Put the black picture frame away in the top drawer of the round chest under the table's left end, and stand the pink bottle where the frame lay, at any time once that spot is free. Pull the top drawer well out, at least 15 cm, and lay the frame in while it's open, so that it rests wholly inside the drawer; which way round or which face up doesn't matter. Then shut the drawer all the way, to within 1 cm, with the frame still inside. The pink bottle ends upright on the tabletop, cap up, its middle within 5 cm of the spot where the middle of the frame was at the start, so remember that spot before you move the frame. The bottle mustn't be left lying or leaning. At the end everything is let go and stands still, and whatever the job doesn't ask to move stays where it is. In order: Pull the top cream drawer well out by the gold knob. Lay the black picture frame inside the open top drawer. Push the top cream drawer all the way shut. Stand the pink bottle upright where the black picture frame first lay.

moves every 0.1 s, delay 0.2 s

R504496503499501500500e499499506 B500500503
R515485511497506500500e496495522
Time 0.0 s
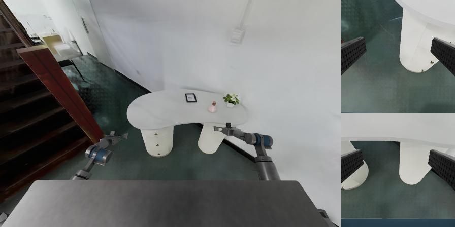C546 R599685395500568574600500500093e602636253 L401695385501566575600498500092e395639239 E500545

R527472516494511500500e493490540
R534460517492515501500e490484551
R534456512492517502500e490480552
R527459505494515502500e492480543
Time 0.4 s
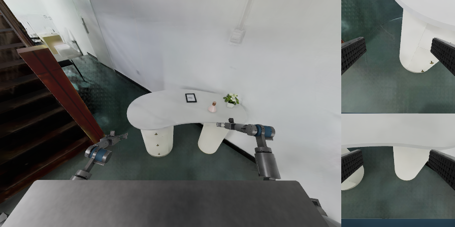C546 R609676400511575566599499485093e600633265 L401695384501566575600498500092e395639239 E500545

R517472503497510502500e494486527
R506488502499504501500e497494512
R501497501
hold
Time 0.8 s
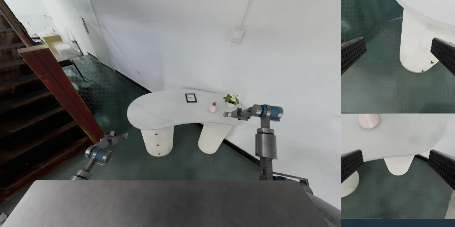C546 R617664402519578559595500470093e598627278 L401695384501566575600498500092e395639239 E500545

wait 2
L504504498e500500499
L514514492498501500500e501501496
L527525483496502500500e503501494
L540534474495502500500e504501490
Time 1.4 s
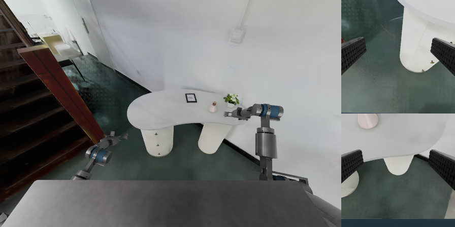C546 R617664402519579559595500469093e597627279 L402696384501567574600498501092e395639238 E500545

L552541465495503500500e505501487
L563543458495505500500e507501485
L570541451495506500500e508501484
L576537445496507499500e508501483
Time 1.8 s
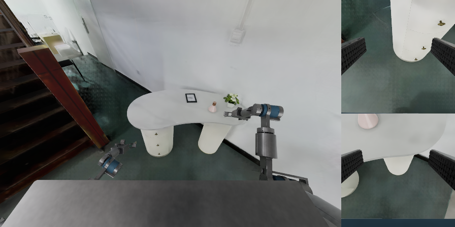C546 R617664402519579559595500469093e598627279 L424714369504573568600497497092e397639232 E500545

L580531440497508497500e509500481
L581525437498509496500e509499481
L579516438499509496500e508499483
L570510442499508496500e508499485
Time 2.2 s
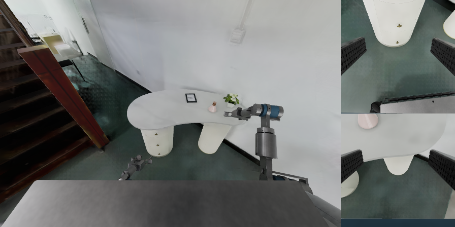C546 R617664402519579559595500469093e598627279 L454727347513576564599493488092e400640226 E500545

L560506449499508495500e507499487
L545502461500506496500e504499490
L526500476500503498500e503499495
L509499491e501500498
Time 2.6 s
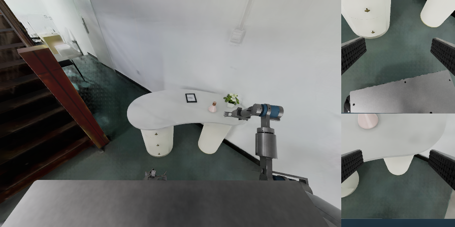C546 R617664402519579559595500469093e598627279 L484731322527575561596485476092e403639220 E500545

hold
hold
hold
hold
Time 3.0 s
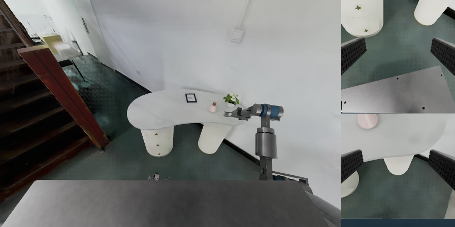C546 R617664402519579559595500469093e597627280 L488730319528575560595484475092e404639219 E500545

B505499502
B510499505
B515498507
B518497509
B518497510
B518496510
B518496510
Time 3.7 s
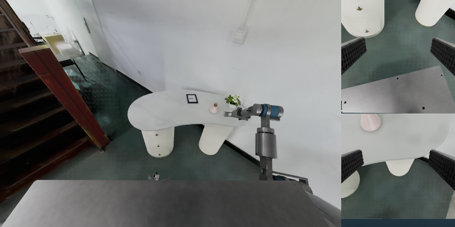C546 R618666405519579559595500470093e600629282 L489733321528575561596484476092e406641220 E500545

B519496510
B519496510
B519496510
B519496510
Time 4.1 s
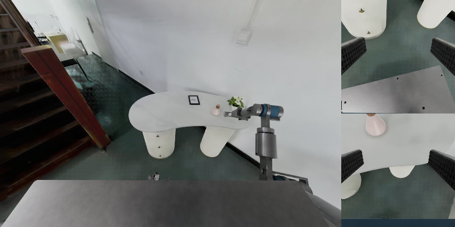C545 R619666406519579559595500469093e600629283 L490733324528575560596484475092e406641223 E500545

B519496510
B518496510
B518496510
B518496510
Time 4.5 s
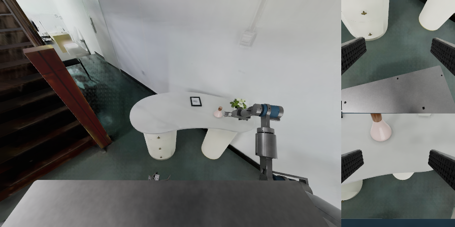C546 R619666406519579559595500470093e600629283 L490733323528575561596484476092e407641221 E500545

B519496510
B519496510
B519496510
B519496510
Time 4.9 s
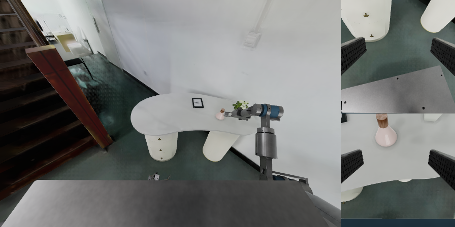C545 R619665405518579559596500471093e601628282 L490732322527575561596484476092e407641220 E500545

B518496510
B518496510
B518496510
B518496511
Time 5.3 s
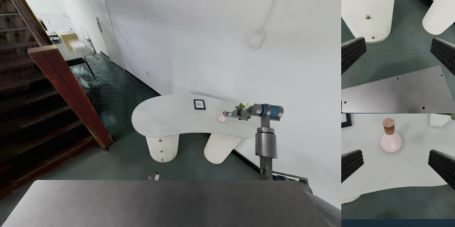C545 R618664404519579559595500470093e599627282 L489731322528575561596484475092e405640221 E500545

B519496511
B519496510
B519496510
B519496510
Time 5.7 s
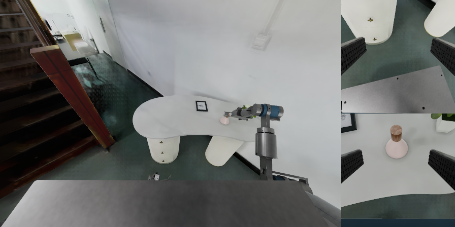C546 R619668402518579559596500471093e601631279 L490735318527575561596484476092e407644217 E500545

B518496510
B518496510
B518495510
B518495510
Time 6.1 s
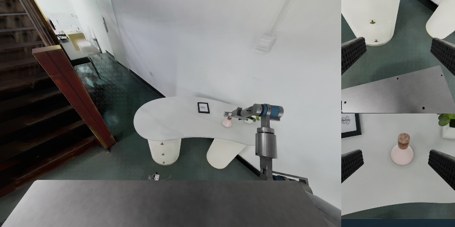C546 R619669404519579559595500470093e600632281 L490736321528575561596484475092e406644220 E500545

B519495510
B519496510
B519496510
B519496510
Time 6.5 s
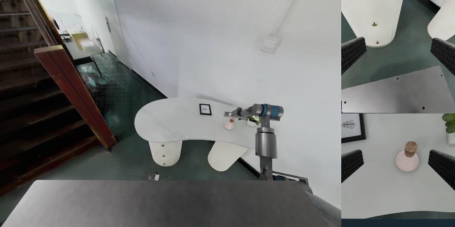C546 R623666402518579559596500470093e604629279 L494733318527575561596484476092e411641217 E500545

B518496510
B518496510
B518496510
B518496510
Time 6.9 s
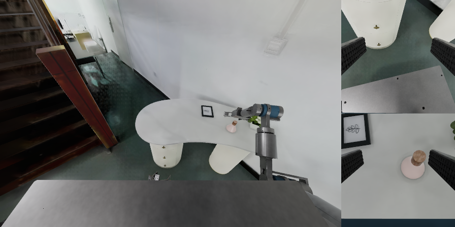C546 R616667402519579559595500470093e598630279 L487734319528575561596484476092e404642217 E500545

B519496510
B519496510
B519496511
B518497511
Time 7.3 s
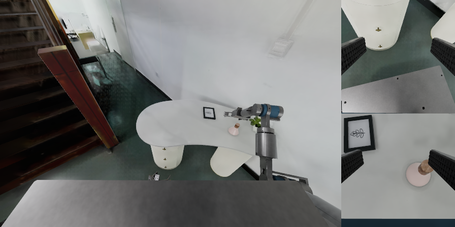C545 R620666402519579559595500469093e600628279 L490732320528575560595484475092e406641219 E500545

B518497510
B518497510
B519497510
B519497510
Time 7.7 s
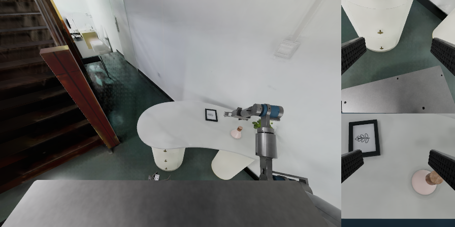C545 R619666405519579559595500470093e600629282 L490733322528575561596484475092e407641221 E500545

B519497510
B519498510
B519498510
B519498510
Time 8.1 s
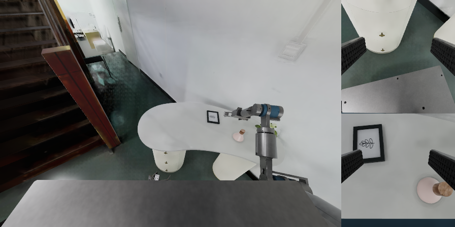C546 R618666406519579559595500470093e599629283 L489733323528575561596484475092e405642222 E500545

B519498510
B519498510
B519498511
B519499511
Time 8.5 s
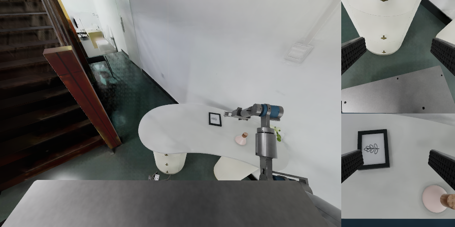C546 R618667404519579559595500470093e598630281 L488733321528575561596484475092e405642220 E500545

B519499510
B519499510
B519498510
B519498510
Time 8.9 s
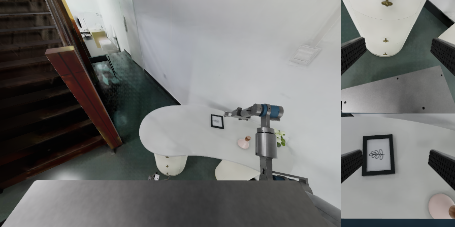C546 R620665403519579559595500469093e600628280 L490732321528575560596484475092e406640220 E500545

B519498510
B519498510
B519498510
B519498510
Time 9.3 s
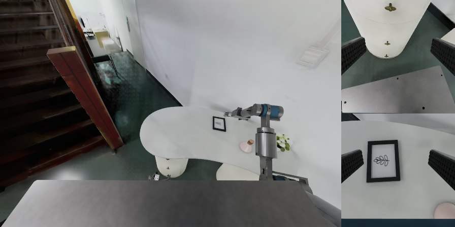C546 R622664405519579559595500470093e603627282 L493731322528575561596484476092e410640220 E500545

B519499510
B519499510
B519499510
B519498510
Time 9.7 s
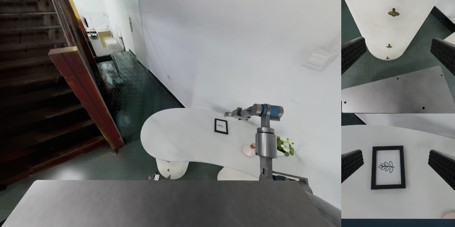C545 R613662404519579559595500469093e593625282 L483729322528575560595484474092e399638222 E500545

B519498510
B519498510
B519498510
B514499508
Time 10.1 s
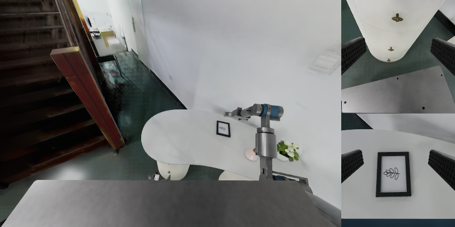C546 R618668404519579559595500470093e599631281 L489735321528575561596484475092e405643220 E500545

B509500505
hold
hold
hold
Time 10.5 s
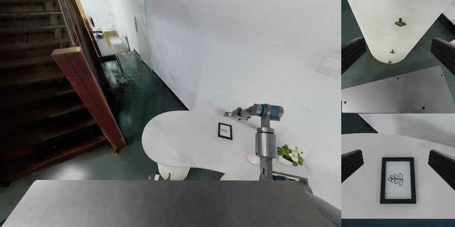C545 R618667404518579559596500471093e600630281 L489734321527575561596484476092e407642219 E500545

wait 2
L502503503e502501504
L507509509e506502513
L512515517e510504524
L515520525501500499500e514503534
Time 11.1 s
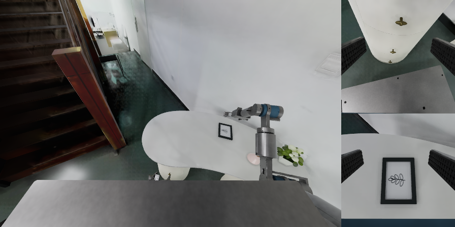C545 R620666405519579559596500470093e602629283 L492735323527575560596485476092e409642222 E500545

L517522529e517502540
L515522531e518500543
L512518531e518497541
L508515527e516495536
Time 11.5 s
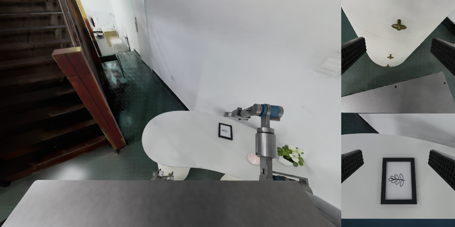C545 R620666405518579559596500470093e602629283 L497744333527575561596484477092e415643236 E500545

L505511521500501501500e512495529
L503506513e508496518
L502502506e504498507
hold
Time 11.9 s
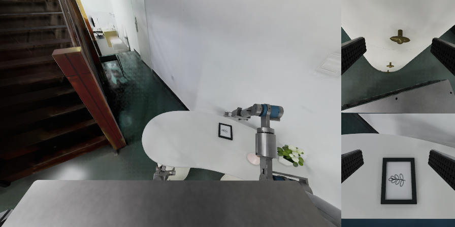C545 R620666405518579559596500470093e602629283 L500751343527575561596484476092e421641250 E500545

hold
hold
hold
L500501500500500500460
L501502501500500500460
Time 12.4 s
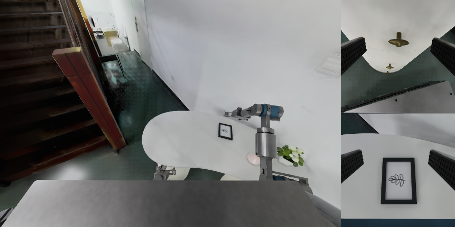C545 R620666405518579559596500470093e602629283 L501751343528575561596484476092e422641252 E500545

L501503502500500500468
L501502503500500500488
L501502503
L501503502
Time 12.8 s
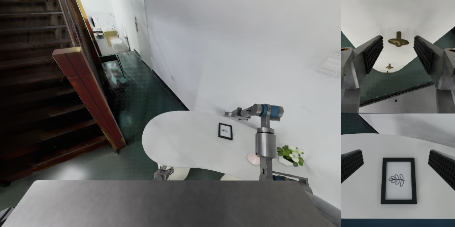C545 R620666405518579559596500470093e602629283 L501752344528575561596484476047e422641253 E500545

L502502502
L501501502
L500500501500500500471
L500500500500500500471
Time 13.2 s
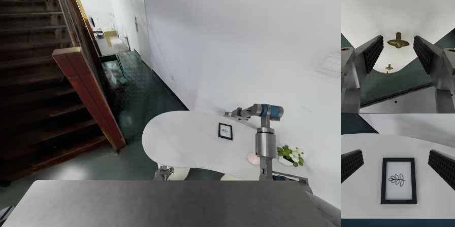C545 R620666405518579559596500470093e602629283 L502753345528575561596484476047e423640254 E500545

L500501500500500500482
L499501500500500500486
L500501499500500500486
L500500500500500500486
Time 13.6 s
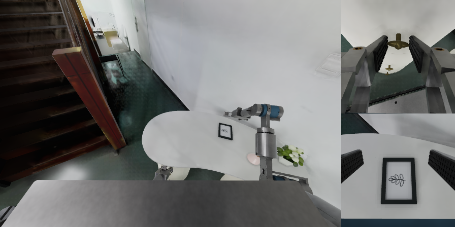C545 R620666405518579559596500470093e602629283 L502753345528574561596484476033e424640254 E500545

hold
hold
hold
hold
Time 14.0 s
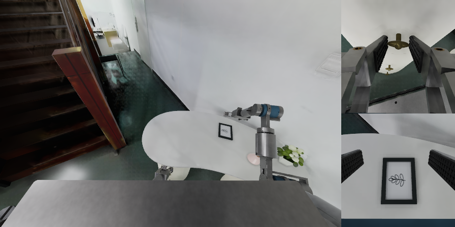C545 R620666405518579559596500470093e602629283 L502753345528574561596484476033e423640254 E500545

L498500494
L497500488
L497501486
L496501486
L496500486
L496501486
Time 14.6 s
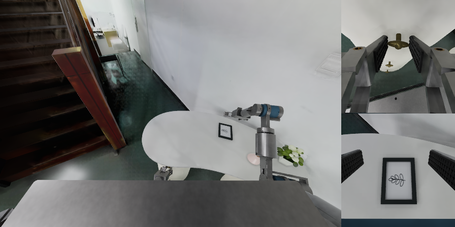C545 R620666405518579559596500470093e602629283 L501753341528575561596484476033e421641250 E500545

L497501489
L497500489
L497500487
L496500486
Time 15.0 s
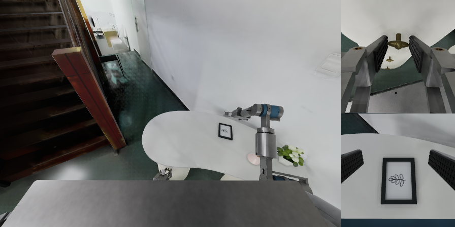C545 R620666405518579559596500470093e602629283 L499753335528575561596484476033e419642245 E500545

L496500486
L496501485
L497500486
L497500489
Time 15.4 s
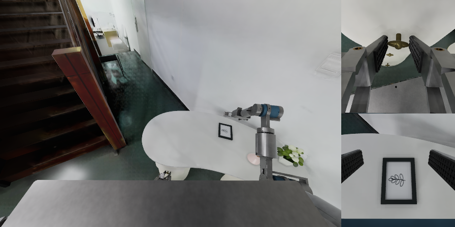C545 R620666405518579559596500470093e602629283 L498753329528575561596484476033e416643241 E500545

L497501489
L497501487
L496500486e499500484
L496500486e499500484
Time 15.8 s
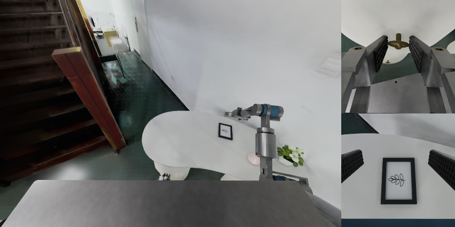C545 R620666405518579559596500470093e602629283 L497753324527574561596484476033e414643236 E500545

L498500485
L496500486
L497500489
L497500489
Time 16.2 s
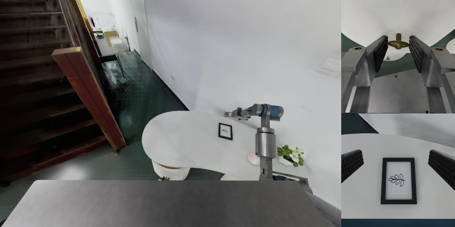C545 R620666405518579559596500470093e602629283 L495753318528575561596484476033e413643231 E500545

L497500487
L497500486
L496500487
L497500487e500498486
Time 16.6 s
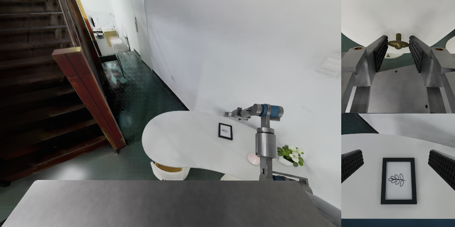C545 R620666405518579559596500470093e602629283 L494753313527575561596484476033e411643227 E500545

L497500488e501498486
L497501488
L498500493
L499499495
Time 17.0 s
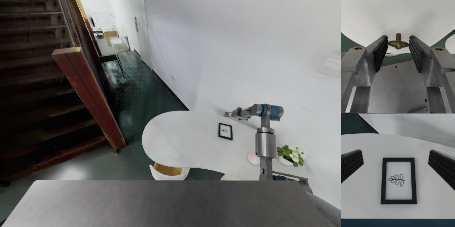C545 R620666405518579559596500470093e602629283 L493753308528575561596484476033e410642223 E500545

L498500492
L498500492
L498500493
L498500494
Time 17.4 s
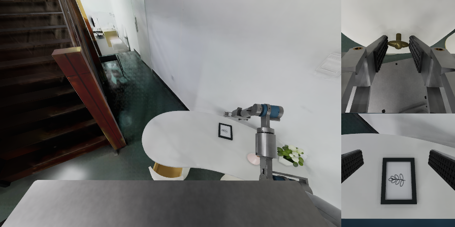C545 R620666405518579559596500470093e602629283 L492753305527575561596484476033e409642220 E500545

L499500494
L499500494
L499500495e502498492
L499500496e503498493
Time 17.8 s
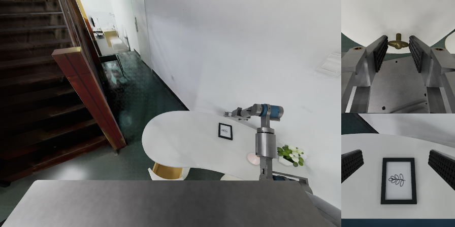C545 R620666405518579559596500470093e602629283 L491753303527575561596484476033e408641219 E500545

L499500496
L499500497
L499500497
L499500497
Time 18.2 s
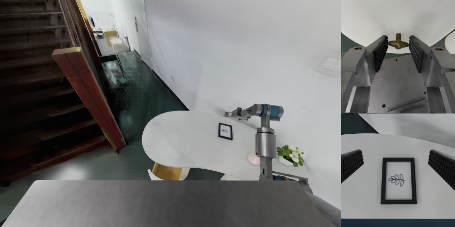C545 R620666405518579559596500470093e602629283 L491753301528574561596484476033e408641217 E500545

L500500496
L499500496
L499500497
L499500497
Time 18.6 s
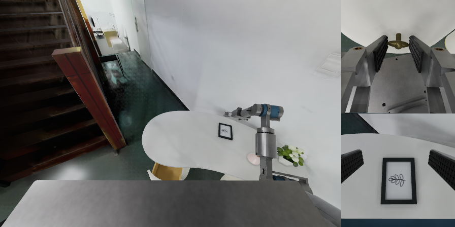C545 R620666405518579559596500470093e602629283 L490753300527574561596484476033e408641216 E500545

L499500496
L499500496
L499500497
L500500499500500500514
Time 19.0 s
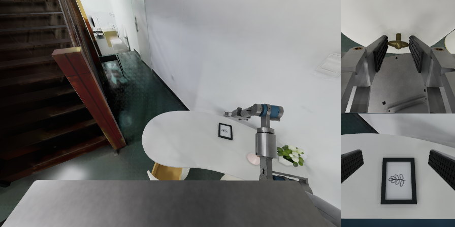C545 R620666405518579559596500470093e602629283 L490753298527574561596484476033e408641215 E500545

L500500500500500500514
L500500500500500500511
hold
hold
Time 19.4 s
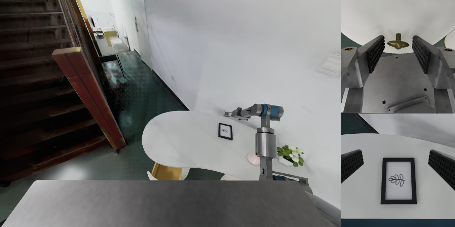C545 R620666405518579559596500470093e602629283 L490753298528574561596484476044e407640215 E500545

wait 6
R501502503e500499502
R503508510e501498504
R505517518e502496506
R508525525501499499500e502495508
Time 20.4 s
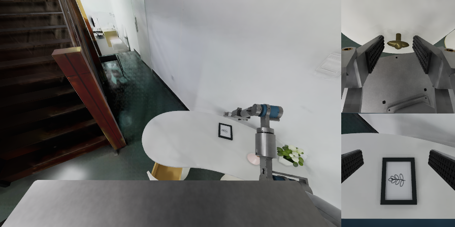C545 R621668406518579559595500470093e602629283 L490753298528574561596484476045e407640215 E500545

R510530528502499499500e503494508
R510535527e503493510
R510536525502500500500e503492511
R509537520e503493509
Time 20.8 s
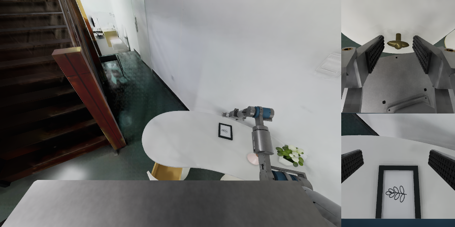C545 R625682418519578560596499471093e603626287 L490753298528574561596484476045e407640215 E500545

R507533516502500499500e503493509
R506527513e502494508
R505520508e502495507
R503512504e501497503
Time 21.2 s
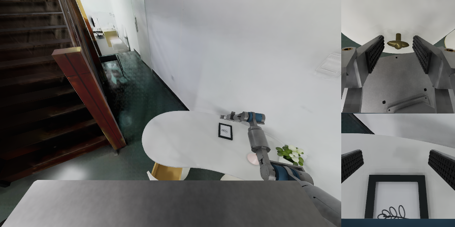C545 R627695425519576562596500471093e604624291 L490753298528574561596484476045e407640215 E500545

R501505502e500499501
hold
hold
hold
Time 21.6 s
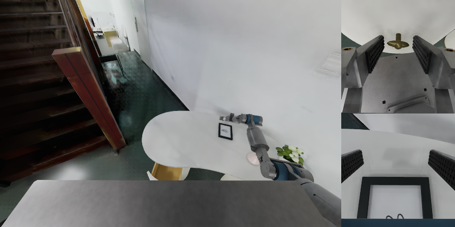C545 R628699427519576562596500471093e604622293 L490753298528574561596484476045e407640215 E500545

hold
R500502500501500500480
R500503500501500500480
R499503500500500500487
R500504500
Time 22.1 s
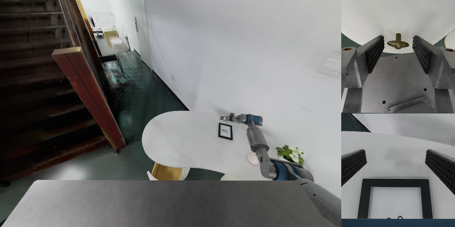C545 R629699427519575563596500471072e604622293 L490753298528574561596484476045e407640215 E500545

R500504500
R500503501
R500504501
R500503500
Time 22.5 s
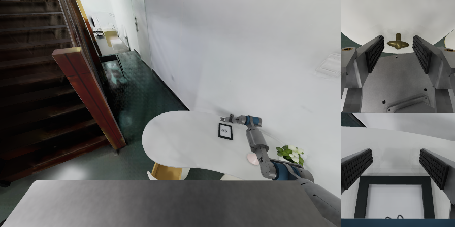C545 R628702427519576563596500471071e604622293 L490753298528574561596484476045e407640215 E500545

R499503500
R499504500
R500504500
R500503500
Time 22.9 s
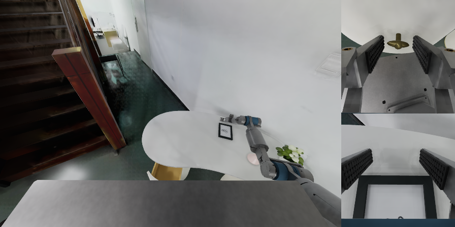C545 R628703427519576563596500471071e604622293 L490753298528574561596484476045e407640215 E500545

R499503500
R500502500
R500502500
R500503500
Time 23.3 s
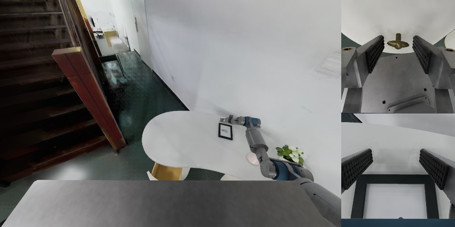C545 R628704427519576563596500471071e604622293 L490753298528574561596484476045e407640215 E500545

R500504500
R499504500
R499504500
R500504500
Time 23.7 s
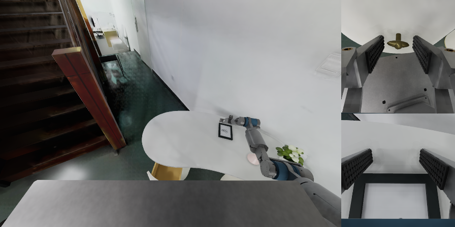C545 R628705427519575563596500471072e604621294 L490753298528574561596484476045e407640215 E500545

R500504500
R500504500
R500500500
R500500500
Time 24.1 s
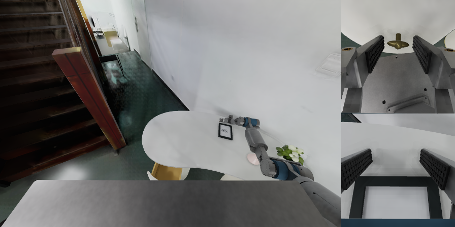C545 R628706428519575564596500471073e604621294 L490753298528574561596484476045e407640215 E500545

R500502499
R500500499
R499499499
hold
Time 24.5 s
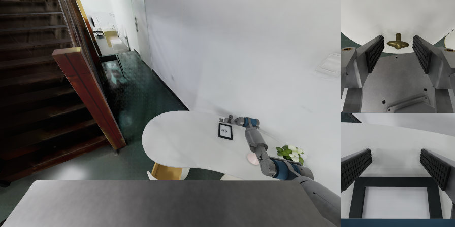C545 R628706428519575563596500471074e604621294 L490753298528574561596484476045e407640215 E500545

hold
R498501494
R496501488499501500500
R496501486498501501500
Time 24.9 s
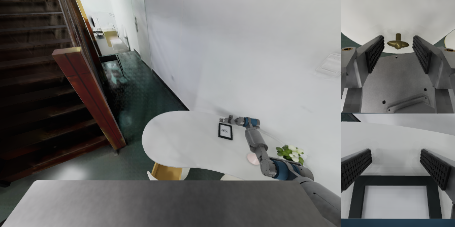C545 R628706427519575563596500471074e604621293 L490753298528574561596484476045e407640215 E500545

R496500487498501501500
R495500487
R495501486498501500500
R495501486
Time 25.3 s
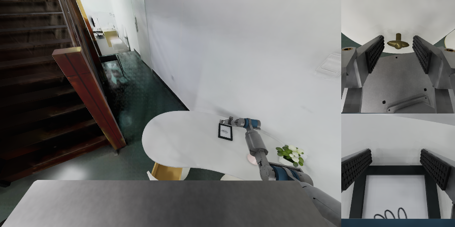C545 R627705421520577561595500469074e603625288 L490753298528574561596484476045e407640215 E500545

R497500490
R497501489499502501500
R496500487498502501500
R495501487498501501500
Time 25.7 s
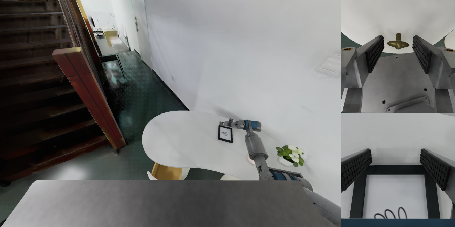C545 R625705416520578559595500468073e602628284 L490753298528574561596484476045e407640215 E500545

R495501487498502501500
R495501487498502501500
R495500487498501500500
R495500487498502500500
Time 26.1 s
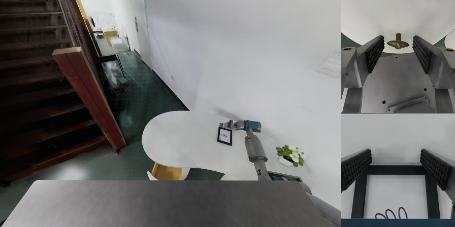C545 R623706411521580557594500466073e601630282 L490753298528574561596484476045e407640215 E500545

R496501489
R496501490498501501500
R495501488497501501500
R494500487498502501500
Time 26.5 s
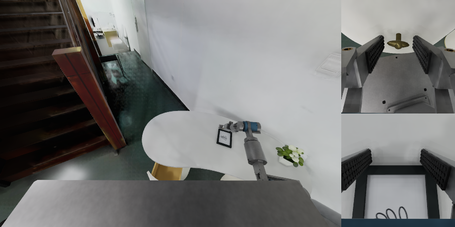C545 R622706406522581554593500463073e599632278 L490753298528574561596484476045e407640215 E500545

R494500487
R494501487498501501500
R495501486497502501500
R495500487498502501500
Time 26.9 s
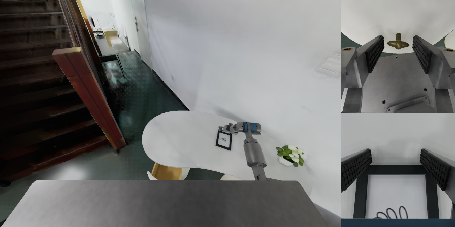C545 R619706399521583551592500461073e598633276 L490753298528574561596484476045e407640215 E500545

R495501490
R495501490499501501500
R494500488499502501500
R494500487499502500500
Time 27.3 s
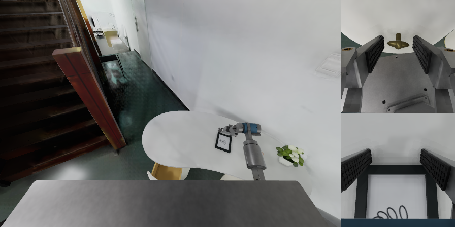C545 R617706395522585548591500459073e596635273 L490753298528574561596484476045e407640215 E500545

R494501487499502500500
R494501487
R494501487499501501500
R494500487498502501500
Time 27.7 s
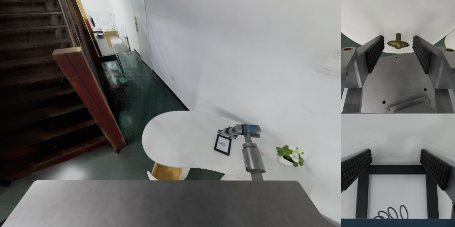C545 R615706390523585547590500457073e594636270 L490753298528574561596484476045e407640215 E500545

R495500490
R494500491500501500500
R494500489500502500500
R493501487
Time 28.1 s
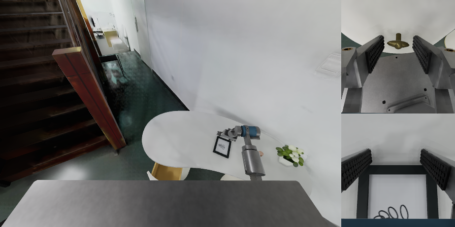C545 R613706385523586545589500455073e593637267 L490753298528574561596484476045e407640215 E500545

R493501488500501500500
R493501488500502500500
R493500487
R493500487500502500500
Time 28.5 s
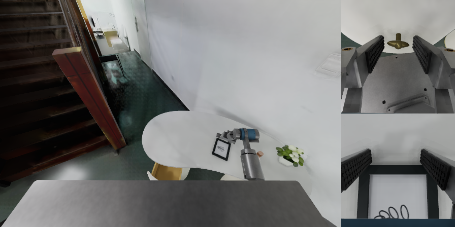C545 R610706380524586545588500453073e591638262 L490753298528574561596484476045e407640215 E500545

R495501490
R494500491
R493500489500502500500
R493500488
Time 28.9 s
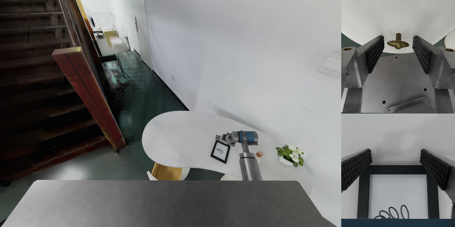C545 R608706375525586544587500451073e588639258 L490753298528574561596484476045e407640215 E500545

R493500488500501500500
R492501487500502500500
R492501487
R493500488499502500500
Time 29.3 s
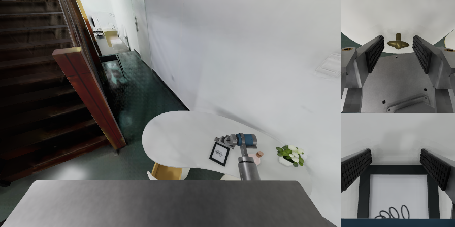C545 R605706370526586544586500448073e586640254 L490753298528574561596484476045e407640215 E500545

R494500491
R493500491
R493500489500501500500
R492500489500502500500
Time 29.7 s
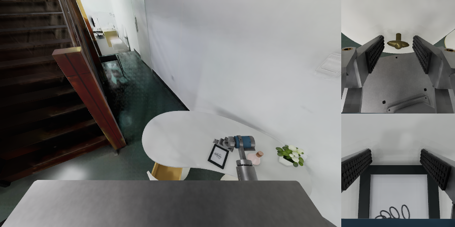C545 R602706365527586542584500446073e583640250 L490753298528574561596484476045e407640215 E500545

R492501488500502500500
R492500488
R492500488500502500500
R492501489
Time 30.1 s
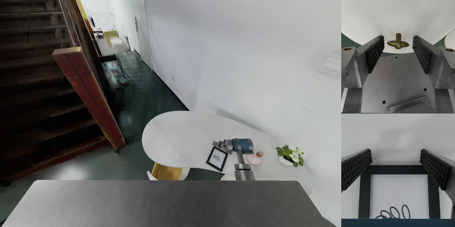C545 R598706360528586542583500444073e581640246 L490753298528574561596484476045e407640215 E500545

R493501491
R494500492500501500500
R494500492e503501496
R494500492500502500500e505501496
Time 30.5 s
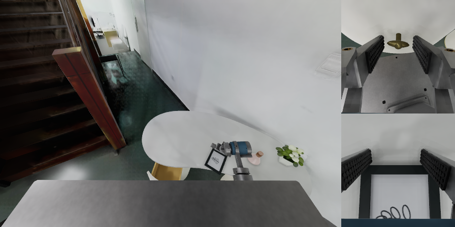C545 R596706356529586542582500443073e579640243 L490753298528574561596484476045e407640215 E500545

R496500493
R496500494
R496500495
R496500495500501500500
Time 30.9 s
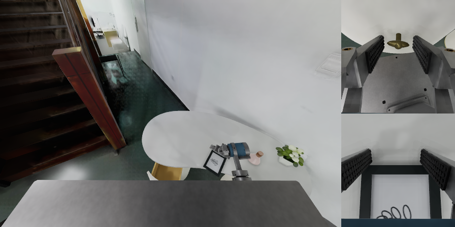C545 R594706353530586541581500441073e580640241 L490753298528574561596484476045e407640215 E500545

R496501495
R497501496e505501499
R497500497e506502500
R498500497
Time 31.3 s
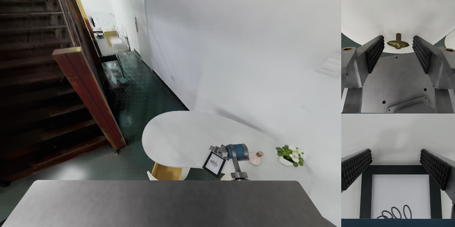C545 R592706351530586541580500440073e579640239 L490753298528574561596484476045e407640215 E500545

R498500497500501500500
R498500497
R497500497
R497500497
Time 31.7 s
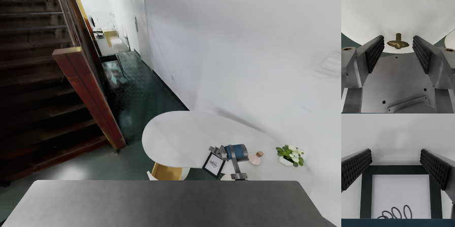C545 R591706350531586541580500440073e580641238 L490753298528574561596484476045e407640215 E500545

R498500497e505501500
R498500497500501500500e505501501
R498500497
R498500497
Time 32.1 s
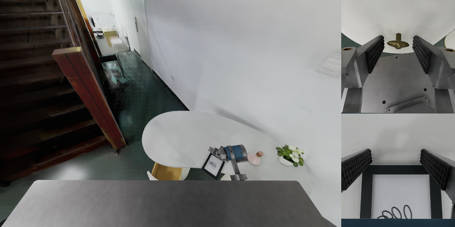C545 R590706348531586540579500439073e580641237 L490753298528574561596484476045e407640215 E500545

R498500497
R499500498
hold
hold
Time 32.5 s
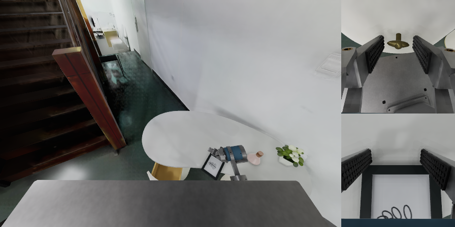C545 R590706347531586540579500439073e580641237 L490753298528574561596484476045e407640215 E500545

hold
R501487501
R502474503
R500477494501499508500
R498484484502498516500
R498486480503498518505
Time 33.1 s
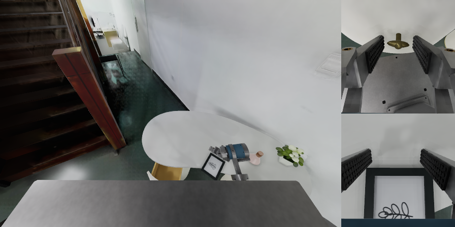C545 R589698347526587541580504440073e582641236 L490753298527574561596484477045e407640215 E500545

R499487479503497518505
R499487479503497518507
R498486479503498518505
R498486480503497518506
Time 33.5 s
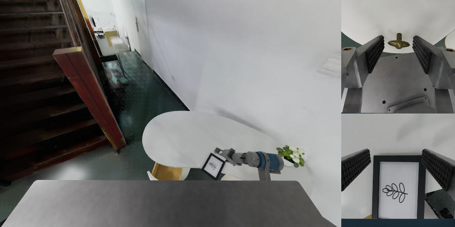C545 R588693338500589545578529444078e589640225 L490753298528574561596484476045e407640215 E500545

R499486480503497518500e524494476
R497485480503497518506
R497485480503497518505
R499484480503497518506
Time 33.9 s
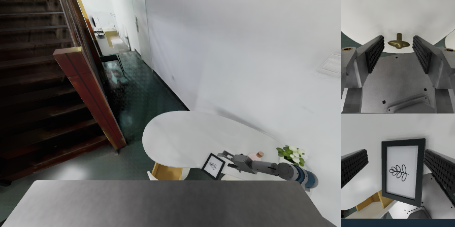C545 R587687330477585548571549449083e597638216 L490753298528574561596484476045e407640215 E500545

R499485479502497518500
R498484480502497518506
R499484481503497518505
R500492489502499510500
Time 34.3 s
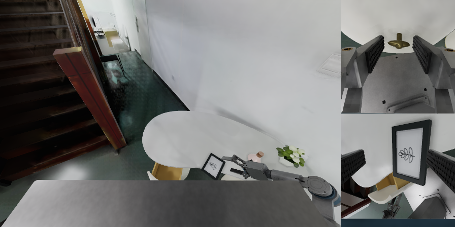C545 R586679320450571549555570455090e603635208 L490753298528574561596484476045e407640215 E500545

R500498497
hold
hold
hold
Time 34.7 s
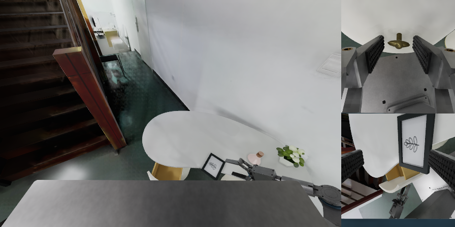C545 R586678317443566549549575456092e604633205 L490753298528574561596484476045e407640215 E500545

R500502500e500500501
R499505499500499502500e499501501
R498508497501498504500e498501502
R498512496502498506500e497501502
R497515496503498509500e496502503
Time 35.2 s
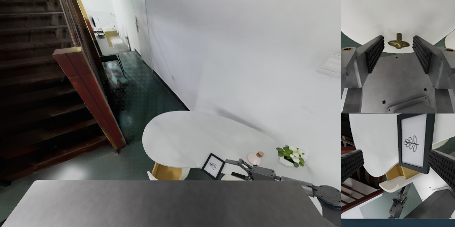C545 R586680317440564549548577458092e603634206 L490753298528574561596484476045e407640215 E500545

R495515495505498510500e495502505
R495515495506498511500e494502505
R495515495507500512500e494503506
R495514496509502512500e493502505
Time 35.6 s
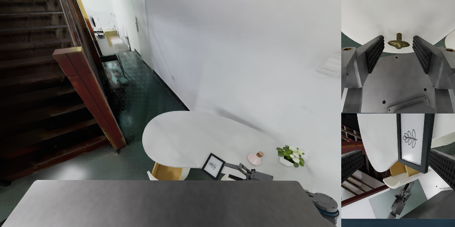C545 R584686314430551550538586465092e601634207 L490753298528574561596484476045e407640215 E500545

R495515495510504513500e493502505
R496513496510506512500e493502506
R498512496510508511500e493502506
R499512496511509510500e493502506
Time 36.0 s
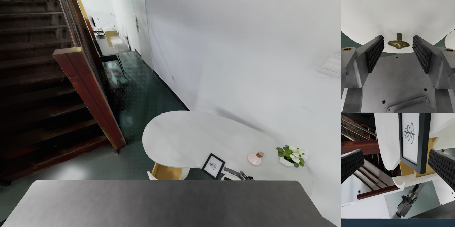C545 R582693312425529560520595478092e598635209 L490753298528574561596484476045e407640215 E500545

R499512496510511508500e493502506
R500511496509512507500e492502505
R501511495507512506500e495502505
R501510496506511504500e495501504
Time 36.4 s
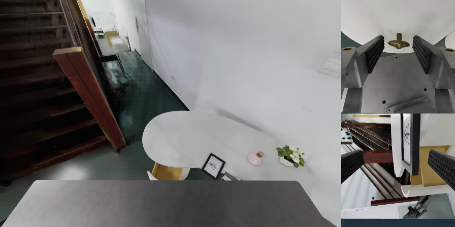C545 R581698310433510574506600492092e595636212 L490753298528574561596484476045e407640215 E500545

R501510495505510503500e495501504
R501508496503509502500e495501503
R500505497502507501500e496500501
R500503498501504501500e498500500
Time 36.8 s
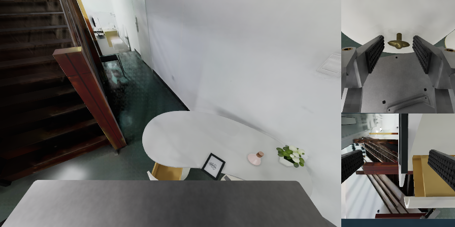C545 R582701308444502583501600499092e594637213 L490753298528574561596484476045e407640215 E500545

Re500500501
hold
hold
hold
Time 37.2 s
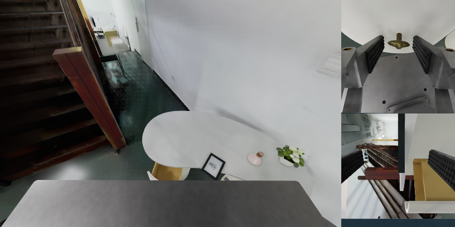C545 R582702308449500586500600500092e593637214 L490753298528574561596484476045e407640215 E500545

hold
R499501503500500500473
R498502506500500500473
R498501507500500500481
R499501506
R499501505
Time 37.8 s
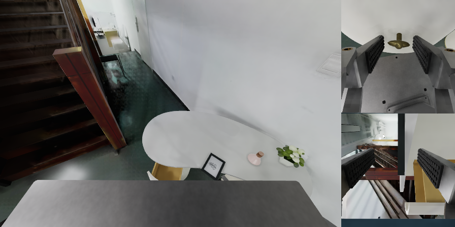C545 R582703310449500586500600500064e593637215 L490753298528574561596484476045e407640215 E500545

R499501505
R499501504
R499501503500500500473
R499501503500500500473
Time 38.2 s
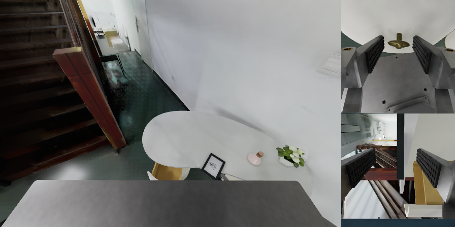C545 R581703312449499586500600500063e592637216 L490753298528574561596484476045e407640215 E500545

R499501503500500500483
R499501503
R499501503
R499501504
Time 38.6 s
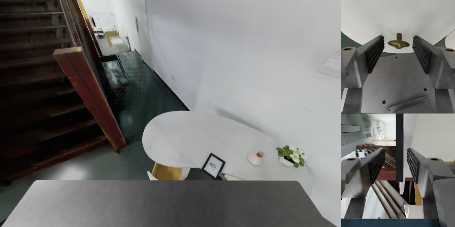C545 R581703313449499586500600500035e592638217 L490753298528574561596484476045e407640215 E500545

R499501504
R499501503
R499501503
R499501504
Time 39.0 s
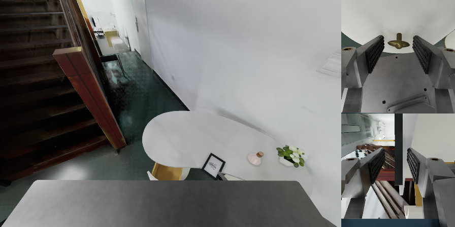C545 R580704315449499586500600500035e592638218 L490753298528574561596484476045e407640215 E500545

R499501503
R500501501500499500465
R500500500500499500465
R500500500500500500478
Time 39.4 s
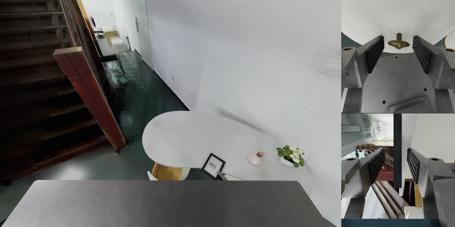C545 R580704316448500586500600500022e593638219 L490753298528574561596484476045e407640215 E500545

R500500500500500500490
R500500500500500500489
R500500500500500500489
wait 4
R499493497
R498486494
R498485493
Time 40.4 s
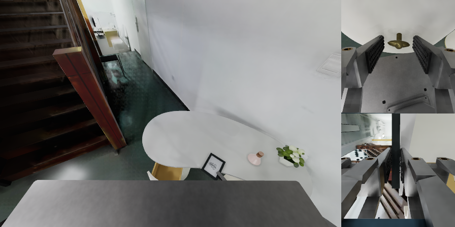C545 R580703316448500585500600500011e592638218 L490753298528574561596484476045e407640215 E500545

R497484493
R498491496
R500499498
hold
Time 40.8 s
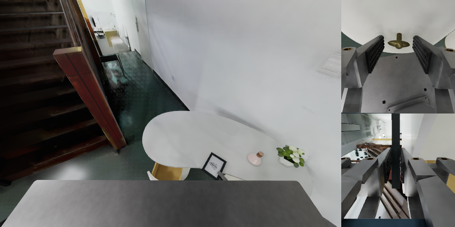C545 R579697313448500585500600500011e587636213 L490753298528574561596484476045e407640215 E500545

hold
hold
R476501479499489498490e504497490
R434505430495467494490e515492473
R432507414493463494490e517490470
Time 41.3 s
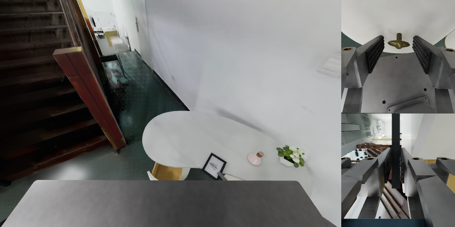C545 R576697312445500584500600500011e587635211 L490753298528574561596484476045e407640215 E500545

R470504454496482498490e510495486
R495501490499496500490
hold
hold
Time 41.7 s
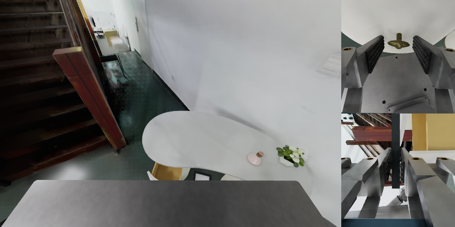C545 R557699288419508559507600495011e592633203 L490753298528574561596484476045e407640215 E500545

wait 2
R500506501500500499490
R500513502500500497490
R500514502500500497490
R500514501499500497490
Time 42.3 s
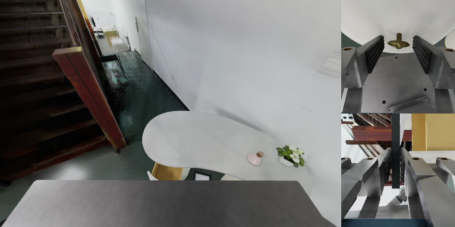C545 R558702288420510559509599495011e593633204 L490753298528574561596484476045e407640215 E500545

R500514502499500497490
R500514502500500497490
R500514501500500497490
R500511501500500497490
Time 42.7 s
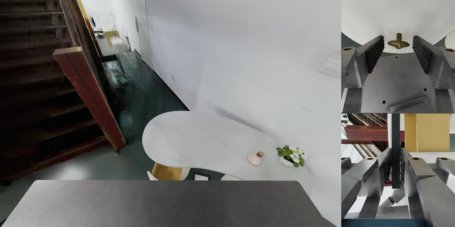C545 R558708289420514559513599494011e593634206 L490753298528574561596484476045e407640215 E500545

R499509505
R498509509500500498490
R498510511500500497490
R498510510
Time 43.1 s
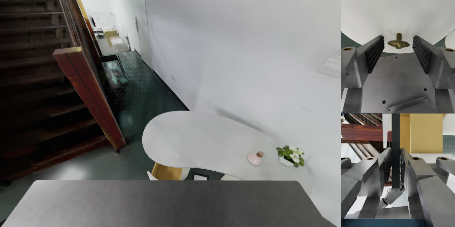C545 R557712290421516558516599494011e594635208 L490753298528574561596484476045e407640215 E500545

R498509510500500498490
R498509510500500497490
R498510509
R497506511
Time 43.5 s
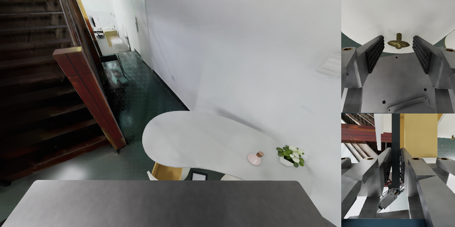C545 R556717295421520559520598494011e594636212 L490753298528574561596484476045e407640215 E500545

R497501513
R497500514
R497500514
R497500514
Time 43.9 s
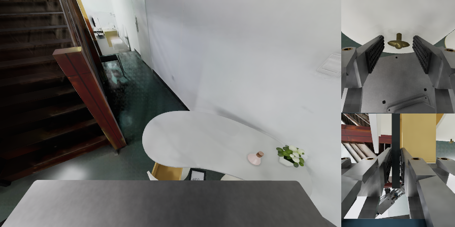C545 R555718299421520558521598494011e594637215 L490753298528574561596484476045e407640215 E500545

R496500513
R496500513
R497501511
R495501510500500499490
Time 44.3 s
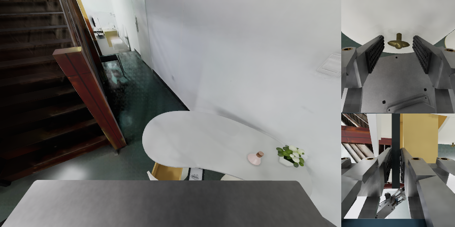C545 R553718306421520558521598494011e593638218 L490753298528574561596484476045e407640215 E500545

R492500510500500498490
R491500511
R491501510499500498490
R491501510
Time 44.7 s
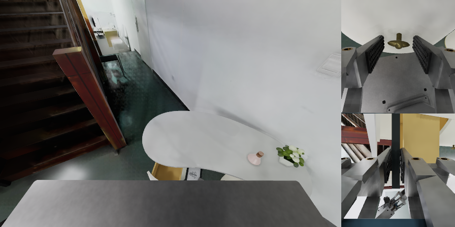C545 R551718310422522558522597494011e591638219 L490753298528574561596484476045e407640215 E500545

R490500510
R490500511500500498490
R494501507
R492500503500500499490
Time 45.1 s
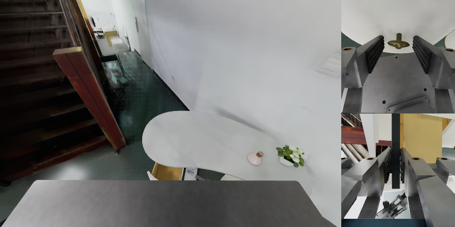C545 R547719314422524558525597493012e588638220 L490753298528574561596484476045e407640215 E500545

R488501503499500498490
R486501503499500497490
R487501503499500497490
R487501503499500497490
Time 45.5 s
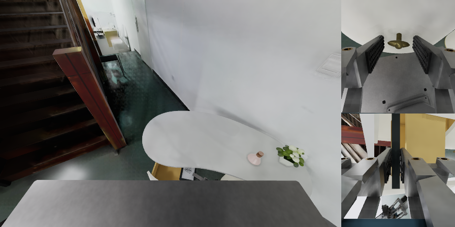C545 R543719317423526558528596493012e585638220 L490753298528574561596484476045e407640215 E500545

R487501503499500497490
R486501503499500497490
R488500503
R489501503499500497490
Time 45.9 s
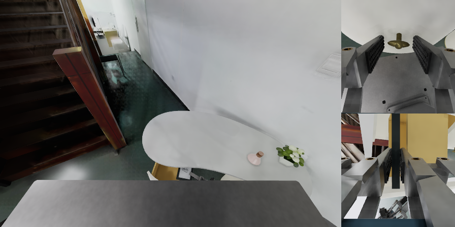C545 R536719318425531558533594491011e579636217 L490753298528574561596484476045e407640215 E500545

R488502504499500495490
R487501504499500495490
R487501503499500495490e496496489
R486501503499500495490e499497489
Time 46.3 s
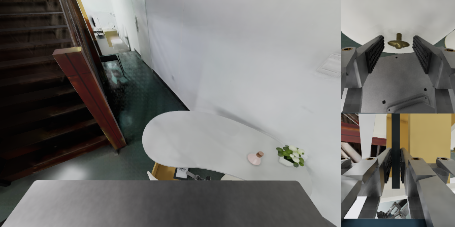C545 R531719320426536557538592490011e575635215 L490753298528574561596484476045e407640215 E500545

R487502503498500495490
R488503504498500494490
R487502504499499493490
R487502504498499493490e499497492
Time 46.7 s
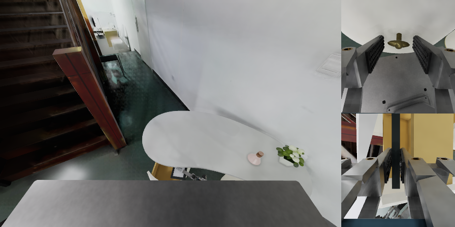C545 R526720321429543556544589488011e573633212 L490753298528574561596484476045e407640215 E500545

R487501504498500494490e502498491
R486501503499499493490
R492502502499500496490
R491502502499500496490
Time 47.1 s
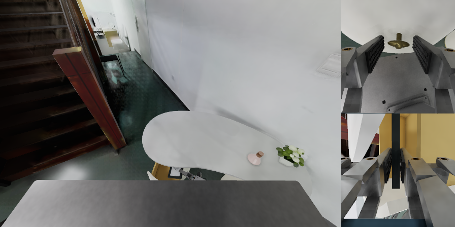C545 R520721323434552554554583486011e571632209 L490753298528574561596484476045e407640215 E500545

R488502503498500494490e505501496
R487502503498499493490e508502496
R489503503499499492490
R488503504499499493490
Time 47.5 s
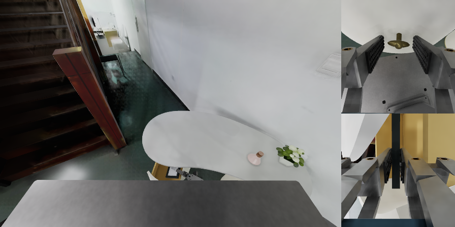C545 R515722324438558553559579484011e570631208 L490753298528574561596484476045e407640215 E500545

R491501503499499496490e505503501
R492502502499500495490e507503500
R490504502499500493490
R487503503499500493490
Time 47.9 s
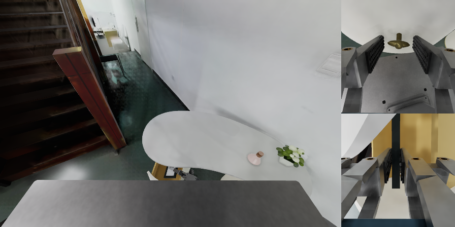C545 R511723325444565551567572482011e568631208 L490753298528574561596484476045e407640215 E500545

R487502504499500493490
R487502504499499493490e494500505
R487503503499500493490e497502506
R487504502499499492490
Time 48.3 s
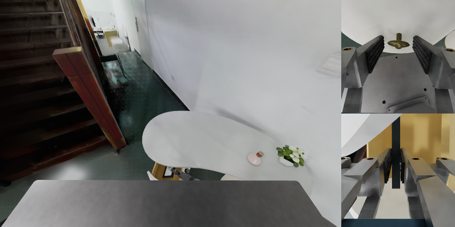C545 R506724326450571550573566481011e563629209 L490753298528574561596484476045e407640215 E500545

R487504503499499492490
R487503503499500493490e485496509
R488502503499500494490e492499508
R490504503499499493490
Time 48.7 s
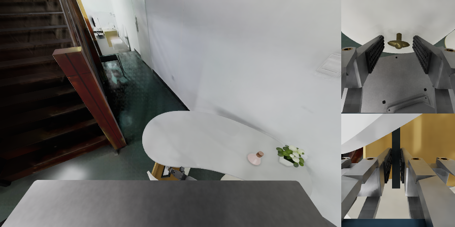C545 R500726327459577548580556479011e556628213 L490753298528574561596484476045e407640215 E500545

R489505503498500493490
R487505502498500493490
R488505503499499493490e503507514
R490505503500499493490e504508515
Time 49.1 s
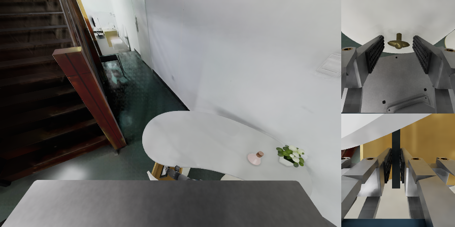C545 R496728328467582546585547477011e552627217 L490753298528574561596484476045e407640215 E500545

R494502503500499495490
R495504501500500496490
R494506500499501497490e503505511
R494505501499499497490e505506512
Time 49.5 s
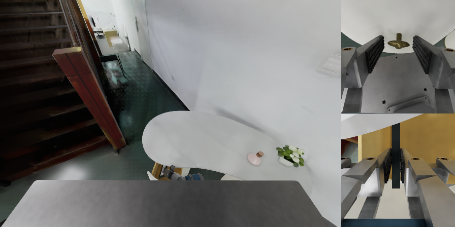C545 R492730328474585546589540476011e553629223 L490753298528574561596484476045e407640215 E500545

R495504502500499497490
R495504501500500497490
R495504500e505506512
R496503501500500498490e509508513
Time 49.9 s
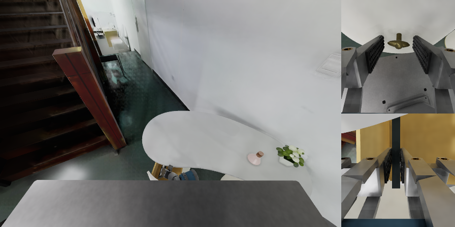C545 R490732328477587545590536476011e553630226 L490753298528574561596484476045e407640215 E500545

R498503501
R497503501499500498490
R497503501
R497502501500500499490e510507513
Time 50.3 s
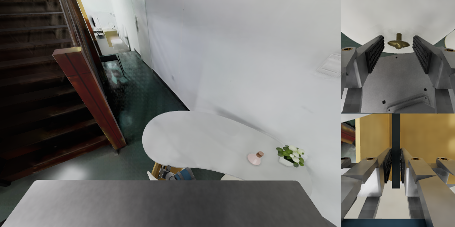C545 R489734328480587544591534476011e555631231 L490753298528574561596484476045e407640215 E500545

R497502500500500498490e513509515
R498502502
R498502501
R498502501500500499490
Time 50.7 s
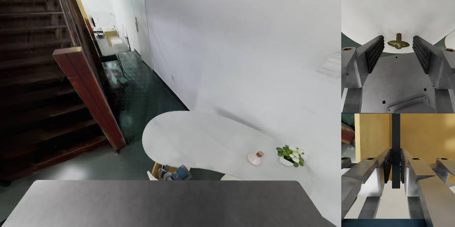C545 R487735329482588544592531475011e556633235 L490753298528574561596484476045e407640215 E500545

R497502500500500498490e505503514
R497502500e507504516
R498502502500499498490
R497502501
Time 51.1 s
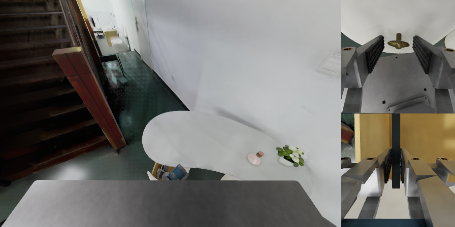C545 R486736328483588544592530475011e557633239 L490753298528574561596484476045e407640215 E500545

R498502500
Re504502509
Re505502509
hold
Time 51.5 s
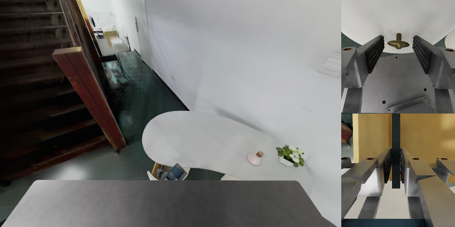C545 R485737328484589543593528475011e557633242 L490753298528574561596484476045e407640215 E500545

hold
hold
hold
hold
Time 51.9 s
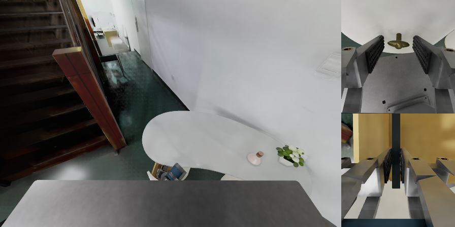C545 R486737329485589543593528475011e558634243 L490753298528574561596484476045e407640215 E500545

R499501501499501499507
R498502501
R498501500500500500514
R500500500500500500507e504502504
Re504502504
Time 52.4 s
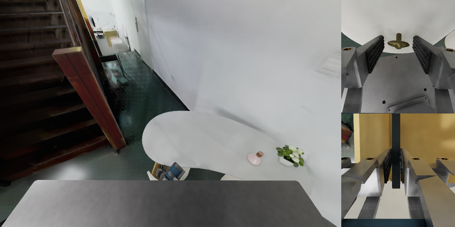C545 R485737329486589543593527474015e557633244 L490753298528574561596484476045e407640215 E500545

hold
hold
hold
R503505497497497499507
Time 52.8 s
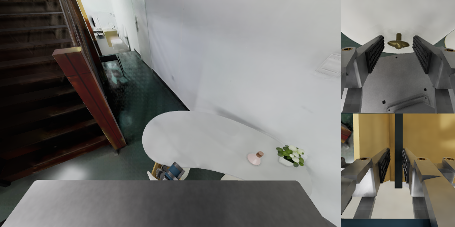C545 R485737329486589543593527474019e558634245 L490753298528574561596484476045e407640215 E500545

R505510494495495499508
R504509495496497499506
R504509494496496499508
R504510494495495499507e509503516
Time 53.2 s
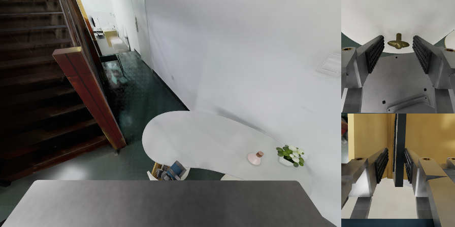C545 R486739328485591538594525478025e559634247 L490753298528574561596484476045e407640215 E500545

R504509495495497499505e509502517
R504508496496496499509
R505508497497497499508
R504507497498498499505
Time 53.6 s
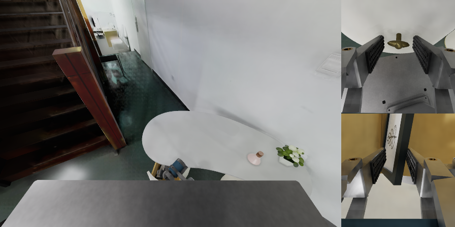C545 R488744325484594530596522483035e561634252 L490753298528574561596484476045e407640215 E500545

R503506497498497499500
R503506498498498499508e505500511
R503506499498498499508e505500512
R504505500498498499506
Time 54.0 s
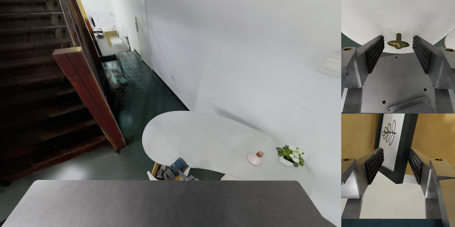C545 R489746324485595527597520486041e562634254 L490753298528574561596484476045e407640215 E500545

R503504499499499499500
R502504499499498500500
R502504498
R502503499
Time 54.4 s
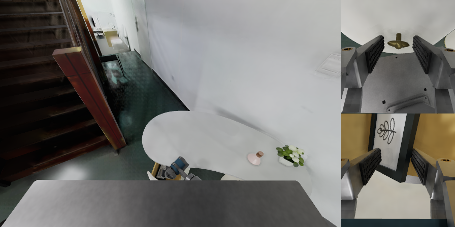C545 R491749323485596524598518489047e563634257 L490753298528574561596484476045e407640215 E500545

R502503499499499499508e503500508
R502503499499499499508e503499510
R502503501499499499505
R502503500
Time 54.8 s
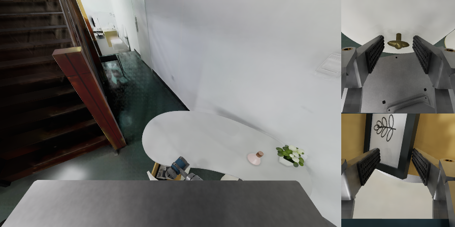C545 R492750322485596523598517489054e563634259 L490753298528574561596484476045e407640215 E500545

R502503499499499500500
R502503499
R503503499499499499500
R503503499
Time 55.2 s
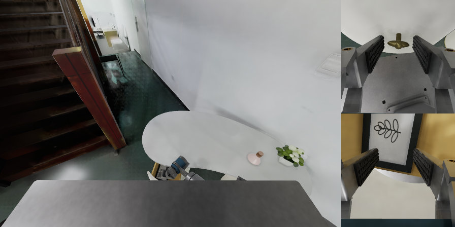C545 R492751322485597521598517490054e564634260 L490753298528574561596484476045e407640215 E500545

R502503500499499500500
R501503500e503500507
hold
hold
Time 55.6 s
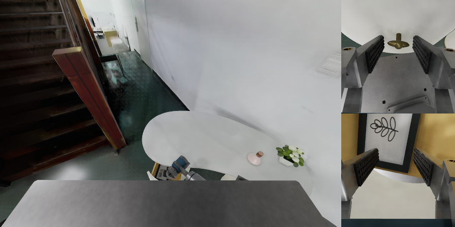C545 R493753322485597520598517492054e564634261 L490753298528574561596484476045e407640215 E500545

hold
hold
R503487497
R505474494
R505470493
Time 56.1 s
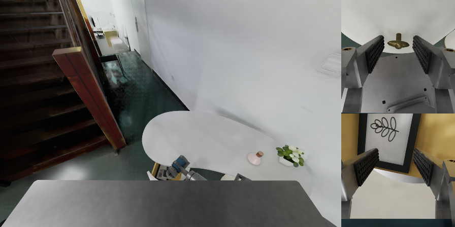C545 R493750322485597520598517492054e565634262 L490753298528574561596484476045e407640215 E500545

R500500500 B500500500
R500500500
R502489495
R502497498
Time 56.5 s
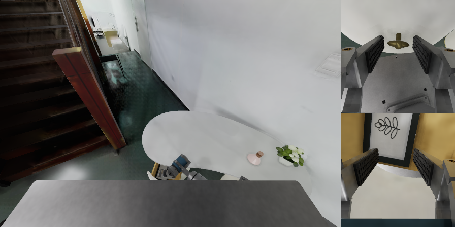C545 R494747320486597519598516492054e568636260 L490753298527574561596484476045e407640215 E500545

hold
hold
hold
R498499494
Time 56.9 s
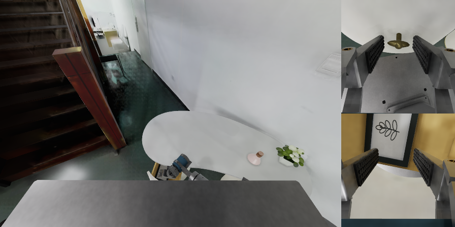C545 R494745320485597520598517492054e569636259 L490753298528574561596484476045e407640215 E500545

R496499489
R500489491
R504478494
R505475495
R505473495
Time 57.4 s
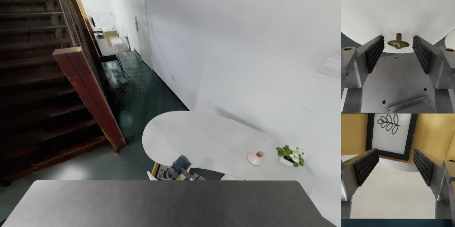C545 R493741317485597520598517492054e570637257 L490753298528574561596484476045e407640215 E500545

R508463495e513503502
R511454496e514503504
R520455501502502499500
R527458503504505499500
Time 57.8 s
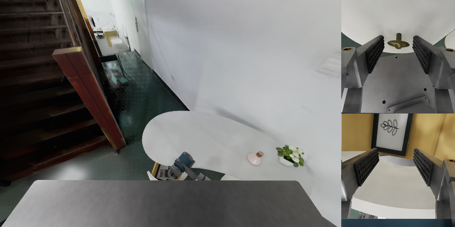C545 R497726315486597520598516491054e575639255 L490753298528574561596484476045e407640215 E500545

R532461504505506499506
R535463505506507499506
R535463506507507499507
R536464505507506499505
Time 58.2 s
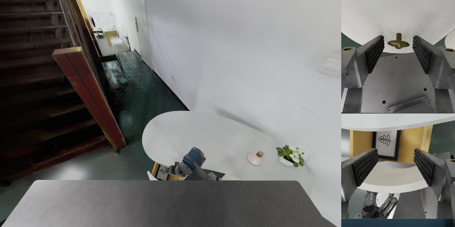C545 R508708317488596527598516485057e583641254 L490753298528574561596484476045e407640215 E500545

R536464505506507499506
R534463506506507499505e509502491
R535463506507507499506e508501492
R535463505507507500505
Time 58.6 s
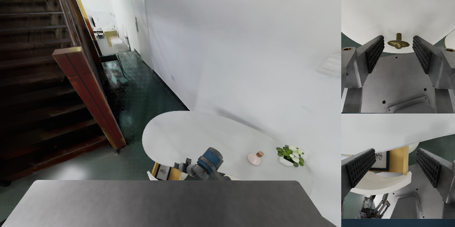C545 R523691319493592537596517477064e590642251 L490753298528574561596484476045e407640215 E500545

R520480503503504500500
R504496501
hold
hold
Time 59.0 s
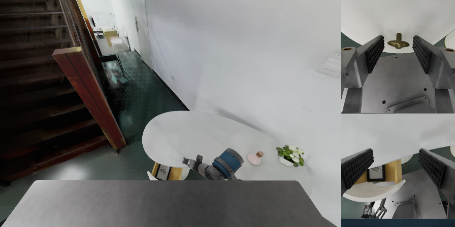C545 R534680321496590544594519471069e593642250 L490753298528574561596484476045e407640215 E500545

hold
L500500500500500500473
L500500500500500500473
L500500500500500500484
L500500500500500500486
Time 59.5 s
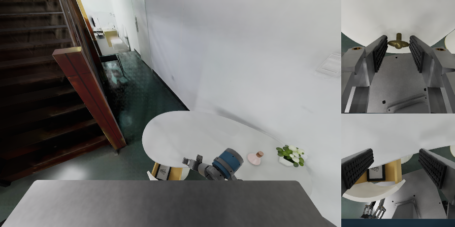C545 R534680321496590544594518471069e593642250 L490753298528574561596484476033e407640215 E500545

L500500500500500500486
L500500500500500500486
L502500506
L503500511
L503500513
L504500514
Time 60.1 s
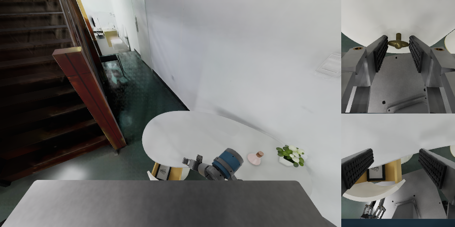C545 R534680321496590544594518471069e593642250 L490753299528575561596484476033e408641216 E500545

L504499514
L504499514
L503500511
L503500511
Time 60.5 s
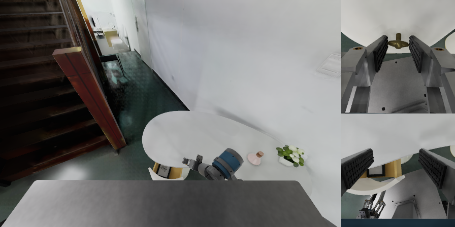C545 R534680321496590544594518471069e593642250 L492753305528575561596484476033e410641219 E500545

L503500513
L504500514
L504500514
L503499514
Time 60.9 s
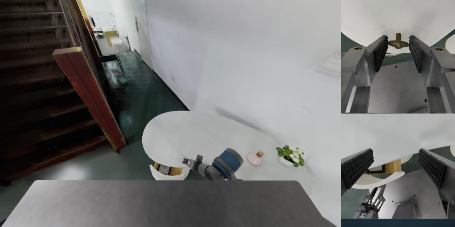C545 R534680321496590544594518471069e593642250 L493753310528574561596484476033e412642223 E500545

L503499514
L503500511
L503500511e501502514
L504500513e501502516
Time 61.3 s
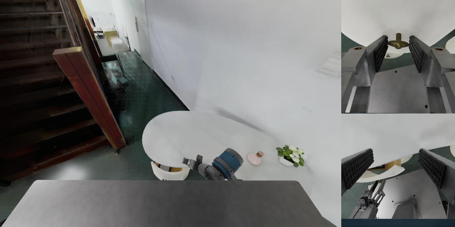C545 R534680321496590544594518471069e593642250 L495753315528575561596484476033e414642226 E500545

L503500514
L504499514
L503500514
L504500514
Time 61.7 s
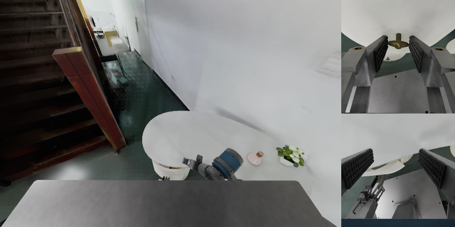C545 R534680321496590544594518471069e593642250 L496753321528575561596484476033e415643232 E500545

L503500511
L503499511
L504499513
L504500514
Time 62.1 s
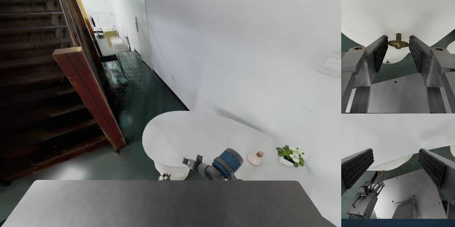C545 R534680321496590544594518471069e593642250 L497753326528574561596484476033e417643236 E500545

L503500514e502500517
L504499514e502499517
L503500512
L504499511
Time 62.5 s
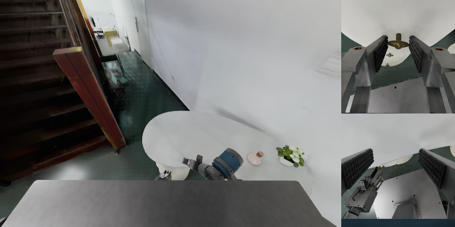C545 R534680321496590544594518471069e593642250 L499752331528575561596484476033e419643241 E500545

L502500506
L502500506
L502500508
L502499508
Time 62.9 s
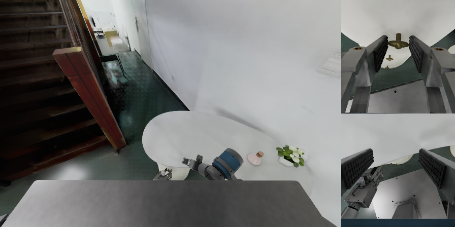C545 R534680321496590544594518471069e593642250 L500752335528574561596484476033e420642245 E500545

L502499507
L502500506
L501500506
L502500506
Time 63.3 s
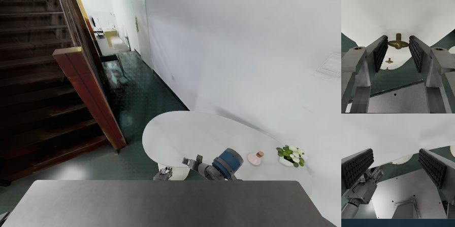C545 R534680321496590544594518470069e593642250 L501752338528575561596484476033e421642247 E500545

L501500505e500499509
L501500504
L500500504
L501499504
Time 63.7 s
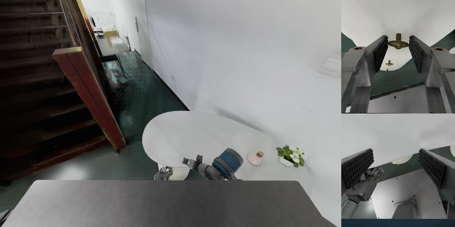C545 R534680321496590544594518470069e593642250 L501752340528575561596484476033e422641250 E500545

L502500503
L502500504
L501500504
L501500503
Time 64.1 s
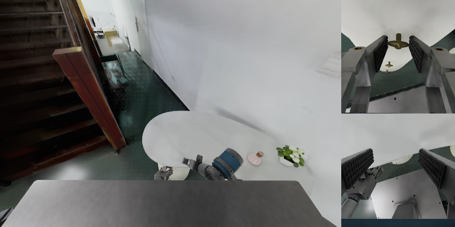C545 R534680321496590544594518470069e593642250 L502752342528574561596484476033e422641252 E500545

L501500503
L501499504
L501500504
L501500503
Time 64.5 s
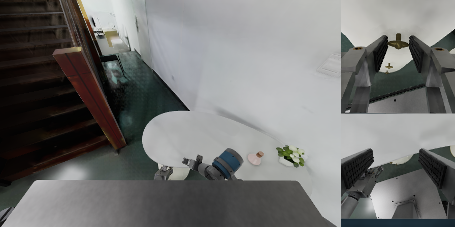C545 R534680321496590544594518470069e593642250 L502752343528575561596484476033e423641253 E500545

L501499503
hold
hold
hold
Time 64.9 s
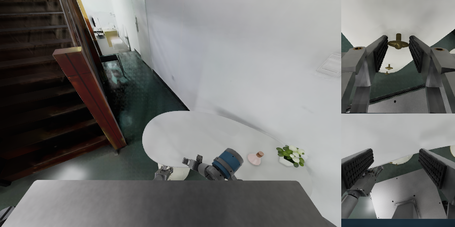C545 R534680321496590544594518470069e593642250 L502752344528575561596484476033e423640254 E500545

hold
L500500500500500501523
L500501500500500501523
L496491487500500500523
L490481475500500500509
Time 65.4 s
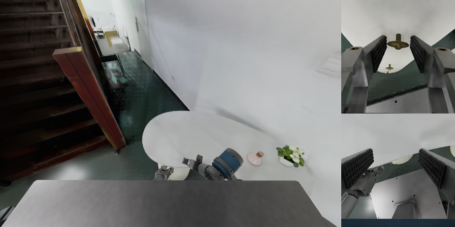C545 R534680321496590544594518470069e593642250 L502753344527575561596485476052e422641251 E500545

L489480470499499499509
L487483468499499500506
L487482468499499500509
L488482469499500500507
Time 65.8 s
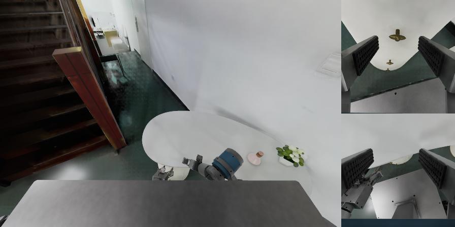C545 R534680321496590544594518470069e593642250 L498743334527574561596484476063e415643240 E500545

L493490482500500500505
L497500494e502499489
Le505499493
hold
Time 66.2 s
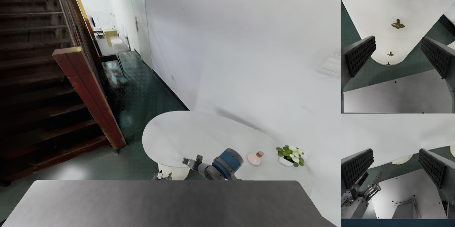C545 R534680321496590544594518470069e593642250 L495738326527574561596485475069e409643231 E500545

hold
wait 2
R521505508501505498500e507501497
R581516528502519493500e527501488
R653522541505533487500e548499478
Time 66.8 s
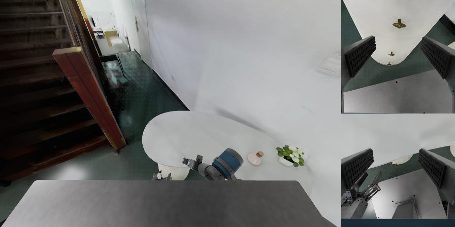C545 R537681323498589545593518468069e596642248 L495738326527574561596485476069e409643230 E500545

R605513523504521490500e534498484
R627502514506522486500e538495482
R693487513510532479500e556488473
R625487503506520485500e536491483
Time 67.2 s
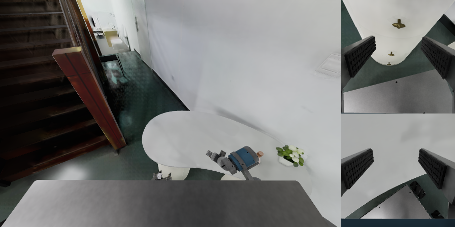C545 R584686335527585546579508439069e608641243 L495738326527574561596485476069e409643230 E500545

R596479495505514487500e527491487
R594475495506513488500e527490487
R547486496503507494500e514494493
R508498498
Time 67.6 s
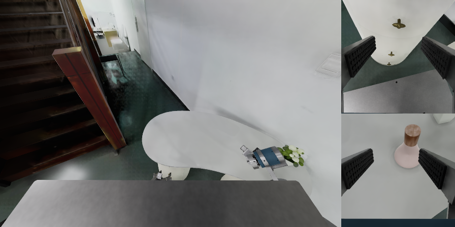C545 R641679337559570541557500418069e623638236 L495738326527574561596485476069e409643230 E500545

hold
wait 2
R502504502500500500492
R505507504500500500492
R505508504500499500494
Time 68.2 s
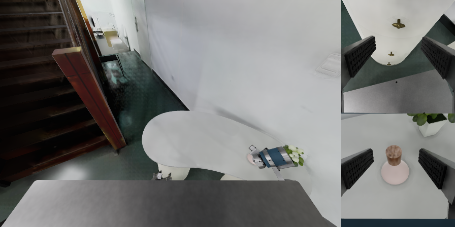C545 R648677336563567540554500416067e627636234 L495738326527574561596485476069e409643230 E500545

R504507503
R504506503
R503506503
R503504502
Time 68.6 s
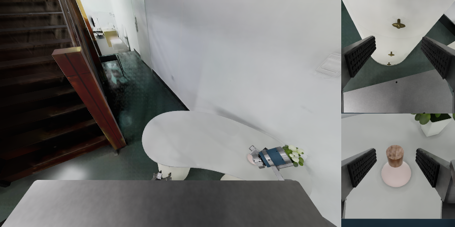C545 R650680338562567541554500416061e628636234 L495738326527574561596485476069e409643230 E500545

R503504502500500500491
R502504502500500500491
R502504502500500500494
R502504502
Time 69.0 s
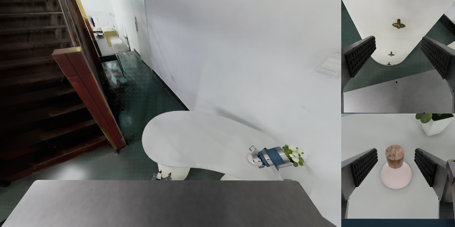C545 R651682339562567540554500416055e628636234 L495738326527574561596485476069e409643230 E500545

R502503501
R502503501
R502503502
R502503501
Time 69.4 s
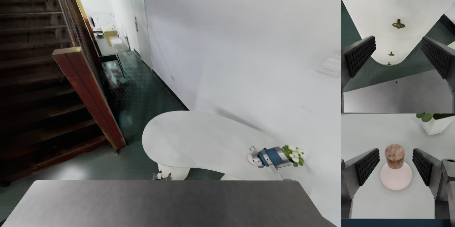C545 R652683339562567540554500416052e628636234 L495738326527574561596485476069e409643230 E500545

R502503501
R502503502
R501503502
R501503501
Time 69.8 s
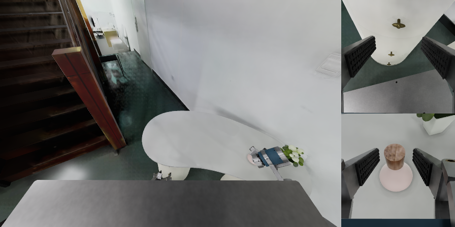C545 R653685340562567540554500416052e628636234 L495738326527574561596485476069e409643230 E500545

R502502501
R502503501
R501502501
R500500501500500499463
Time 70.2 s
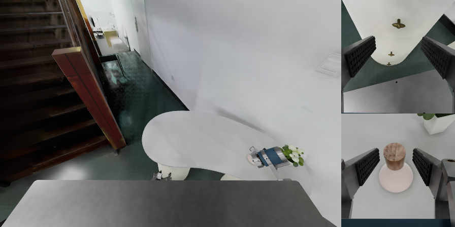C545 R654686340562567540554500416052e628636234 L495738326527574561596485476069e409643230 E500545

R500500500500500499463
R500500500500500500476
R500500500500500500485
R500500500500500500485
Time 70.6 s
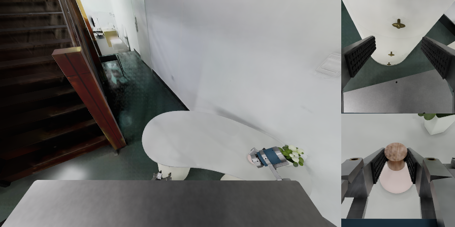C545 R653686341563567541555500416031e628636235 L495738326527574561596485476069e409643230 E500545

R500500500500500500485
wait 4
R494488511
R489475522
R487471527
R486471527
R492483515
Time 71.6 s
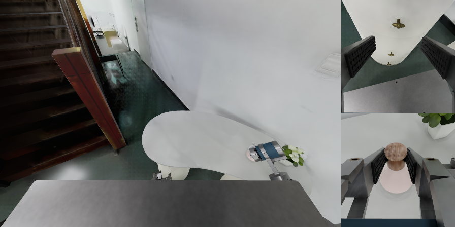C545 R651680346563567540554499416030e626637241 L495738326527574561596485476069e409643230 E500545

R498495505
hold
hold
hold
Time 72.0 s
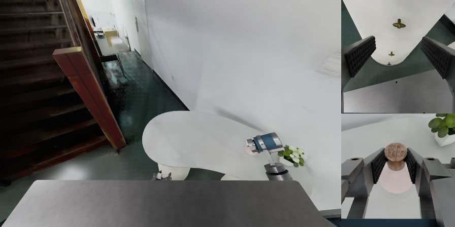C545 R648674352563567540554500416030e623637249 L495738326527574561596485476069e409643230 E500545

hold
R497503507500498500490e500500503
R487508528499492500490e499499512
R476513552498484501490e498497522
R466515569499480501490e498496528
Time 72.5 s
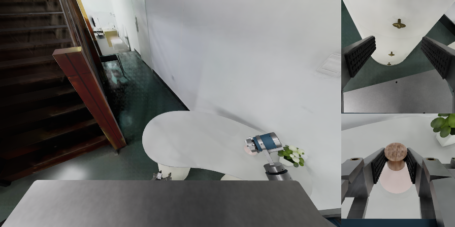C545 R646675355561567542557499418030e623637251 L495738326527574561596485476069e409643230 E500545

R461514575500478501490e497494533
R460511573501478501490e498492532
R464507564502482500490e498491530
R473503550502486500490e498492525
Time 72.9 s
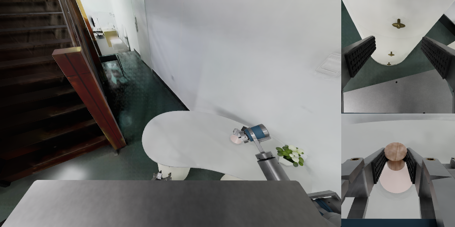C545 R632682383545568557579498439030e622635262 L495738326527574561596485476069e409643230 E500545

R484500531501492500490e499495515
R494500511e499498506
R498499502
hold
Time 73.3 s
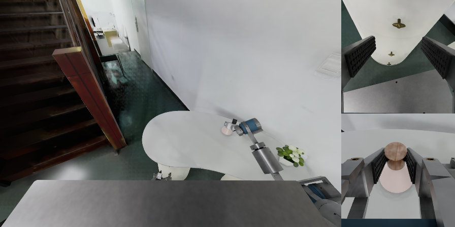C545 R622683401535567565589499454030e621632271 L495738326527574561596485476069e409643230 E500545

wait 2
R500502500
R500503501
R500504501501500501490
R499504500
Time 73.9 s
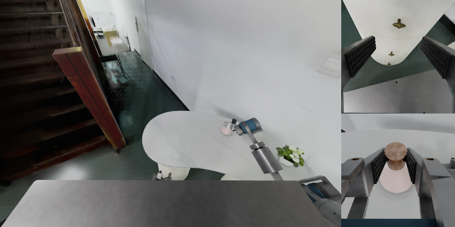C545 R622684401535567565589499454030e621632271 L495738326527574561596485476069e409643230 E500545

R499504500
R500503500
R500503500
R500503500
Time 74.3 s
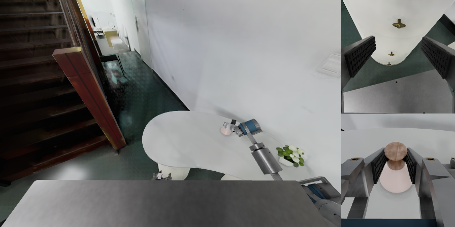C545 R621685401534567566589500454030e621633271 L495738326527574561596485476069e409643230 E500545

R500504500
R500503500
R500500500
R500500500
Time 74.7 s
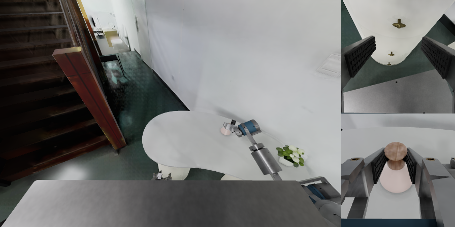C545 R621686402534567566589500454030e621633271 L495738326527574561596485476069e409643230 E500545

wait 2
R500500500500500500526
R500500500499500499526
R496487490499500499525
R491473481500500500509
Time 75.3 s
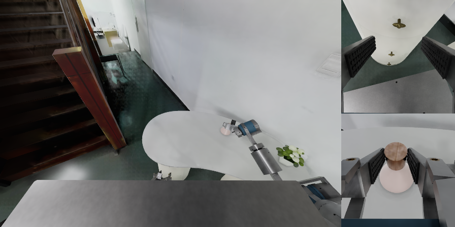C545 R621686402534567566589500454051e621633270 L495738326527574561596485476069e409643230 E500545

R489469478500500500509
R490471477500500500506
R490470477500500500509
R490471477500500500507
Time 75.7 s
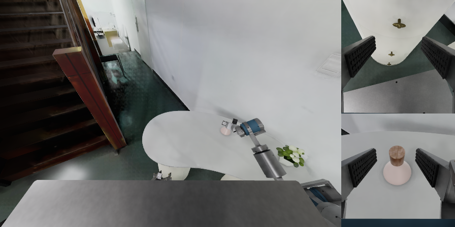C545 R617673393534567566589500454063e621633268 L495738326527574561596485476069e409643230 E500545

R494483488
R499496498
hold
hold
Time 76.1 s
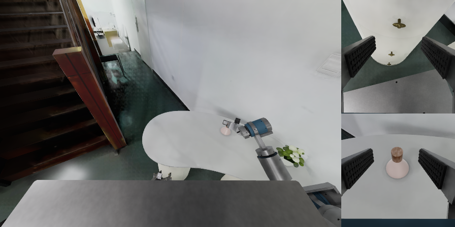C545 R614666388534566567589500454069e622634267 L495738326527574561596485476069e409643230 E500545

hold
hold
hold
hold
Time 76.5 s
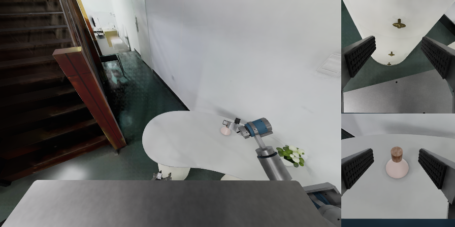C545 R614666388534566566589500454069e622634267 L495738326527574561596485476069e409643230 E500545

hold
hold
hold
hold
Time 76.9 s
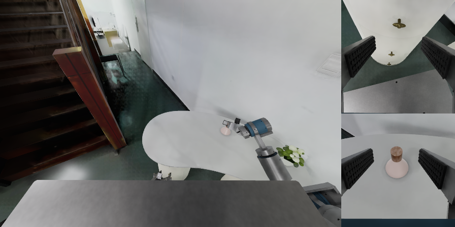C545 R614666388534567566589500454069e622634267 L495738326527574561596485476069e409643230 E500545

hold
hold
hold
hold
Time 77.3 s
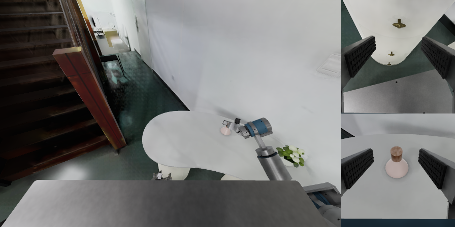C545 R614666387534567566589500454069e622634267 L495738326527574561596485476069e409643230 E500545

done
